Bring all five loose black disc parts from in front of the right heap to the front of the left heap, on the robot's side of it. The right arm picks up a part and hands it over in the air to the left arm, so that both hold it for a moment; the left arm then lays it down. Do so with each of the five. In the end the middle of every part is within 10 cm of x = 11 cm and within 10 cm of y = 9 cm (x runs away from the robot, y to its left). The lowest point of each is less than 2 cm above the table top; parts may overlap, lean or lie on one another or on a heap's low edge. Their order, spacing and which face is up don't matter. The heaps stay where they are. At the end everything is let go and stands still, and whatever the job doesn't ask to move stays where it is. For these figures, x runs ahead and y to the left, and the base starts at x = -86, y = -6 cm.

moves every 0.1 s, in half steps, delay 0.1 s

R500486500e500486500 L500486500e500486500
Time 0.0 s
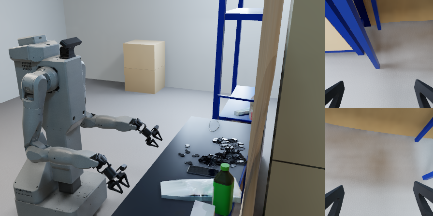C520 R449764628570562465469482407090e309732685 L496761769577561483467515407089e350733809 E500536

R497474497e499472498 L497478497e499472496
R499462496e501460497 L496466495e498460494
R499456498e501454497 L499458496e499456496
R499456498e499454498 L499456498e499454498
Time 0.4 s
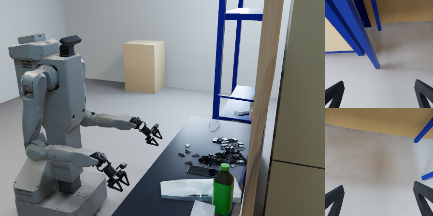C520 R449759628570562465469482407090e309728685 L496757769577561483467515407089e350729809 E500536

R497456499e499452498 L500454500e500454500
R497456499e499452498 L499454498e500452500
R499454498e499452498 L499454498e500452500
R499454496e501454497 L500454500e500454500
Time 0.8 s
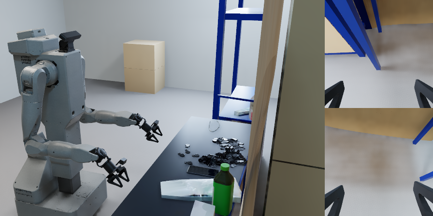C520 R449752628570562465469482407090e309721685 L496750769577561483467515407089e350722809 E500536

R499456496e499454498 L500454500e499454498
R497456499e499454498 L500456500e499454498
R499456498e499452498 L499454498e500454500
R499454498e499452498 L499454498e500452500
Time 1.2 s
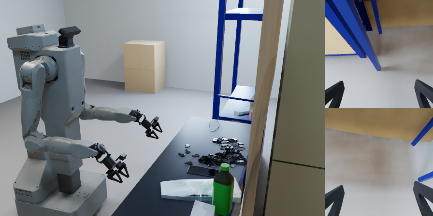C520 R449745628570562465469482407090e309715685 L496743769577561483467515407089e350715809 E500536

R499454498e499452498 L500454500e500452500
R499456498e499454498 L500454500e500454500
R497456499e500454500 L500454500e500454500
R497456499e500454500 L500454500e500454500
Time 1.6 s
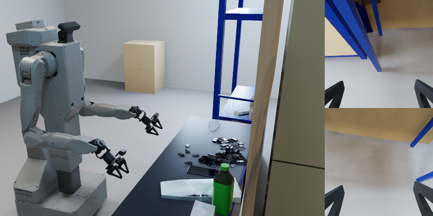C520 R449738628570562465469482407090e309707685 L496736769577561483467515407089e350708809 E500536

R499454498e500452500 L500454500e499452498
R499454498e499452498 L500454500e499452498
R499454498e499452498 L499454498e500454500
R499454498e499454498 L499454498e500454500
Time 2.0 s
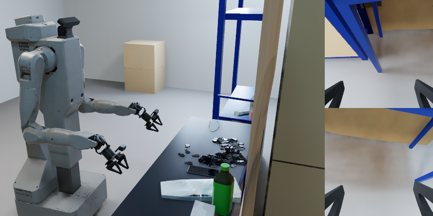C520 R449731628570562465469482407090e309700685 L496729769577561483467515407089e350701809 E500536

R499456498e500454500 L500454500e500454500
R499456498e500454500 L500454500e500454500
R498454501e500454500 L500452500e500454500
R497454499e499452498 L500454500e500452500
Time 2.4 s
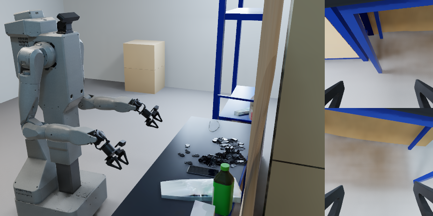C520 R449724628570562465469482407090e309693685 L496722769577561483467515407089e350694809 E500536

R499454498e500452500 L500454500e500452500
R500454500e500452500 L500454500e500452500
R500454500e500454500 L500454500e500454500
R499454498e499454498 L500454500e500454500
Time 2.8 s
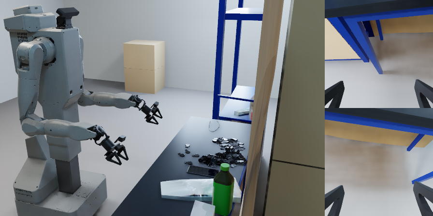C520 R449717628570562465469482407090e309686685 L496715769577561483467515407089e350687809 E500536

R499454498e499454498 L500454500e500454500
R499454498e500454500 L500454500e500454500
R500454500e500452500 L500452500e500454500
R500456500e500452500 L500452500e500452500
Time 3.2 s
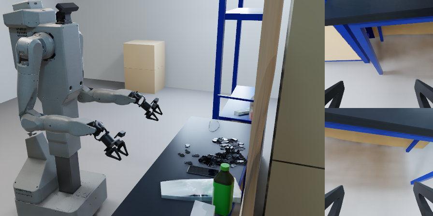C520 R449710628570562465469482407090e309680685 L496708769577561483467515407089e350680809 E500536

R499454498e499452498 L500454500e500452500
R497454499e500454500 L500454500e500454500
R497454499e500454500 L500454500e499454498
R500456500e500454500 L500452500e500454500
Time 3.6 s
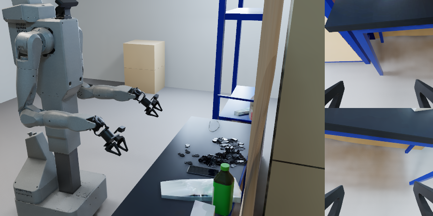C520 R449703628570562465469482407090e309672685 L496701769577561483467515407089e350673809 E500536

R499454498e499452498 L500452500e500452500
R499454498e499452498 L500454500e500452500
R500454500e500452500 L500454500e500454500
R500454500e500454500 L500452500e500454500
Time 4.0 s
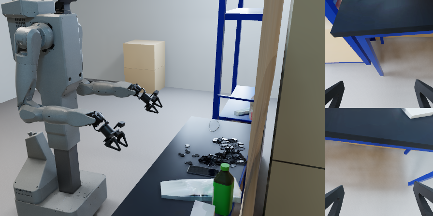C520 R449696628570562465469482407090e309665685 L496694769577561483467515407089e350666809 E500536

R499454498e500454500 L500452500e500454500
R499458498e500456500 L500456500e500456500
R500472500e500470500 L500472500e500470500
R500484500e499484498 L500484500e500484500
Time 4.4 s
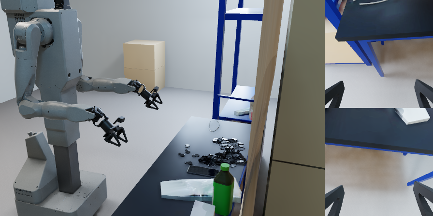C520 R449690628570562465469482407090e309660685 L496687769577561483467515407089e350660809 E500536

R499494498e499494498 L500492500e500494500
Re500496500 L500496500e500496500
Re500496500 Le500496500
hold
L500496500
R500496500 L500496500
R500496500 L500496500
hold
R500496500
R500496500
R500496500 L500496500
hold
hold
R500496500
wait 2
B505500500
R499496498 B510500500
B515500500
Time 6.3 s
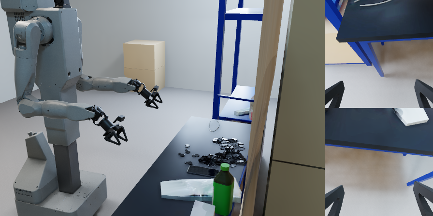C520 R449690627570562465469482407090e310659685 L497687769577561483467515407089e351659808 E500536

B518500500
R500496500 B520500500
B520500500
B520500500
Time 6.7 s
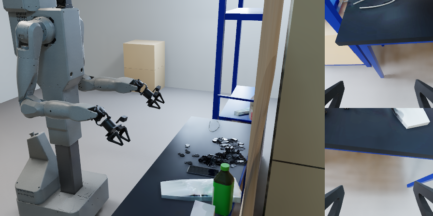C520 R453690626570562465469482407090e314659683 L501687768577561483467515407089e355659807 E500536

B520500500
B520500500
L500496500 B520500500
B519500500
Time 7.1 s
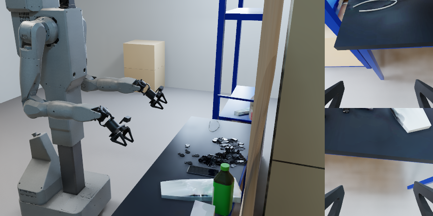C520 R458690624570562465469482407090e318659682 L506687766577561483467515407089e360659806 E500536

B519500500
B519500500
B520500500
B520500500
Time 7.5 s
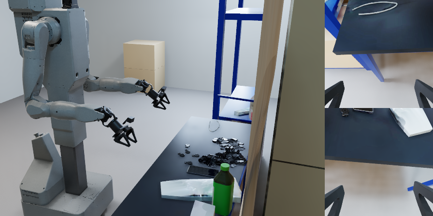C520 R463690623570562465469482407090e323659680 L511687765577561483467515407089e364659804 E500536

B520500500
B520500500
B520500500
B520500500
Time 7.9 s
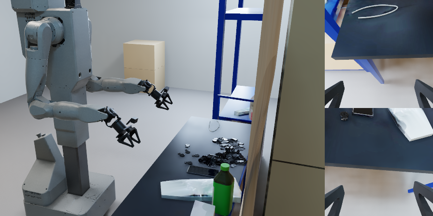C520 R468690621570562465469482407090e328659679 L515687763577561483467515407089e369659802 E500536

B520500500
R500496500 B519500500
B519500500
B519500500
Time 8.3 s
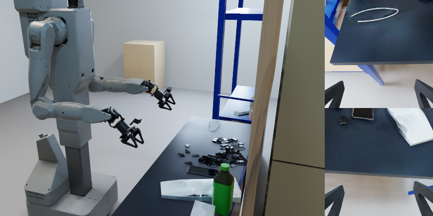C520 R472690620570562465469482407090e333659677 L520687761577561483467515407089e374659801 E500536

B520500500
B520500500
B520500500
B520500500
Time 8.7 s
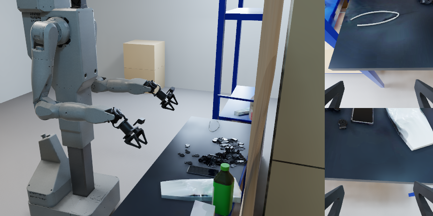C520 R477690618570562465469482407090e337659676 L525687760577561483467515407089e378659799 E500536

B520500500
B520500500
B520500500
L500496500 B520500500
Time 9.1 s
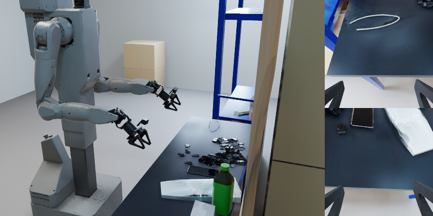C520 R482690617570562465469482407090e342659674 L530687758577561483467515407089e383659798 E500536

B519500500
B519500500
B519500500
B520500500
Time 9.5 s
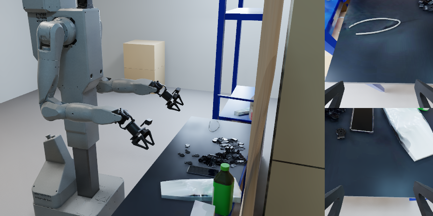C520 R487690615570562465469482407090e347659673 L534687757577561483467515407089e388659796 E500536

B520500500
B520500500
B520500500
B520500500
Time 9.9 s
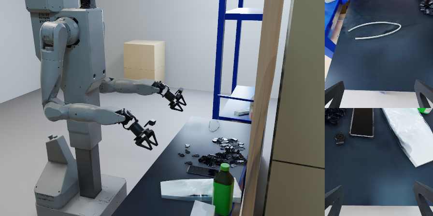C520 R491690614570562465469482407090e352659671 L539687755577561483467515407089e393659795 E500536

L500496500 B520500500
B520500500
B519500500
B519500500
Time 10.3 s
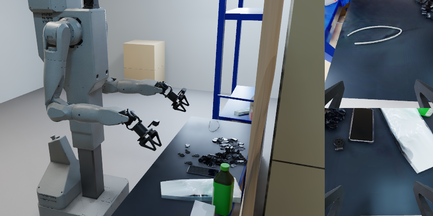C520 R496690612570562465469482407090e357659669 L544687754577561483467515407089e398659793 E500536

B519500500
B520500500
B520500500
L501496502 B520500500
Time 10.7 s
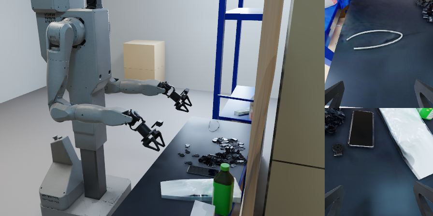C520 R501690611570562465469482407090e361659668 L549687752577561483467515407089e402659792 E500536

B520500500
R500496500 L502496499 B520500500
L502496499 B520500500
L500496500 B520500500
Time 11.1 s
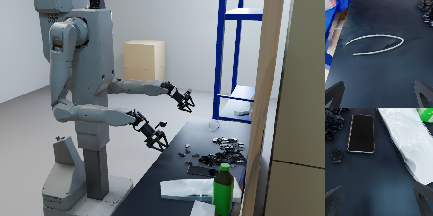C520 R506690609570562465469482407090e366659666 L553687751577561483467515407089e407659790 E500536

L500496500 B520500500
L500496500 B519500500
L500496500 B519500500
R500496500 L500496500 B519500500
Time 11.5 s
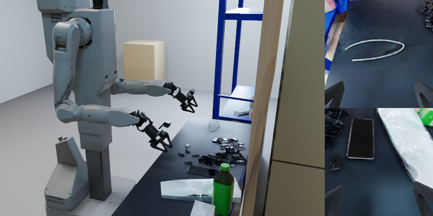C520 R510690607570562465469482407090e371659665 L558687749577561483467515407089e412659789 E500536

B520500500
B520500500
B520500500
B520500500
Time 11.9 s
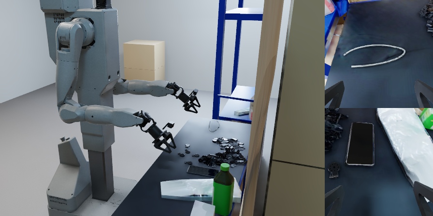C520 R515690606570562465469482407090e376659663 L563687748577561483467515407089e417659787 E500536

R500496500 B520500500
B520500500
B520500500
B520500500
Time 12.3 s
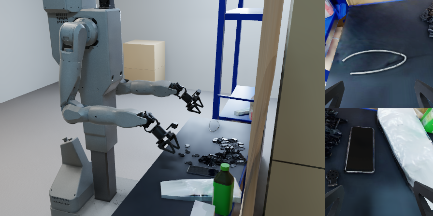C520 R520690604570562465469482407090e380659662 L568687746577561483467515407089e421659785 E500536

B519500500
B519500500
L502496499 B519500500
B519500500
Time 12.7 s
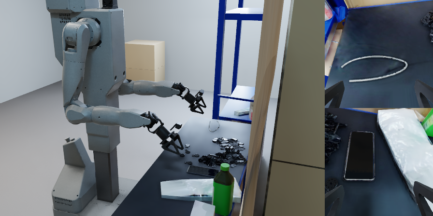C520 R525690603570562465469482407090e385659660 L572687745577561483467515407089e426659784 E500536

L500496500 B520500500
L500496500 B520500500
L500496500 B520500500
L500496500 B520500500
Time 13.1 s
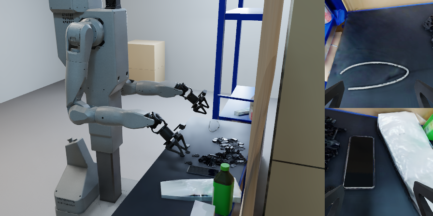C520 R529690601570562465469482407090e390659659 L577687743577561483467515407089e431659782 E500536

B520500500
L500496500 B515500500
L500496500 B510500500
hold
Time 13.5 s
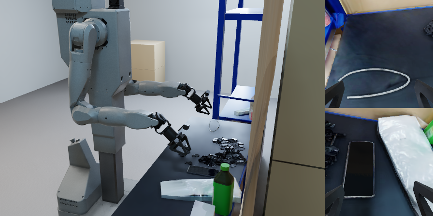C520 R534690600570562465469482407090e394659657 L581687742577561483467515407089e435659781 E500536

hold
hold
hold
L500496500 E500631
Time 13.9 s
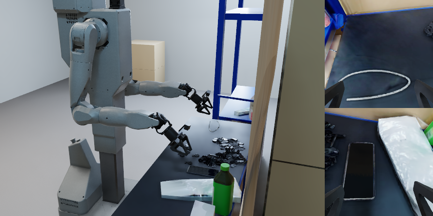C520 R534690600570562465469482407090e394659657 L582687742577561483467515407089e435659781 E500542

E500631
E500589
E500523
hold
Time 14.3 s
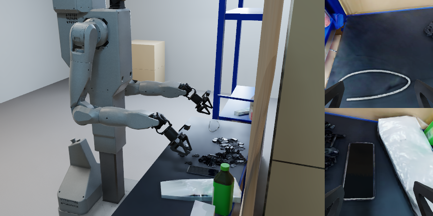C520 R534690600570562465469482407090e394659657 L582687742577561483467515407089e435659781 E500562

hold
R501490508499494504460 L500492500494502502500
R502484514498488507460 L497486499489506504500
R504480530494478514463 L488482495481510506500
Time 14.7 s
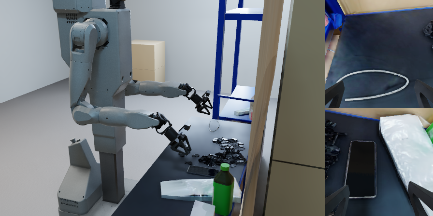C520 R534690603569565468474482405056e394658654 L581687740576561478465510407089e435659782 E500562

R503478535492472520484 L482478495476514510500
R505480547490468520500 L471480495474516511466
R508478552490468520500 L467482496474514511466
R506484559490468520500 L461486491472514511480
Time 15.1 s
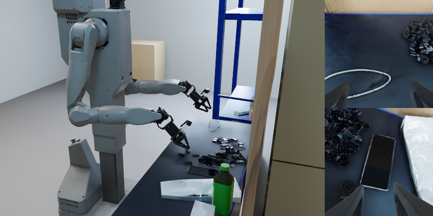C520 R534689614565573480498475403038e393656645 L576683738568560459456490411056e434658785 E500562

R509486560492468520500 L459490490472514511500
R508488556492468520500 L458490488474516511500
R510490562492470520500e544518583 L461490491474516511500e486490536
R512498597497466522500e546512563 L461490491472514511500
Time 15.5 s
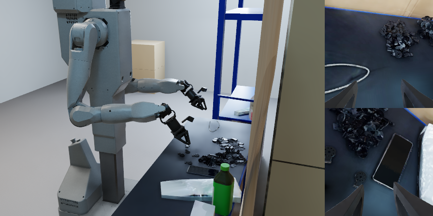C520 R534688622558581487521469407039e397656642 L568681734558555440448468421055e431658790 E500562

R513500605495462525500e545502529 L462490493474514511500
R515496586495464523500 L461492491474514511500
R515492567494468519500 L460492488472516511500e493488536
R512498549490470520500e545486471 L461496490472516511500e496488539
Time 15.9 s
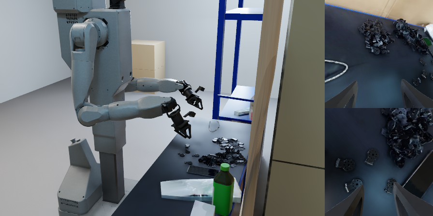C520 R536689646545589501551475418039e404656646 L560678731547544424443449435055e429657795 E500562

R511502547489470518500e547488483 L462498493474516511500
R512504563494468519500 L464498493476514510500
R512504570494468521500 L463492489474514511500
R515504558490468520500e558488504 L462492487472514511500e499488530
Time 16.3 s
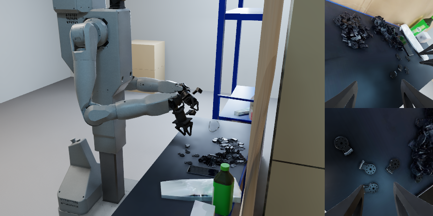C520 R536693660530595505572481433039e413654642 L553678729534532412441435453055e428656800 E500562

R519502546489470518500e557490521 L462496487472514511500e502486533
R515510560493470517500 L461500490474516511500
R509516585496466520500 L467498494476514510500
R512518561494468521500 L464492486472514511500
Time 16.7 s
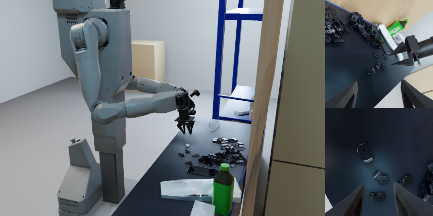C520 R536696672515599504587489452039e424653643 L545676726523515404442422474055e428655804 E500562

R516518543494470519500e561484525 L462494481472516511500e508490518
R517506520495482510500e537490524 L478498490483510507500e510490524
R511512522497484509500 L485500499485510507500
R503524522496480514500 L487492500481510506500
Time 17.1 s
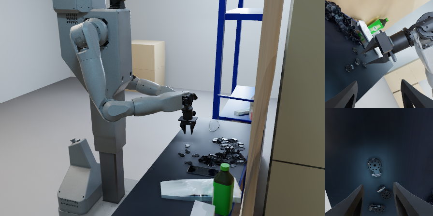C520 R539699678505600502594496467039e432651646 L538677723513501401447416492055e429654806 E500562

R500522513497484511500 L491490492483508506500
R506514504 L491496490485508505500
R506512500 L491492492479510507500e525492513
R503514501 L493494492483508506500e526490517
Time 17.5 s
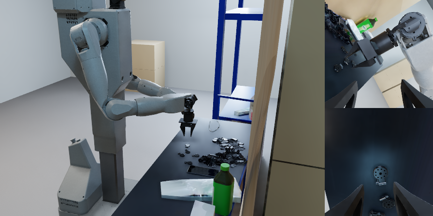C520 R539705679500600500597500474039e435650647 L536675721507487401451413508055e432654807 E500562

R499514503e503494495 L495496497487508504500
R501512502e504494492 L502492506489506504500
R500514500 L501492497487508504500
R504506492 L498494492490506503500
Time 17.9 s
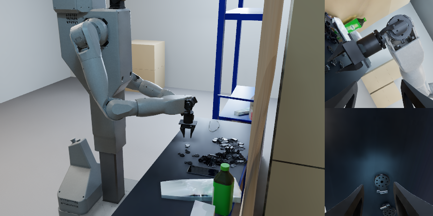C520 R538708681499600501597501475039e435650648 L534675721501478402454413518055e435653808 E500562

R503506497 L500496494494502502500
R502508499 L498492492492502502500e513492508
R500508500 L498492494494504502500e514492512
L499496496
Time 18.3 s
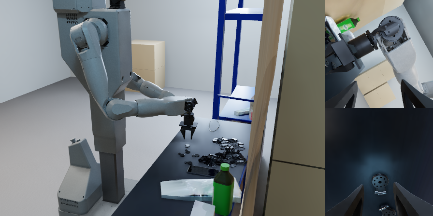C520 R539710679500600500597500474039e435650648 L532675718499473404457413525055e437653808 E500562

L508494506
L506494504
L503496501
hold
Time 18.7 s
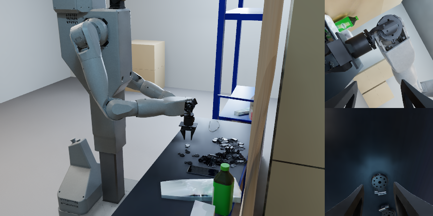C520 R539710679500600500597500474039e435650648 L533675719499474404457413524055e438653808 E500562

L502496499
L500494500
L500496500
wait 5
R500504494
R498512488
R497514484 L500496500
R495514485
R494510489
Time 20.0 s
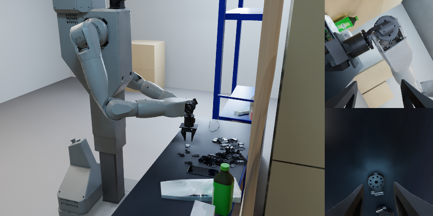C520 R540712677501600501597500474039e435650648 L533675719499474404457413524055e438653808 E500562

R494512494
R497512497
R497514499
R496510499
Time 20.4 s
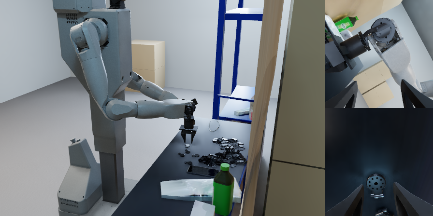C520 R539715676500600500596500474039e435650648 L533675719499474404457413524055e438653808 E500562

R496508499
R497508503 L500496500
R497506503e502494493
R497500503e501494491
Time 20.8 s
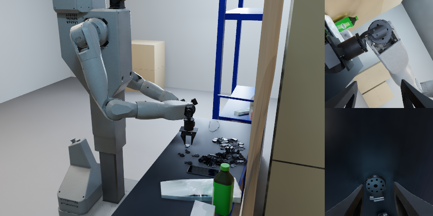C520 R539717676500600501597500474039e435650648 L533675719499474404457413524055e438653808 E500562

hold
R502494493
R502494493
R503496495
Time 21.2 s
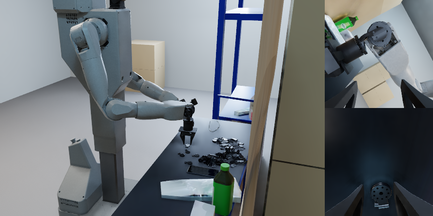C520 R538717678500600502597501475039e435650648 L533675719499474404457413524055e438653808 E500562

R501496496
R499496498
hold
hold
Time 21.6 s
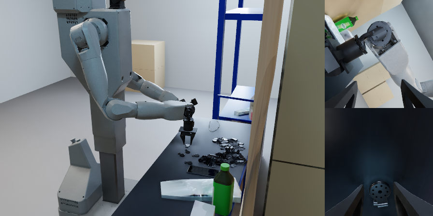C520 R538717677500600501597501475039e435650648 L533675719499474404457413524055e438653808 E500562

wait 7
R499500498
R501502496 L500496500
R499502496
R499502496
R499500498500502500477
R499500498498502501477 Le503492510
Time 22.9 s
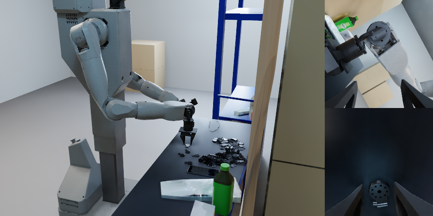C520 R538718677500600501597500474029e435650648 L533675719499474404457413524055e438653808 E500562

R500498500500500500487 Le503492510
R498500501500500500489
R498500501500500500489 L501496497
R500498500500500500489 L499496498
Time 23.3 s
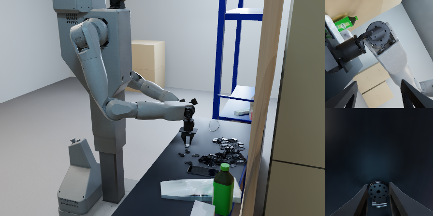C520 R538718676500600501596500474027e435650647 L533675719499474404457413524055e439652809 E500562

R500488500 L500500494
R500480500 L501502491
R501466502510496492490 L501504483
R500454500521494487490 L500506479
R497444497530492482490 L499510471
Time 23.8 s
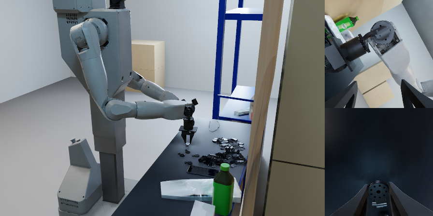C520 R540711677505600508597497475027e432651646 L534676718499474403456413524055e440653808 E500562

R486452494532490481490 L499510465
R480454498532488481490e443504466 L500510462
R483450499532490481490e446502469 L500508462e512500484
R486444494531490479490 L500508462e512500486
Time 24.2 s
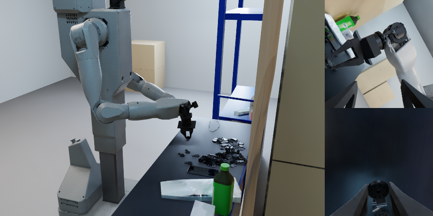C520 R538702677516594531598489481027e423652641 L534679711499474403456413523055e441654804 E500562

R486444494533490479490 L502506466
R479448500532488481490 L504502467
R477450501532488481490 L501502464
R480448502534490481490 L498502461
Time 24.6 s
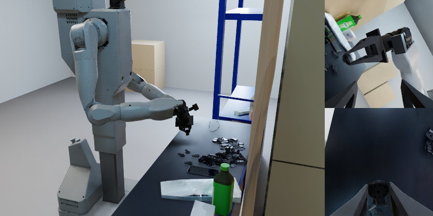C520 R537691676526580554596479484027e415653638 L534680705499474403456413524055e443655800 E500562

R481446500534490481490 L498502461
R480450502532490481490 L500498462
R482454508531490479490 L500494462
R485460511533490479490 L500492460
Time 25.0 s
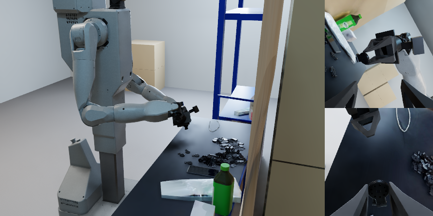C520 R534681675533561572594469484027e408654638 L534681698499474403456413523055e444656796 E500562

R485468513534490481490 L500490460
R492476515532490481490 L498490463
R495486518529490484490 L498490469
R497490518522492489490 L499492477
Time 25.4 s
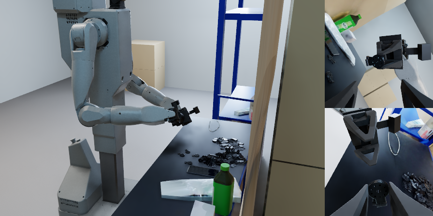C520 R533676677534539586590459483027e406655640 L534679691499474403456413524055e444657792 E500562

R498490513520494489490 L498492482
R499490511519494488490 L499492484
R499494511520494489490 L498492482
R499496511513496494490 L498494486
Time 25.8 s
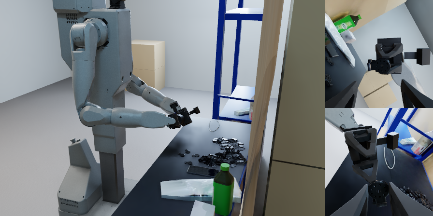C520 R533675679533524591587455480027e407655642 L534679688500474403456413523055e445657790 E500562

R501494510516496491490 L498492486
R502492512521494487490 L498492486
R501496510516494491490 L498494486
R502498508507496496490 L497496490
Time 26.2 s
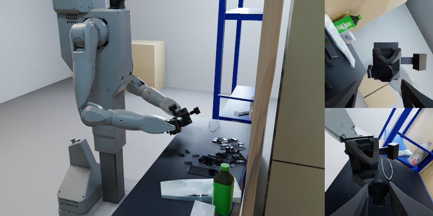C520 R532676680532512594585453478027e408656645 L534678686500474403456413523055e445657789 E500562

R503490503 L498496494
R503488503 L497496499
R501490502 L497498499
R499492503
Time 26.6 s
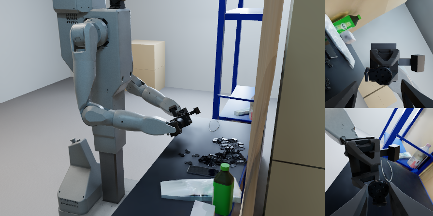C520 R532676681531511594585452478027e409656645 L534678686500474403456413523055e445657788 E500562

R501492502
R501494502 L500496500
R501494502 L500496500
R500496500
R500496500
R500496500
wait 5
R500496500
L499494484498498492500
L496492470495498485500
L496488461494498489500
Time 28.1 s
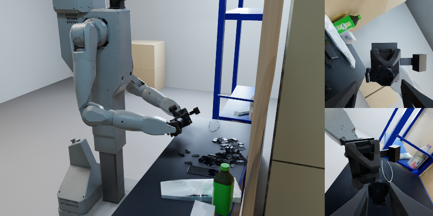C520 R532675681531511595585452478027e409656645 L534678683499473404452416524055e445657787 E500562

L500484466
L501488479
L504490486
L502492493500500500475
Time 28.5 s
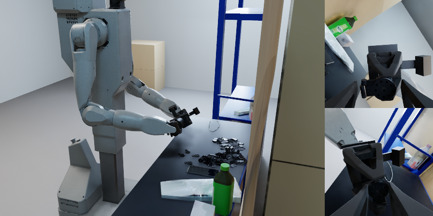C520 R532675681531511595585452478027e409656645 L533677678499471404451417525055e446658783 E500562

L503494497500500500475
L502496499500500500485
L500496500500500500490
L500496500500500500490
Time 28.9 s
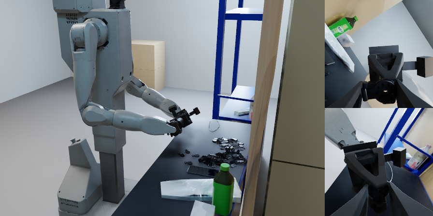C520 R532675681531510595585452478027e409656645 L534677678499472404450417525041e446658783 E500562

L500496500500500500490
hold
L500496500
R500496500500500500514 L500496500
R500496500500500500512
R500496500500500500509
R502496499 L500496500
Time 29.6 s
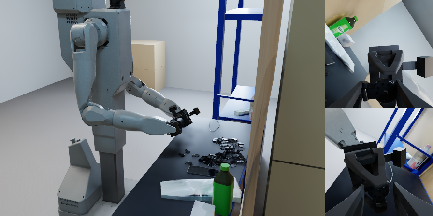C520 R532675681531510595585452478038e409656645 L534677678499472404450417525041e446658783 E500562

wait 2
R498498494492500502500 L501500508503500497490
R496498489487500504500 L503502516507502496490
R496496480475500508500 L507508527519506488490
R493500473468502512500 L514512537529508480490
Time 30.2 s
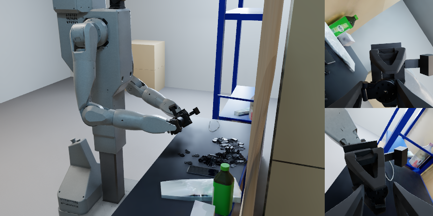C520 R532675681530519594586453483038e409656643 L533678678496477403448417522041e448657786 E500562

R496502461464502512500 L529514550534510476490
R497502459465502509500 L541512554532510477490
R499508458466500511500 L546514550532510477490
R502510460466500511500 L546516544532508477490
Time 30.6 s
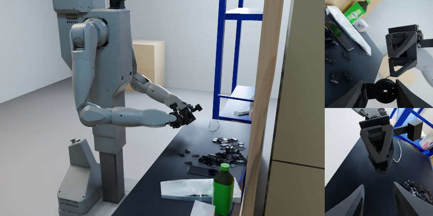C520 R531677673529543586590457492038e408654637 L539682688487501401437423507041e456653796 E500562

R504514461464500512500 L545518542532508477490
R507514464464500512500 L547516542532510477490
R510516465464500512500 L549518541533510479490
R510516467466502511500 L553516540532508477490
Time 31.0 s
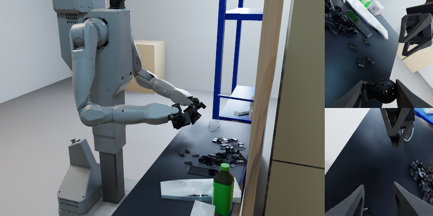C520 R532682667524566572593464502038e411651631 L546687695482525405425434497041e466648803 E500562

R510518467466502511500 L555520539532508477490
R509520470464500512500 L550522538533510479490
R512522471464500512500 L552524536533508479490
R514522470466502511500 L555522535532508477490
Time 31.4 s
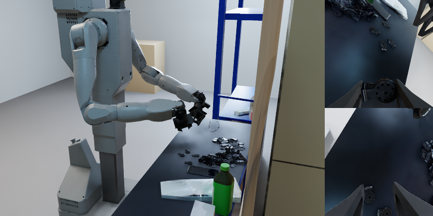C520 R534687663518583553596473509038e416649627 L554693701482549415416448488041e476643806 E500562

R514526472466502511500e535476472 L553526533532508477490
R510530474464500512500e537474471 L550528532532508477490
R512526471464500512500 L547530529532508477490
R515524468464504512500 L545532528532508477490
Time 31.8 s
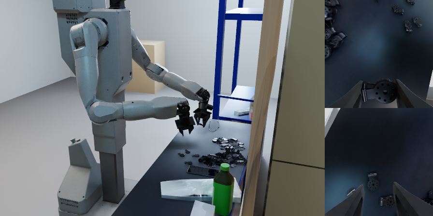C520 R535694659510594531598485515038e423646625 L563701707486570429408465484041e484638806 E500562

R512526479466502511500 L541532522531508479490
R508530487466502513500 L536532520531510479490
R507530496470502512500e543480497 L530528515531510477490
R510530497471500509500e541480497 L522524510531508477490
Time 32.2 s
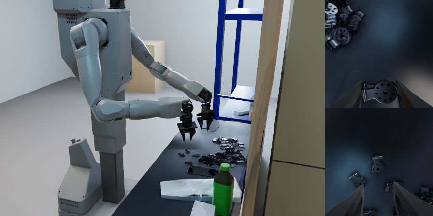C520 R536702656502600507599497515038e429644624 L569709711494585448402484485041e490635805 E500562

R509524489482500504500 L514520506527506481490
R510518486494502500500 L509514503521506487490
R503514495 L508504499512504492490
R499516496 L508502499508502493490
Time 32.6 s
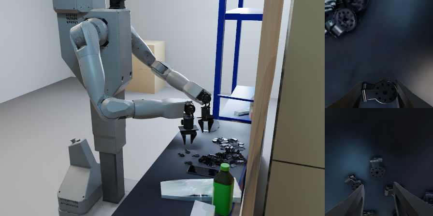C520 R537706655500600500599500515038e433643625 L571714714501593462401496487041e492634804 E500562

R499514496e505490490 L506504500506502494490
R497516499e505488488 L502506499505502496490
R499508496 L499502498
R505504488 L504504499
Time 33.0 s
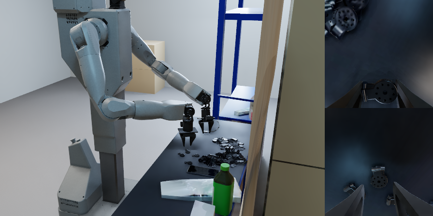C520 R536710657499600501599500517038e434642625 L571715714503594465401499488041e493634803 E500562

R503508489 L504506501
R499510492 L502504499
R498506494
hold
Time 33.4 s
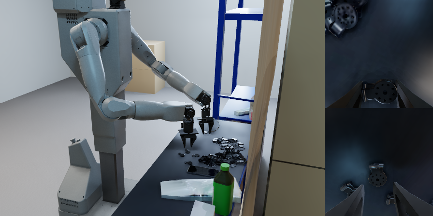C520 R537711655500600500599500516038e434642624 L572717714503594466401499488041e493634802 E500562

hold
hold
R499504496 L500498500502500499514
R500508494 L500498500502500499512
R499512492 L500496500500500500509
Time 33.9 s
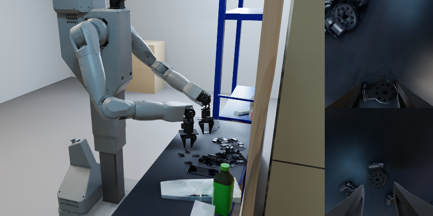C520 R537712655500600500599500515038e434642624 L572717714504594466401499488051e493634802 E500562

R498512492 L502496499
R499518496 L501484502
R500524500 L499474503498498501500
R498522501 L496462501490496508500
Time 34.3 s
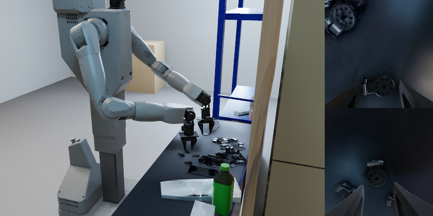C520 R537715652500600499599500514038e434642625 L571716713504594466401500488051e492634803 E500562

R498514507 L491454499482494514500
R497506505 L485456507475490519505
R499504503 L479460507473490521505
R498502501500498500478 L468466504472490524500
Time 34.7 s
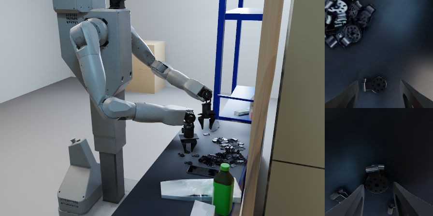C520 R537717653500600500599500515038e434643626 L570705712496587450403486483055e490634806 E500562

R497500503501498502478 L465466497469492523500
R497498503501498502488 L464466493469490523500
R499500503500500500489 L460468494469490523500
R499488503500500500489 L455470491470490524500
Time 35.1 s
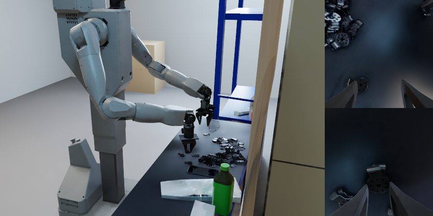C520 R538718653500600500599500515027e434643625 L565698711488573432408467481055e485636810 E500562

R497478503500500500489e501488485 L455474491470492524500
R497460503511500496490 L455476489471492522500
R498444507525498492490 L456474489469490523500
R502432493532500488490 L450474482468490523500
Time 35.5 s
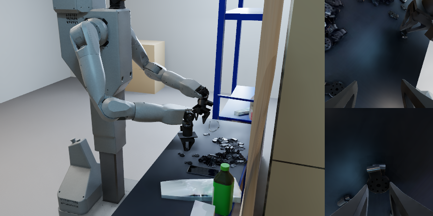C520 R537712657502600509599497516027e432642623 L558692710484555418415450483055e477640812 E500562

R494434500534500487490 L448478481470490524500
R482440514534498489490 L448480481470492524500
R476444524534498489490 L450478481468492523500
R481442527536498488490 L454480481468490523500
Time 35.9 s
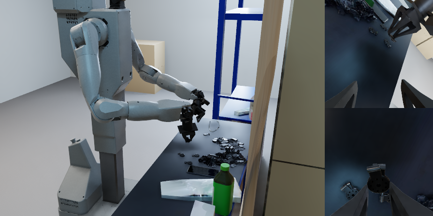C520 R537699659511594533598484514027e425642618 L550687707483533407426434490055e468645811 E500562

R484440528536498488490 L451480480469490522500
R485444530536500486490 L451482478470490524500
R482446535536500486490 L451480478468492523500
R480450542536498488490 L454480475468490523500
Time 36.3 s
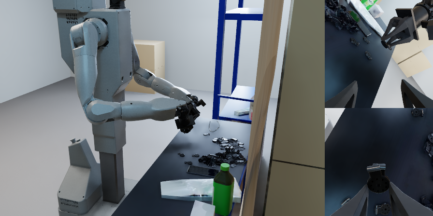C520 R535687665520580556595471508027e417644618 L542683703487509401437422501055e457650807 E500562

R481452544536498488490 L456482474469490522500
R486458542536498488490 L457482472468490523500
R490464539536498488490 L459480469468490523500
R493474538536498488490 L466482465469490522500
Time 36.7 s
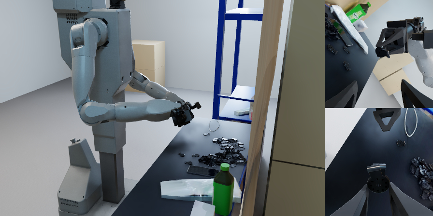C520 R533678671525562574592462501027e411646620 L535679697494486401449415515055e447654800 E500562

R495482535536500488490 L473484462475492519500
R496494520523500495490 L484488476485496511500
R497496516522500495490 L496488480493498504500
R500490515527500491490 L502488480
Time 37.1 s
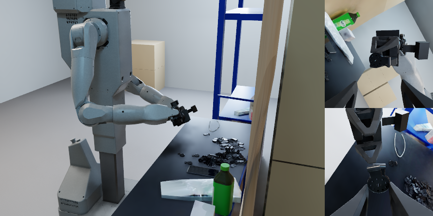C520 R531677677527545585590457494027e408649624 L530677690499474403457413524055e441657793 E500562

R502488512523500493490 L503488484
R499498511521500493490 L503488484
R500496513523500493490 L502490487
R502496512523500493490 L501492483
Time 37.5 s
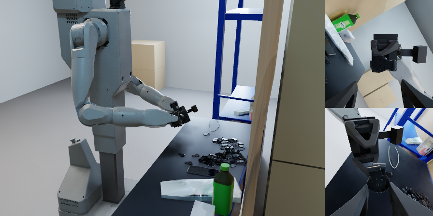C520 R532675679530528591587453486027e408650628 L531676689500474403456413523055e441657792 E500562

R501498508515500495490 L500492487
R501496508517500494490 L500492487
R502492508521500493490 L500492487
R502498506517500494490 L498492488
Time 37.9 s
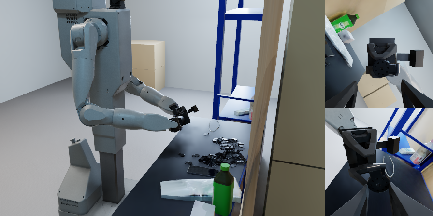C520 R533674680531515594585451480027e408652631 L531676687500474403456413523055e441657790 E500562

R500500506508500498490 L499492492
R499496503 L499496498
R500494500 L500496500
R499494498 L500496500
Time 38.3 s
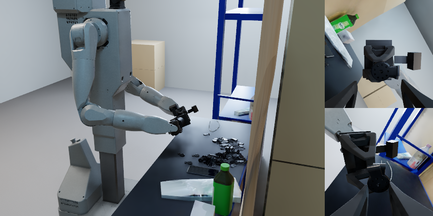C520 R533675681531511594585451478027e409652633 L531675686500474403456413523055e442657790 E500562

R499494498 L500496500
R499496498 L500496500
R498498501 L500496500
L500496500
R500496500 L500496500
L500496500
R500496500 L500496500
R500496500
R500496500
R500496500 L500490494498500494500
L501484489496498487500
L501478485494498483500
L501478485493498483500
L500482479495500491500
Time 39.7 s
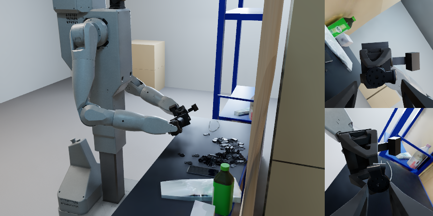C520 R533675681531511594585451478027e409652633 L531672683498471404448419526055e443657788 E500562

L500486473
L499490477
L500492485
L500494494500500500474
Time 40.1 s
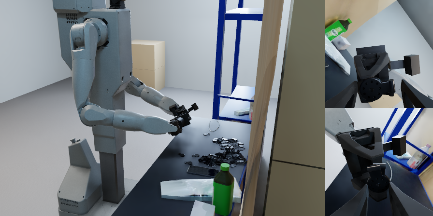C520 R533675681531511594585451478027e409652633 L531670680498469405447420527055e443658786 E500562

L501496497502500499474
L502496499502500499485
L500496500500500500490
L500498500500500500490
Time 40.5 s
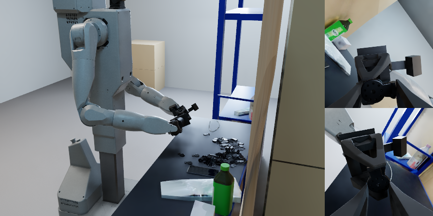C520 R533675681531511594584451478027e409652633 L531671679498470405447420527041e443658786 E500562

L500498500500500500490
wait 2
R500496500500500500514
R500496500500500500512
R500496500500500500509
L500496500
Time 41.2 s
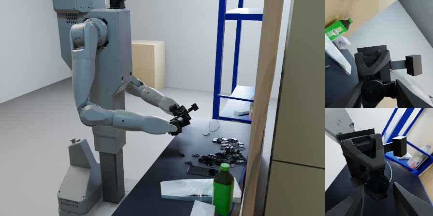C520 R533675681531511594584451478038e409652633 L531671679498470405446420526041e443658786 E500562

L500494500
L500496500
R498498494495500504500 L500500506504502499490
R498498488489502506500 L502502514509502495490
R497496478478504511500 L506508525519506488490
R495500466469504514500 L509512533529508480490
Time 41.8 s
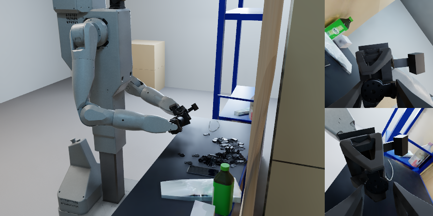C520 R533675680531519593586454481038e408652631 L530672680495475403445420524041e445657789 E500562

R500502456465504515515 L520516544535508478490
R507504449467506515515 L528516548532508477490
R512506452466506513509 L529520545532510477490
R517504455466504513500 L531524543535510478490
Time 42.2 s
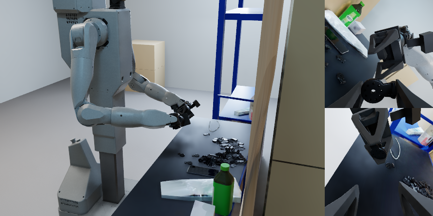C520 R533678671532543584591460487052e408649624 L534677688487499401434426509041e452654799 E500562

R517508457467504515500 L534522540535508478490
R520510458467504515500 L538522540532508477490
R522510457464504514500 L535524537533508479490
R524510458464504514500 L537526536533508479490
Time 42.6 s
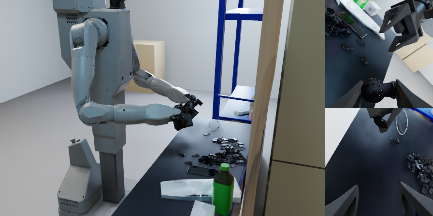C520 R535683664527565571595468493052e413646619 L540683695483525405424436497041e461649806 E500562

R527512460467506515500 L536528535533508479490
R527512460467506515500 L538526534533508479490
R527518460467506515500 L540528531533508479490
R528518462467506515500 L540530531532508477490
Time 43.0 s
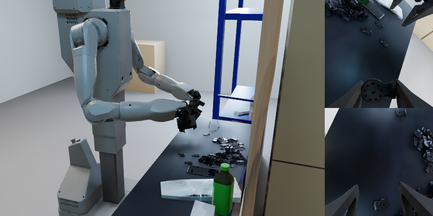C520 R539687657521583552597478496052e420642616 L546690701482548414414449489041e469644810 E500562

R528520462467506515500 L539532529532508477490
R529520465467506515500 L535534529533508479490
R528520470467504515500 L533536525533508479490
R528522476469504514500 L533536523533508479490
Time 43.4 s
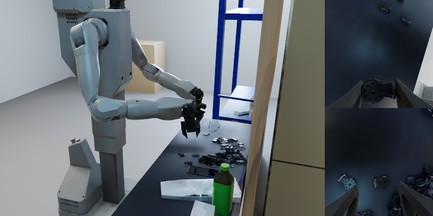C520 R543694649512595530599488496052e429639616 L552699706487569429407466485041e477640812 E500562

R527524479468506512500 L530536520533508479490
R525528479466506513500 L529536518533508479490
R519530488471504514500 L523532514531508479490
R517528493475504512500 L518526509529508480490
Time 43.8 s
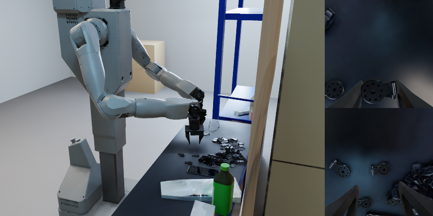C520 R546702645503600507600498495052e438637618 L556708709494585448402484485041e482638811 E500562

R511514496485504507500 L511512503518504486490
R508512499494502502500 L509508501515504489490
R504516499e508492499 L508510504515504489490
R501516497e507490496 L505508503514504491490
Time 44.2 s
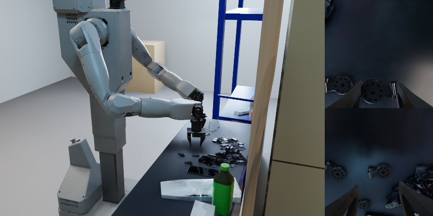C520 R547706646500600501600500494052e442637621 L558712711501592460401495487041e484637809 E500562

R501512497 L505504503509502495490
R506508492 L506504500507502496490
R504508494 L504506501507502496490
R503504497 L502504499
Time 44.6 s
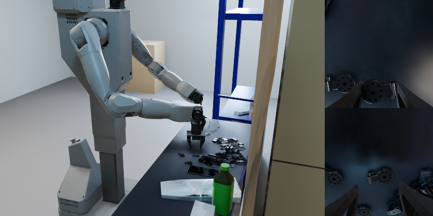C520 R547709645499600500600501493052e443636621 L558714712503594466401499488041e486636809 E500562

R503506497 L502504499
R502510499 L503506501
R501508502 L503506501
R501502504
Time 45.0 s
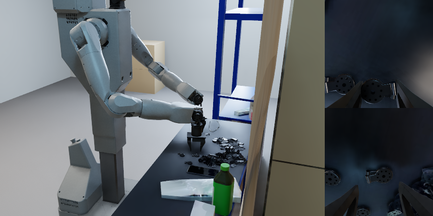C520 R547711644500600500600500492052e443636622 L559715712503594467401499488041e486637808 E500562

hold
hold
hold
hold
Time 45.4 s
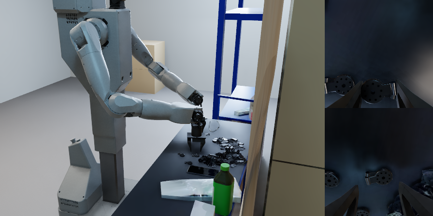C520 R547711644500600500600500493052e443637622 L559716712503594466401499488041e486637808 E500562

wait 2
L500496500
L500496500
L500496500
hold
L500496500
hold
R501504497 L500496500499500498514
R501512497500498500500 L500496500499500498512
R499514496 L498498501500500500509
R499508498
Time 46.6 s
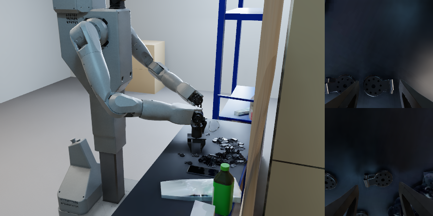C520 R547714644500600500600500494052e443637623 L559716712504594467401500488051e486637808 E500562

R500506500
R500508500 L500496500
R500508500
R500508500
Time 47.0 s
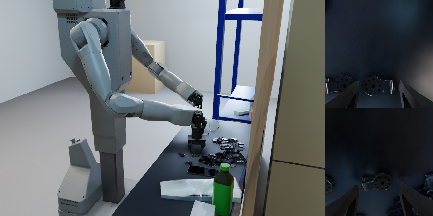C520 R548715644500600500600500494052e444637623 L559716712504594467401500488051e486637808 E500562

R500506500
hold
hold
hold
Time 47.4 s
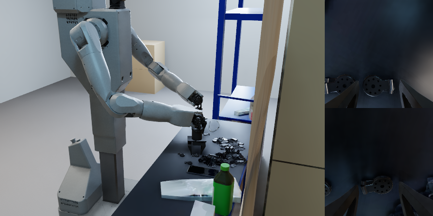C520 R548716644500600500600500494052e444637624 L559716712504594467401500488051e486637808 E500562

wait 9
L500496500
R500502500
R500506500
R500506500
R501502502
R501500502500498500477 L501488502
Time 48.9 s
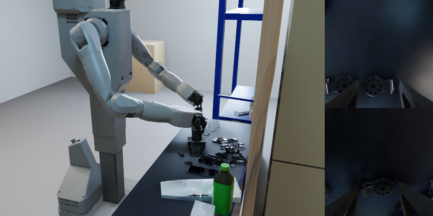C520 R548718643500600500600500493052e444637625 L559716712504594467401500488051e486637808 E500562

R501498502500498500477 L501478502498498501500
R501496502500500500487 L497466499488496508500
R501496502500500500489 L495462497482494514500
R501488502500500500489 L493462504476490518491
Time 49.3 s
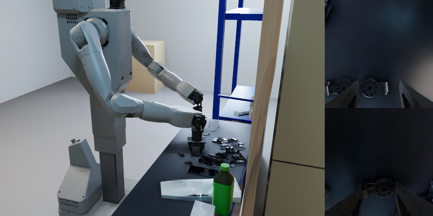C520 R548718644500600500600500494041e444637625 L558710709500591459401494486051e485637809 E500562

R501480502500500500489 L490462503473490519491
R499466503509498495490 L484464501469490522495
R499454504518496490490 L480466498469490522500
R492448501524498488490 L478466497469490522500
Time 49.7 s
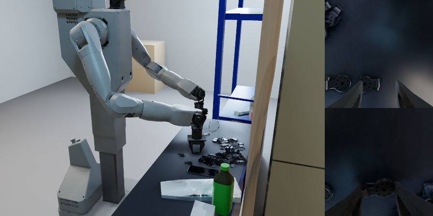C520 R549712648503600507600497496041e442638623 L557703710492580441405476481041e481638812 E500562

R487450498525498488490 L475466495469490522500
R479454507526496490490 L474468492469490522500
R480452517525494488490 L474468490469490522500
R481452521525496488490 L471470488469492522500
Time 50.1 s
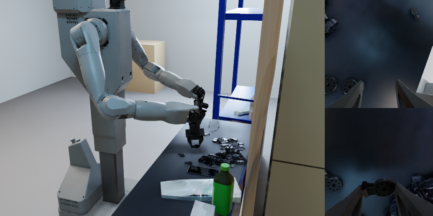C520 R546703649511596525599489497041e434639618 L553696710486565425411458481041e475640814 E500562

R480452523527496487490 L468472485469492522500
R476456523527496487490 L468472485469490522500
R474458525525496488490 L468472485469490522500
R473462528526494490490 L467476483470490524500
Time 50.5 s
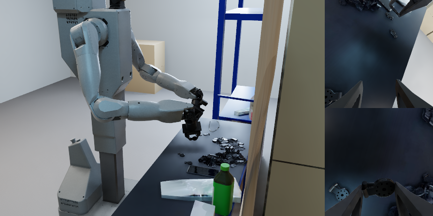C520 R543694654519588544598481497041e426640616 L548690708483544412420442486041e468644813 E500562

R476460531527494487490 L467476481468490525500
R477460533527496487490 L468474479468490523500
R475462533525496488490 L467478481469490522500
R474466536526496490490 L466480479469490522500
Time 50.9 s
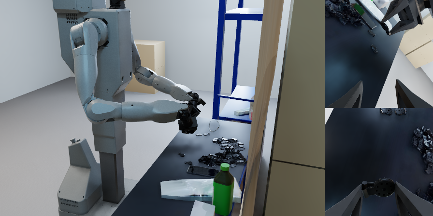C520 R539687661525576561596473495041e418642616 L543684704484521404431428495041e460648810 E500562

R476466537527496487490 L467480477468490523500
R477466539527496487490 L469482474469490522500
R476468541527494487490 L468480472469490522500
R480470542527494487490 L472478471468488523500
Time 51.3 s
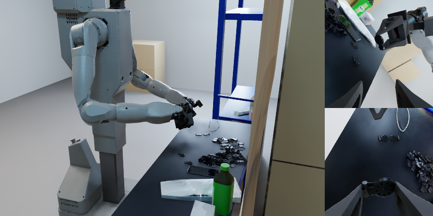C520 R535680668528560575593465493041e412645618 L537680700490498401443418508041e451652804 E500562

R483474539528496489490 L476480470468488523500
R487476538528496489490 L478484465471490522500e463514457
R490480535527496487490 L483484461473492519500e471510457
R495490518517498493490 L495488477485494511500
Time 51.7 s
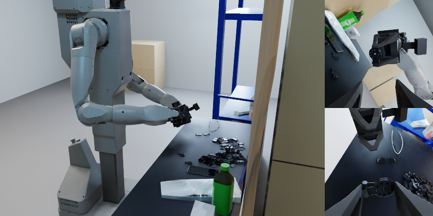C520 R533675676530542586590458488041e408647621 L533677694499477403455413521041e444656796 E500562

R498496513515498493490 L499490477495498504500
R500490513518498492490 L501490479
R499490511518498492490 L503490482
R499496511517498493490 L503488482
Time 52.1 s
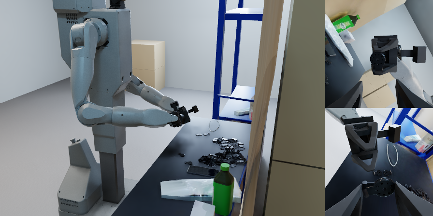C520 R532675678531530590588455485041e408649624 L533677690500474403457413523041e442657792 E500562

R501496508517498493490 L503488482
R501494508517498493490 L500490481
R500494506511498496490 L501490485
R501496508511498496490 L501488485
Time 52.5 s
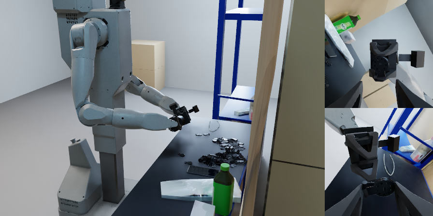C520 R533674680531519593586453481041e408650627 L533676688500474403456413523041e443657791 E500562

R502494508517498493490 L501490485
R502494508515498493490 L502490487
R501496504506498498490 L501490489
R502496499 L503492495
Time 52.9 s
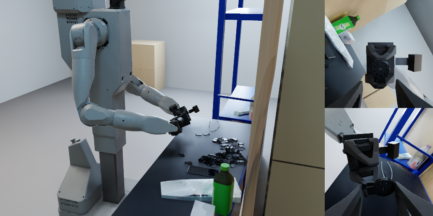C520 R533675681530511595585452478041e409651630 L533676686501474403456413523041e443657790 E500562

R501494497 L501494497
R501492497 L501494497
R501494497 L501494497
R500494500 L501494497
R500496500 L500494500
R499496498 L499496498
hold
R500496500
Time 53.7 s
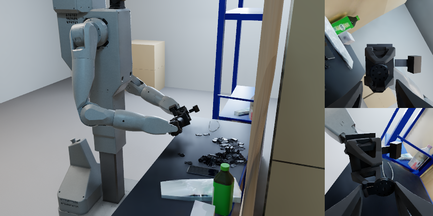C520 R532675681530511595585452479041e409651630 L533675686500474403456413523041e443657789 E500562

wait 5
L500496500
L502492487497498490500
L502488472494498483500
L502484466496498487500
L502484468
L500488481
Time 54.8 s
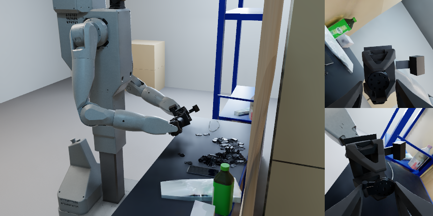C520 R532675681530511595585452479041e409651630 L533673680500472404449417525041e444657787 E500562

L500492487
L500496494500500500474
L501496497500500500474
L500496500500500500485
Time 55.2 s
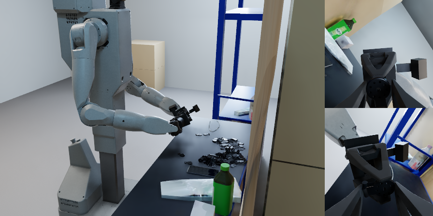C520 R532675681530510595585452479041e409651630 L533673679500472404450417524027e445658785 E500562

L500496500500500500490
L500496500500500500490
L500496500500500500490
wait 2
R500496500500500500514
R500496500500500500512
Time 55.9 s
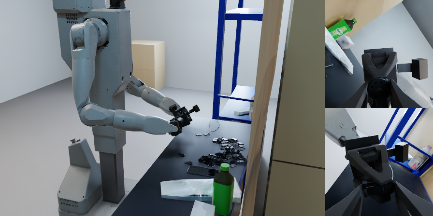C520 R532675681530510595585452479043e409651630 L533673679500472404450417524027e445658785 E500562

R500498500500500500509
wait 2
R500496500
R498496494494498500500 L501500508503502497490
R496498489487498500500 L502502514506504494490
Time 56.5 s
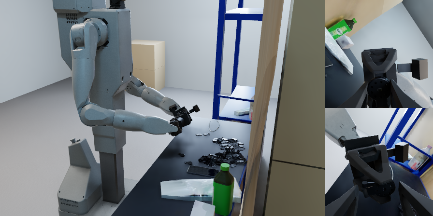C520 R532675681530511595585452479052e409651629 L533673678500472404449417524027e445657786 E500562

R495496478475494500500 L507508523519506488490
R494496468465492503500 L512512532529508480490
R495496458461490502487 L526514540532508477490
R497496451462490500487 L536518541532510477490
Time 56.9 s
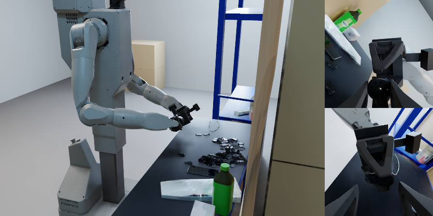C520 R531676677525531592587450494046e409648624 L535676683492488401441421514027e450656792 E500562

R495504451463490502493 L539522536533510479490
R494508454463490502500 L541522531533510479490
R496510455463490502500 L545522530533508479490
R499510456463490502500 L547524527532510477490
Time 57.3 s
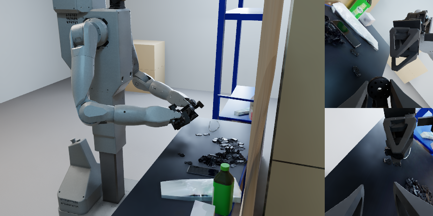C520 R529679668517554582587452513038e412644616 L541682688485513402430429501027e460651799 E500562

R500512456463490502500 L548526525532510477490
R501512458463490502500 L548526525533508479490
R501516458463490502500 L549524522533508479490
R502516460463490502500 L547526521532508477490
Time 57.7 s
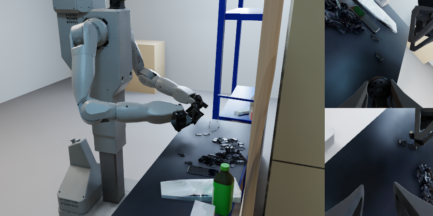C520 R528684660511574566586460531038e415640611 L549689692482537409420441492027e471647802 E500562

R502518461463492502500 L546528519532508477490
R503518463463492502500 L545528517531508479490
R502520466463490502500 L545532515533508479490
R502522468463490502500 L544530513533508479490
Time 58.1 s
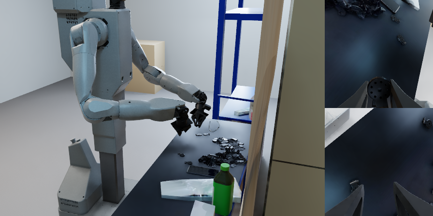C520 R528690653506589545584472546038e418638609 L556697695484560421411457485027e480642802 E500562

R505524469465490501500 L542530512531510478490
R503526472465492503500 L540534512531510478490
R505528475463492503500 L535536512533508479490
R505532477463492503500 L532536509533508479490
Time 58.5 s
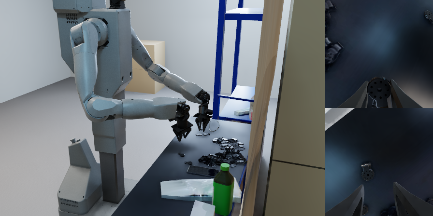C520 R527697647502598520581487557038e422637608 L563706697490578438405475484027e487639800 E500562

R506532487467490502500 L525530505531508479490
R506532494473492500500 L520524504529508480490
R506518498484496501500e518490498 L510510499517506488490
R504514499e513488496 L507508496513504489490
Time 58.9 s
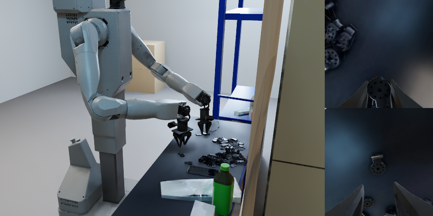C520 R527705646499600501578500563038e426637610 L566712700498590456401491486027e492636797 E500562

R509510495 L507512502515504489490
R508510493 L505512503514504491490
R503514495 L504506499509502495490
R500512500 L506504498507500496490
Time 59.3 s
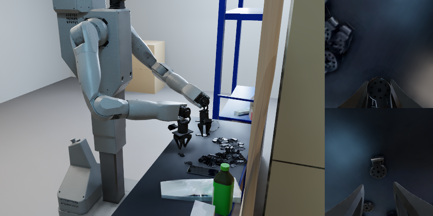C520 R528707645499600500578500562038e427636610 L567715700502593463401497487027e493636796 E500562

R500514500 L504506501507502496490
R501508502 L501504502
R501508504 L500504500
R501510502 L502506499
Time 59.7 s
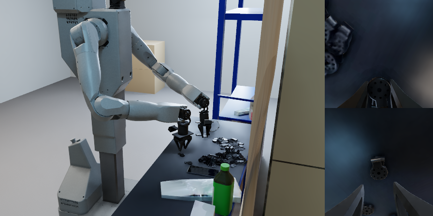C520 R529709644500600500578500562038e427636610 L567716700504594466401500488027e494636794 E500562

R501510502 L502506499
R501504502
hold
hold
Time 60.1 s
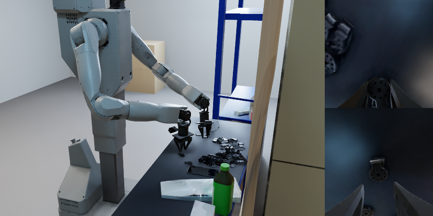C520 R529710644500600500578500562038e428637611 L568717700504594466401499488027e494636794 E500562

hold
R499508503 L500498500499500498514
R497516503 L500496500499500498512
R495518504 L498498501500500500509
R495512504
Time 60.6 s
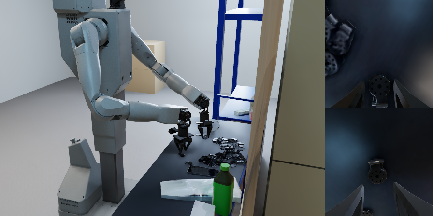C520 R529713644500600500578500562038e428637611 L568717700505594466401500488037e494636794 E500562

R497510503
R499510503 L500496500
R498514501
R496512501
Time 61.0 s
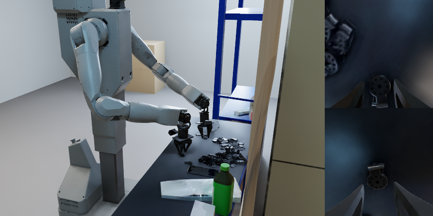C520 R529715645500600500578500562038e428638612 L568717700505594466401500488037e494636794 E500562

R496510501
R498504501
hold
hold
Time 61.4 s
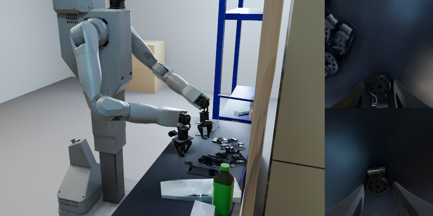C520 R529717645500600500578500562038e428638613 L568717700505594466401500488037e494636794 E500562

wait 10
R500500500
R500506500
R500506500
hold
R500498500499500498477 L499486503498500501500
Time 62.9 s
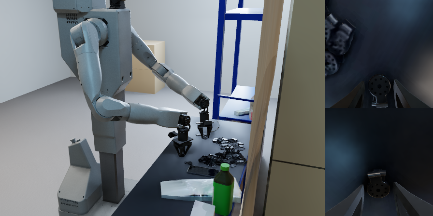C520 R528718645500600500578500562038e428638613 L568717700505594466401500488037e493636794 E500562

R500498500499500498477 L499476503497498503500
R497498499500500500487 L496464501490496507500
R497498499500500500489 L496458501481494512500
R498490501500500500489 L492456509475490519519
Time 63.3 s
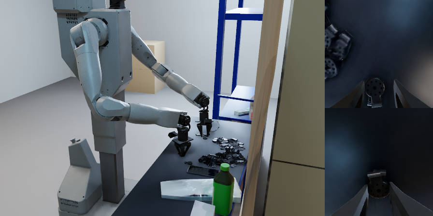C520 R529718645500600500578500562027e428638613 L567711698501591459401495486037e492636796 E500562

R498482501500500500489 L484460509471490522519
R499468504510502499490 L477464507471490522511
R502456506520506498490 L475466506471490522500
R504448501527508498490 L470464503469490522500
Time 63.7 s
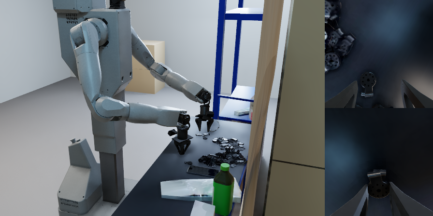C520 R529714648501600508579495561027e426638612 L564704699491580441405476481055e488637801 E500562

R500448500527508498490 L469466502469490522500
R499448511528508497490 L465468503469490522500
R497450518530508497490 L465470503469490522500
R499452521530506497490 L463470502469492522500
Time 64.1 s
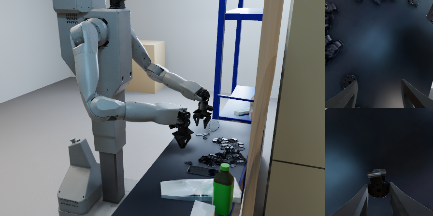C520 R529704650503596528582482554027e423637609 L559696699485563424411458482055e482640805 E500562

R499452521528506497490 L463472502469490522500
R501452523528508497490 L462472500469490522500
R502452527530508497490 L458474499470490524500
R501456529531508498490 L457476497470490524500
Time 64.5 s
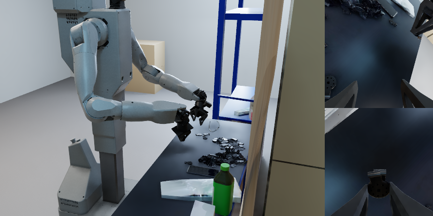C520 R529695655507588547585470544027e419637608 L553691701483544412420441486055e473644807 E500562

R501458529531508498490 L453474492468492523500
R502458533530508497490 L456474493469490522500
R503458535530508497490 L458476495469490522500
R502460539530506497490 L458474493468490523500
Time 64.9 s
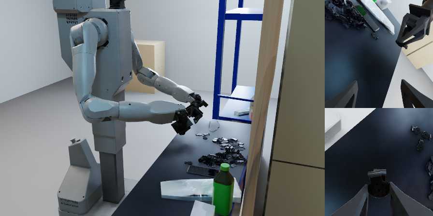C520 R529688660511576564586461531027e416639609 L546685700485521403431427495055e463648807 E500562

R502462539528506497490 L455478489469490522500
R504462545530508497490 L456476487468490523500
R505462547530508497490 L456476487468490523500
R504468545531508498490 L459478484468490523500
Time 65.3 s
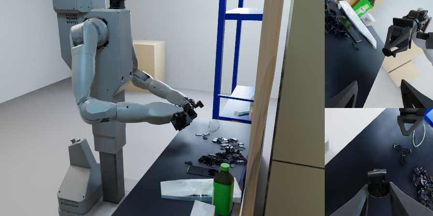C520 R530681668516561578587454517027e414641612 L538681699490498400444418507055e452652803 E500562

R506470544531506498490 L460476481468490523500
R507476540532508496490 L468478472471490522500
R509480533530508497490 L474478466475492519500
R502492518519506500490 L486484475485496511500
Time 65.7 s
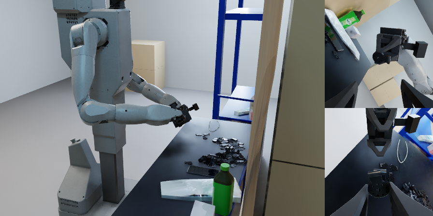C520 R531676676522542588586450503027e412644616 L532678694499478403455413520055e443655798 E500562

R502494514519504500490 L497486478493498504500
R506488513522506497490 L504486480
R507492510518506498490 L505486484
R502496512516504499490 L505486484
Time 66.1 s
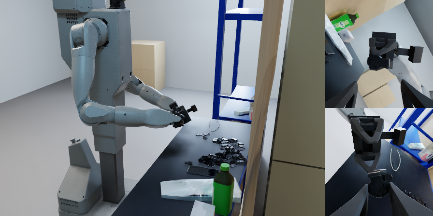C520 R532675678525531592586450494027e411646620 L531676690500475403456413523055e441657793 E500562

R504492511518506498490 L503488484
R505492509520506498490 L503488482
R504496507515504500490 L501490485
R504496507515504500490 L501490485
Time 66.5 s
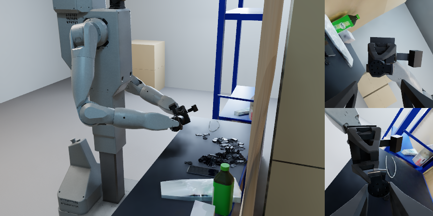C520 R532675680527520594586450486027e409648623 L531675688500474403456413523055e441657792 E500562

R507492508518506498490 L501490485
R506492506516506499490 L502490487
R502498506506502500490 L501490491e508496504
R501496502 L501492496e506494506
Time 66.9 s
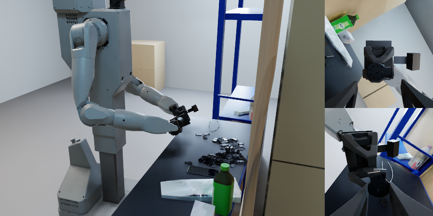C520 R532675682530511595585452479027e409649626 L531675686500474403457413523055e441657791 E500562

R504494499 L502492499
R504492499 L504494501
R504492499 L504494501
R504494499 L503494501
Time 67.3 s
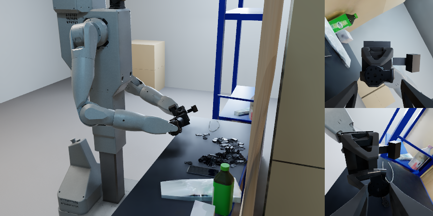C520 R532675682530511595585452479027e409650626 L531674685500474404457413524055e442657791 E500562

R504494499 L503496501
R502496499 L500496500
L500496500
L500496500
hold
R500496500
R500496500
R500496500
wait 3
L500492487496498489500
L501488477493498477500
L501486470494500483500
L504490473
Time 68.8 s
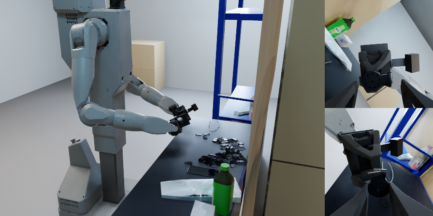C520 R532675681530511595585451479027e409650626 L532673683498471404448419525055e443657790 E500562

L500492481
L498494486
L498498492500500500475
L499498496500500500475
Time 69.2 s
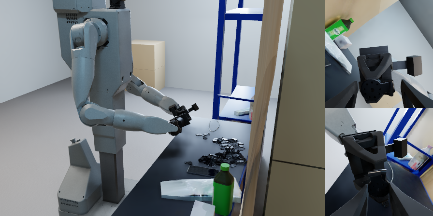C520 R532675682530511595585451479027e409650626 L532672681498471404447419526044e444657788 E500562

L497498497500500500486
L497496497500500500490
L497496497500500500490
L499496498500500500490
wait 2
R500496500500500500514
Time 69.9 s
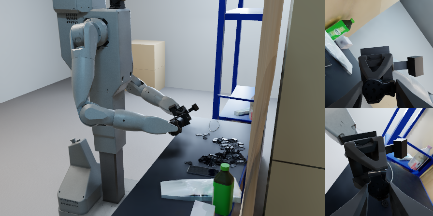C520 R532675681530511595585451479027e409650626 L532672680499471404447419525041e444657788 E500562

R500496500500500500512
R500498500500500500509
hold
hold
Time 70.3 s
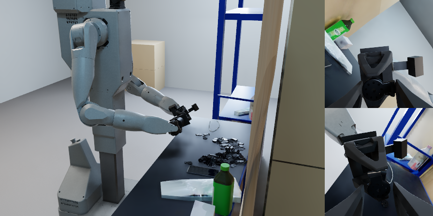C520 R532675681530511595585451479038e409649626 L532672680499471404447419525041e445657788 E500562

hold
R498498492495502504500 L500500506504502499490
R496496482489502506500 L500502513507504496490
R493498471478504511500 L502508520519506488490
R493498458469508516500 L509512529529508480490
R498500442468510517515 L517518539535508478490
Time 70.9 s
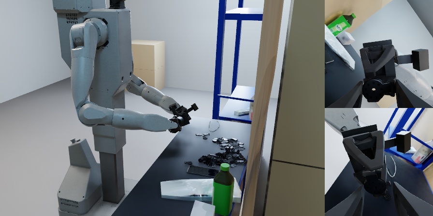C520 R532676678532525591588456482038e407648622 L530674681493482402443420519041e447656792 E500562

R494502437468506517515 L526518542533508479490
R496508436468506517509 L528520535533510479490
R500510435466506517500 L528524529532510477490
R503506438467506515500 L534522527532508477490
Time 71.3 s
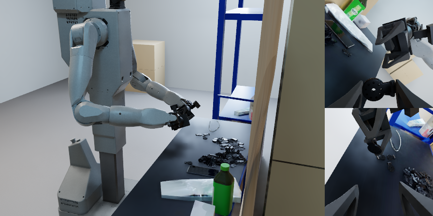C520 R531679665532549581592464486052e406643614 L535680688486507401432427505041e455652801 E500562

R504508440467506515500 L533524525532508477490
R504510440468508517500 L535526522533508479490
R504512440468508517500 L534524521533508479490
R506512441468506517500 L535526518531508479490
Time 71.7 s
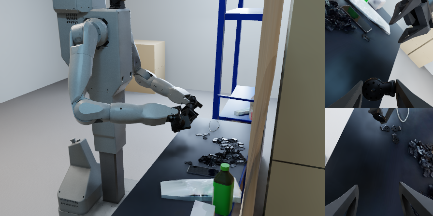C520 R532683654529570566595472488052e408639608 L540687692483532407422438493041e464648806 E500562

R506514441468506517500 L535526516531510478490
R511514442468508517500 L534528514532510477490
R510516440468508517500 L536530514533508479490
R508520441468508517500 L534530514533508479490
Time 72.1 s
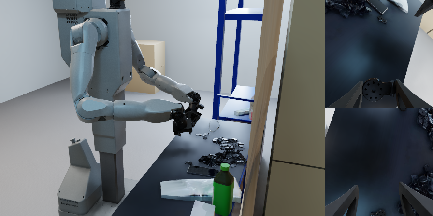C520 R532688644522586547598481489052e413636604 L545695694483554418412453487041e472644807 E500562

R508522441468508517500 L533532512531508479490
R509524443468508519500 L528532510531508478490
R512526446468508519500 L528532510532508477490
R514528451468508517500 L524532509533508479490
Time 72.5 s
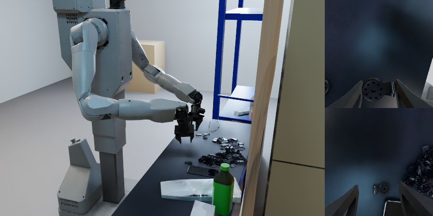C520 R533695631511597524599492487052e420633603 L549703696488574434406471484041e479641806 E500562

R514532458469508516500 L525532507531508479490
R510534478473506515500 L523530505531508479490
R508532487475506514500 L518526503529508480490
R507516496486504509500 L513510500517504486490
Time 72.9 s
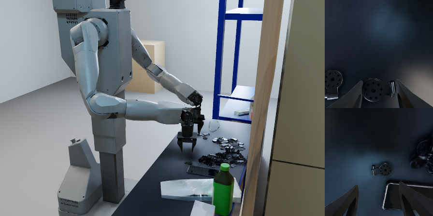C520 R533703625501600502599500483052e427632604 L552712699497588453402489485041e484639804 E500562

R507512502 L510506499513502489490
R504514501 L506510500516502491490
R499516498 L506508500514504491490
R497516499 L507502496508502493490
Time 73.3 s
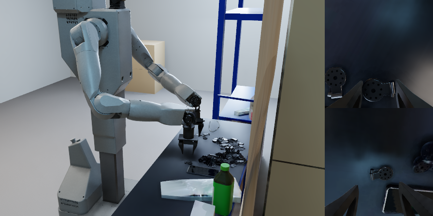C520 R534706625500600501598500482052e430633606 L553715699501593462401496487041e486639802 E500562

R500512500 L508504499506502494490
R501514502 L504506501507502496490
R499508504 L502504499
R497510505 L503502497
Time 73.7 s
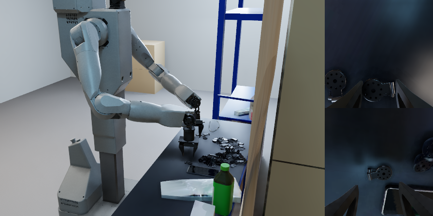C520 R535708624500600500598500482052e430633607 L553717699503594466401500488041e487639801 E500562

R497514505 L504502499
R497512503 L503504501
R497506505
R497502505
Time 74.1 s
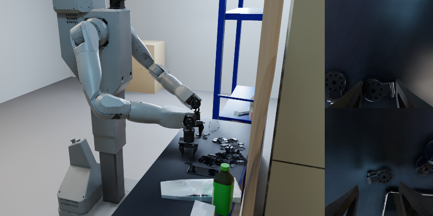C520 R535710624500600500598500482052e430633608 L554717699504594466401500488041e487639800 E500562

L501496497
L501496497
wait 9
R501502497 L500498500500500500514
R504508494 L501496502500500500512
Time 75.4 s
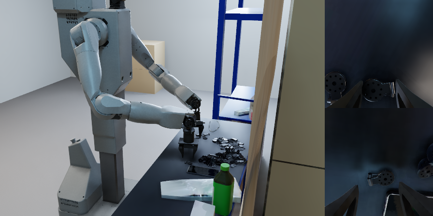C520 R535711625500600501598500482052e430634608 L554717699504594466401500488042e487639800 E500562

R504512492 L500496500500500500509
R504512492
R504504494
R503504497
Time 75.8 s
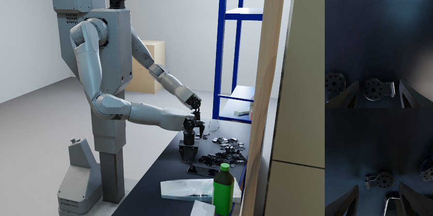C520 R535714623499600501598501482052e431634609 L554718699504594466401500488051e487639800 E500562

R503506501
R503508501
R501508502
R500506500
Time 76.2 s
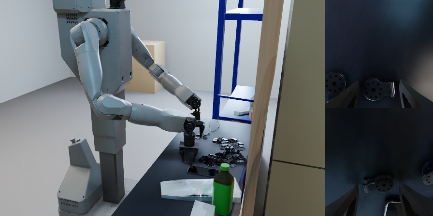C520 R536716623500600501598500482052e431635610 L554718699504594466401500488051e487639800 E500562

hold
hold
hold
R502496499
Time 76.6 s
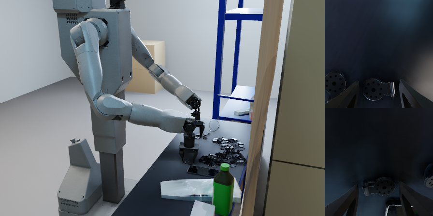C520 R535717623500600501598500482052e432635611 L554718699504594466401500488051e487639800 E500562

hold
R502496499
R502496499
R502496499
R500496500
R500496500
R500496500
R502496499
R500496500
R500498500
R500502500
hold
R500502500
R500500500499500498477 L501488502
R498500501500500500477 L499480503498498501500
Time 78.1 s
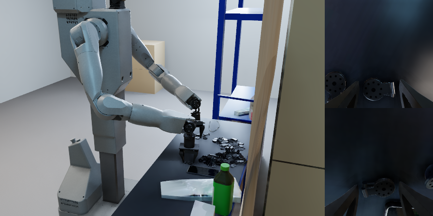C520 R536718623500600500598500482042e432635611 L554717699504594466401500488051e487639800 E500562

R496500501500500500487 L498472501488496508500
R496500501500502500489 L496464499480494515500
R496488501500500500489 L494466506475492519491
R496478501500500500489 L491468511473490521491
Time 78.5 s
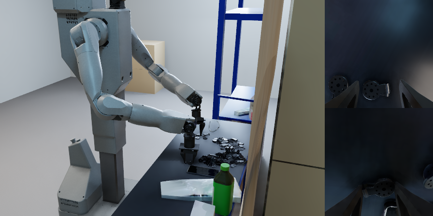C520 R536718623501600501598499482041e431635610 L554710697499589455402491485048e485639802 E500562

R499460509509498495490 L486470509472490524494
R499446511516496491490 L482468504469490522500
R495440516522496489490 L482468502469490522500
R492440521525494486490 L480468504470490524500
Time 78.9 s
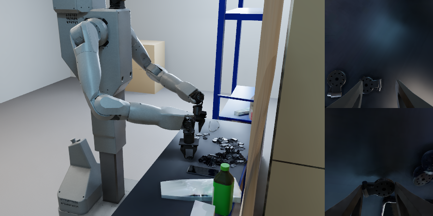C520 R536709627506599510599496484041e427635608 L552703698490576436406472481041e481640806 E500562

R489446537527494485490 L478472505470490524500
R489448544525494486490 L480470504469490522500
R488454548525492488490 L478470503469490522500
R491454551527492485490 L475472502469490522500
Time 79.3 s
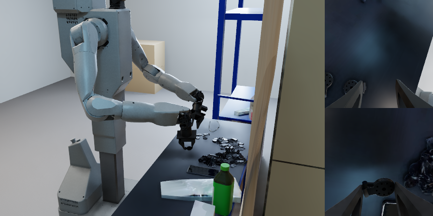C520 R535698636514595529599489487041e420635606 L550697699484559421413454483041e475643808 E500562

R492454553527494485490 L475472502469490522500
R488458554527494485490 L473472500470490524500
R489460556527494485490 L472474497470490524500
R489462558527494487490 L472474498469490522500
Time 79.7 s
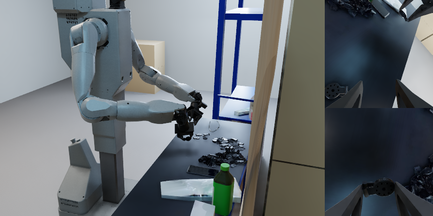C520 R534690646523585547597480489041e414637606 L546690700483538409423438488041e468645809 E500562

R492464559525494488490 L472474497469490522500
R494464561527494485490 L470474497468490525500
R494464565527492485490 L469474495468490523500
R493468570527492485490 L468474493469490522500
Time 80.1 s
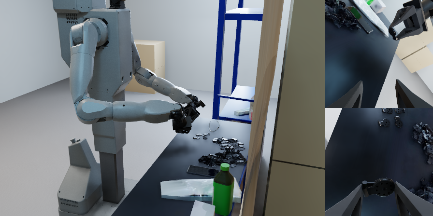C520 R533683657528573563596473489041e410640609 L542684699485515402434425499041e460649807 E500562

R495470569529494484490 L470476491470490524500
R497470568529494484490 L469476489468490525500
R496474560527494487490 L472476484468490523500
R498476553527494487490 L472478479468490523500
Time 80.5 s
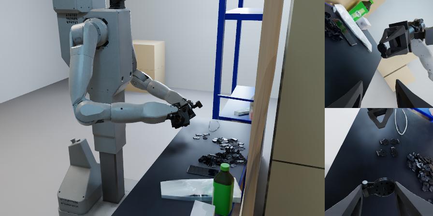C520 R531678669531557576593465488041e407643614 L537679698492491401446417512041e451653802 E500562

R503482541529494484490 L479482473471490522500
R503486535529494484490 L486482469473490521500
R502494527527494487490 L491484467485494511500
R502494520524496490490 L497486470493498504500
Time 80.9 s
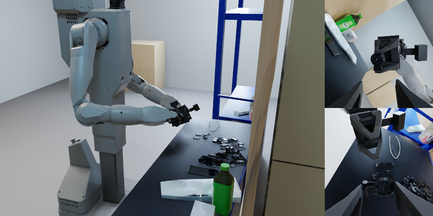C520 R531675677532537587589458485041e406646619 L534676692500474403456413523041e444656796 E500562

R504494511517498493490 L500490479
R503492510515498493490 L503490484
R503492510516496491490 L504490486
R503494510518496490490 L501490485
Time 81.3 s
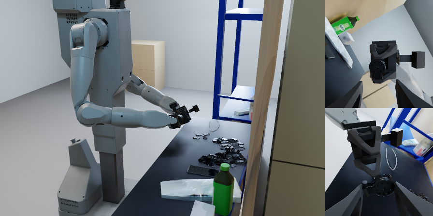C520 R532674679532524592587454482041e407648623 L534675689501473404456413524041e443657792 E500562

R502496508511498494490 L501492489
R504496507513498496490 L500492487
R504494507517498493490 L500492485
R506496506515498493490 L500492485
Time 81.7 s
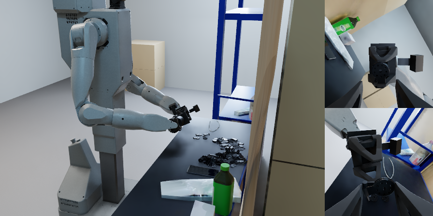C520 R532675680531514594585452479041e408649625 L534675687501474403456413523041e444657792 E500562

R504496505505498496490 L499492492
R503492501 L501494496
R502494499 L499496498
R502494499 L499496498
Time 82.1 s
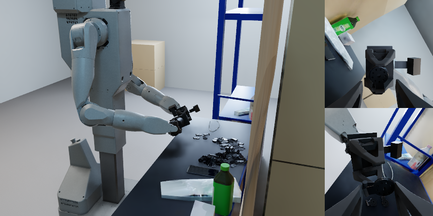C520 R532675681530511595585451478041e409650627 L534675686501474404456413523041e444657790 E500562

R502494499 L499496498
R502494499 L499496498
R502494499 L499496498
R502494499 L499496498
R502496499
L500496500
R500496500
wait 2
L500494485496500489500
L497490470493498479500
L499486465493498485500
L501484470
L500490481
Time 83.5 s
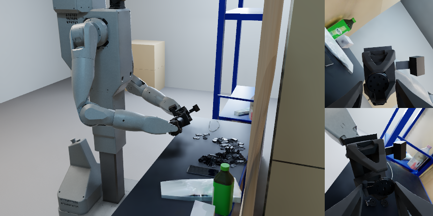C520 R532675681530511595585451478041e409650627 L533673680498471404449418526041e446657787 E500562

L501494489
L503496495500500500475
L502498499500500500475
L500496500500500500486
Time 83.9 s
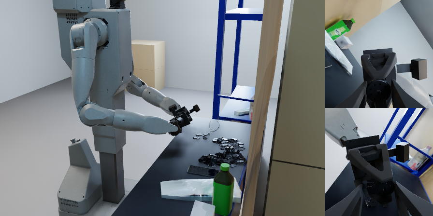C520 R532675681530510595584451479041e409650627 L534673678499471404449418525027e446657786 E500562

L498494501500500500490
L501496502500500500490
L501498502500500500490
hold
L500496500
R500496500500500500514
R500496500500500500512
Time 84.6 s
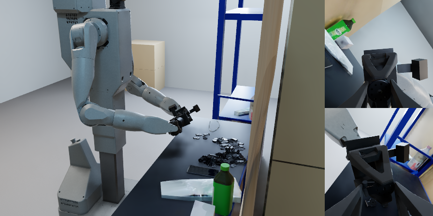C520 R532675681530510595584451479043e409650627 L534673678499471404449418525027e446657786 E500562

R500496500500500500509 L500496500
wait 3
R495496485 L500500506503500497490
R491494471 L500502513507502496490
R487492452 L504510520519506488490
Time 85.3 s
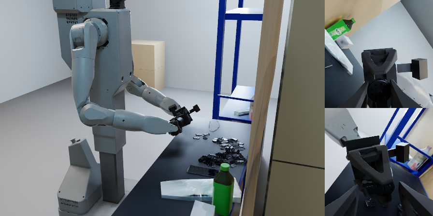C520 R532674680530510595585451478052e408649626 L533673678498472404448418525027e447657788 E500562

R481490435 L511512528529508480490
R480492437 L525518532534508476490
R481496447 L536518533532508477490
R484496463e487494492 L539524523535508478490
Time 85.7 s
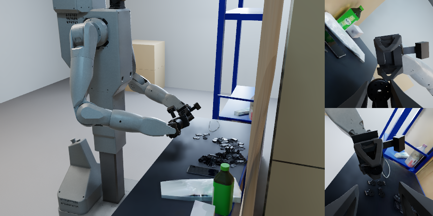C520 R529673668531511595584451478052e406647621 L536678683489494401437423511027e453654794 E500562

R486496469e489496497 L539526517535508478490
R489496478 L540524512532508477490
R489498485 L542524512531510478490
R491498484 L543526509533510479490
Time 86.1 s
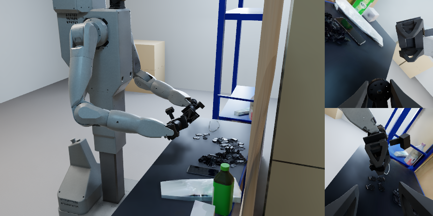C520 R527672664530510595584451478052e404647619 L542683685484518403426432500027e464650799 E500562

R493496483 L544528507535508478490
R494496483 L546524506532506477490
R494496483 L544526505532508477490
R495496491 L539530504533508479490
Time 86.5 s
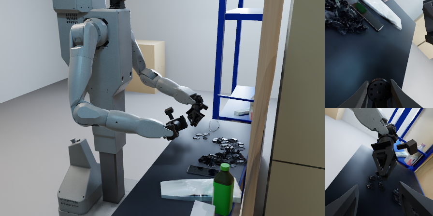C520 R526672661530510595584451479052e404646619 L549691685482543411417445490027e474646799 E500562

R498498494e497504511 L541528504533508479490
Re499506515 L540528502531508479490
L538528500531508478490
R497500509 L536530501532508477490
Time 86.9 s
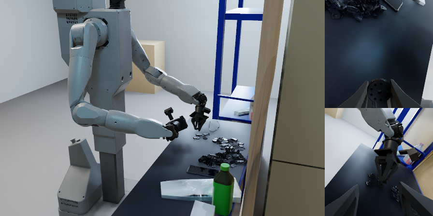C520 R526671659531511595584450478052e403647619 L555699686485564425409461485027e483642797 E500562

R496500506 L533532498533508479490
L531534498533508479490
L531532498531508478490
R501496497 L518514496517504486490
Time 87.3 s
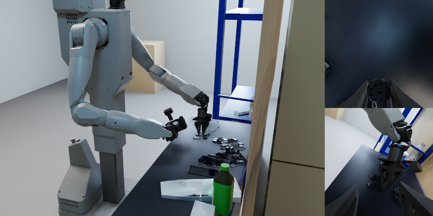C520 R526672660530511595584451479052e403647620 L561708688493582444403480483027e489639794 E500562

R502496499e500504515 L511512494517504488490
R500496500e501504516 L510522499524506484490
R499496504 L510516497521506487490
R497500505 L511506494513504489490
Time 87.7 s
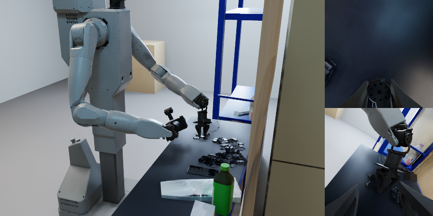C520 R526672660530510595584450479052e403648621 L561713688498590456401491486027e492638790 E500562

L510506497513504489490
R501496496 L507510502515504489490
R501496497 L504510499511502494490
L504510499509502495490
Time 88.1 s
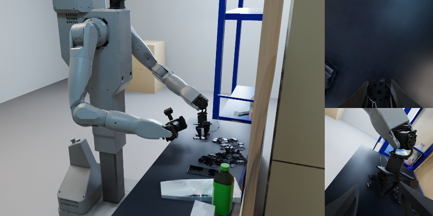C520 R526672660530510595584450478052e403648621 L562715687502593463401498488027e494637788 E500562

L506506500507500496490
Re500504515 L504504499
Re500504515 L504506499
R501496504 L502504499
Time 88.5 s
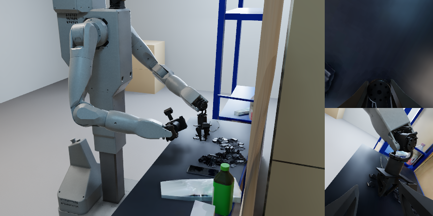C520 R526671659530511595584450479052e403648622 L563717687504594466401499488027e494637787 E500562

R499498503 L502502499
R499496498
R501496496
R501496497
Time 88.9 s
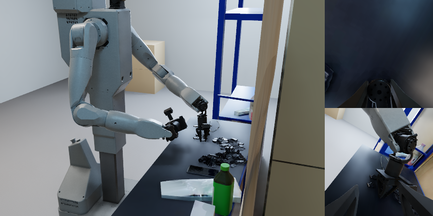C520 R526672660530511595584450479052e403649623 L563717687503594467401499487027e494637786 E500562

L502496499
hold
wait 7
L500496500499500498514
L500496500500500500512
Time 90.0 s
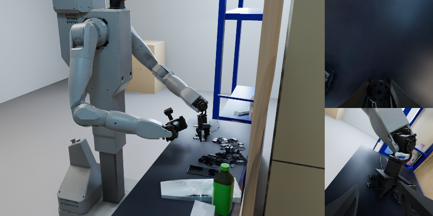C520 R526672660530510595584450479052e403649623 L563717687505594467401500487028e494637786 E500562

R500496500 L499498503500500500509
R500496500
hold
R500496500
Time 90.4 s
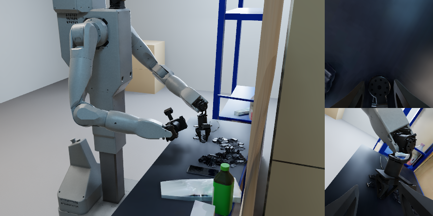C520 R526672660530510595584450479052e403649623 L564717687505594467401500487037e494637787 E500562

L501480508
R500496500 L500462515
L502440533
L511428560
L517420585
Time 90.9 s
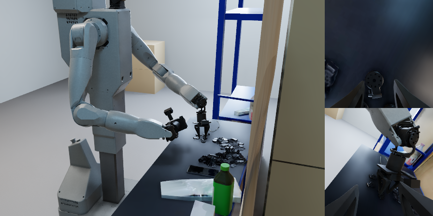C520 R526672660530510595584450479052e403649623 L562708690504594466401500489037e495635794 E500562

L519418597
L514430590
L513440580
L508456558
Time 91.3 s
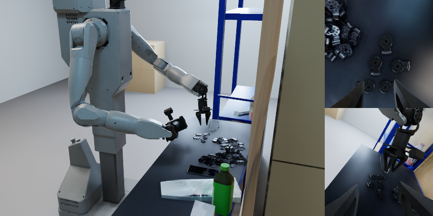C520 R526672660530510595584450479052e403649623 L566694708505594466401501488037e496629808 E500562

L503466543
L497480518
L496490506
L498496501
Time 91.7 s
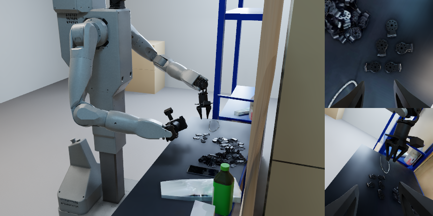C520 R526672660530510595584450479052e403649623 L567690713506594467401502488037e496625815 E500562

hold
hold
hold
hold
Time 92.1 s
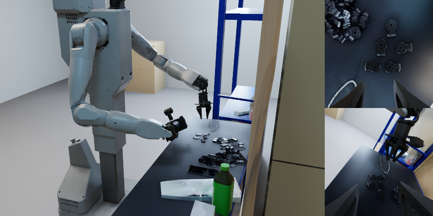C520 R526672660530510595584450479052e403649623 L567690713505594467401501488037e496625815 E500562

hold
hold
hold
hold
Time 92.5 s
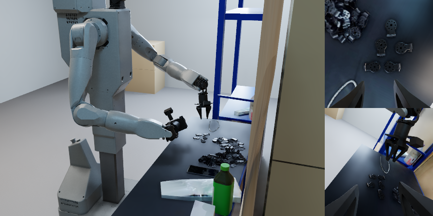C520 R526672660530510595584450479052e403649623 L567690713505594467401501488037e496625815 E500562

hold
hold
hold
hold
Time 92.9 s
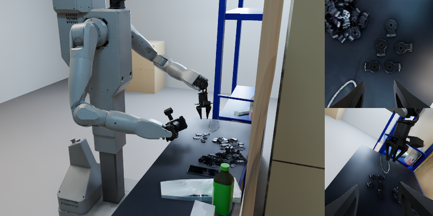C520 R526672660530510595584450479052e403649623 L567690713505594467401501488037e496625815 E500562

done
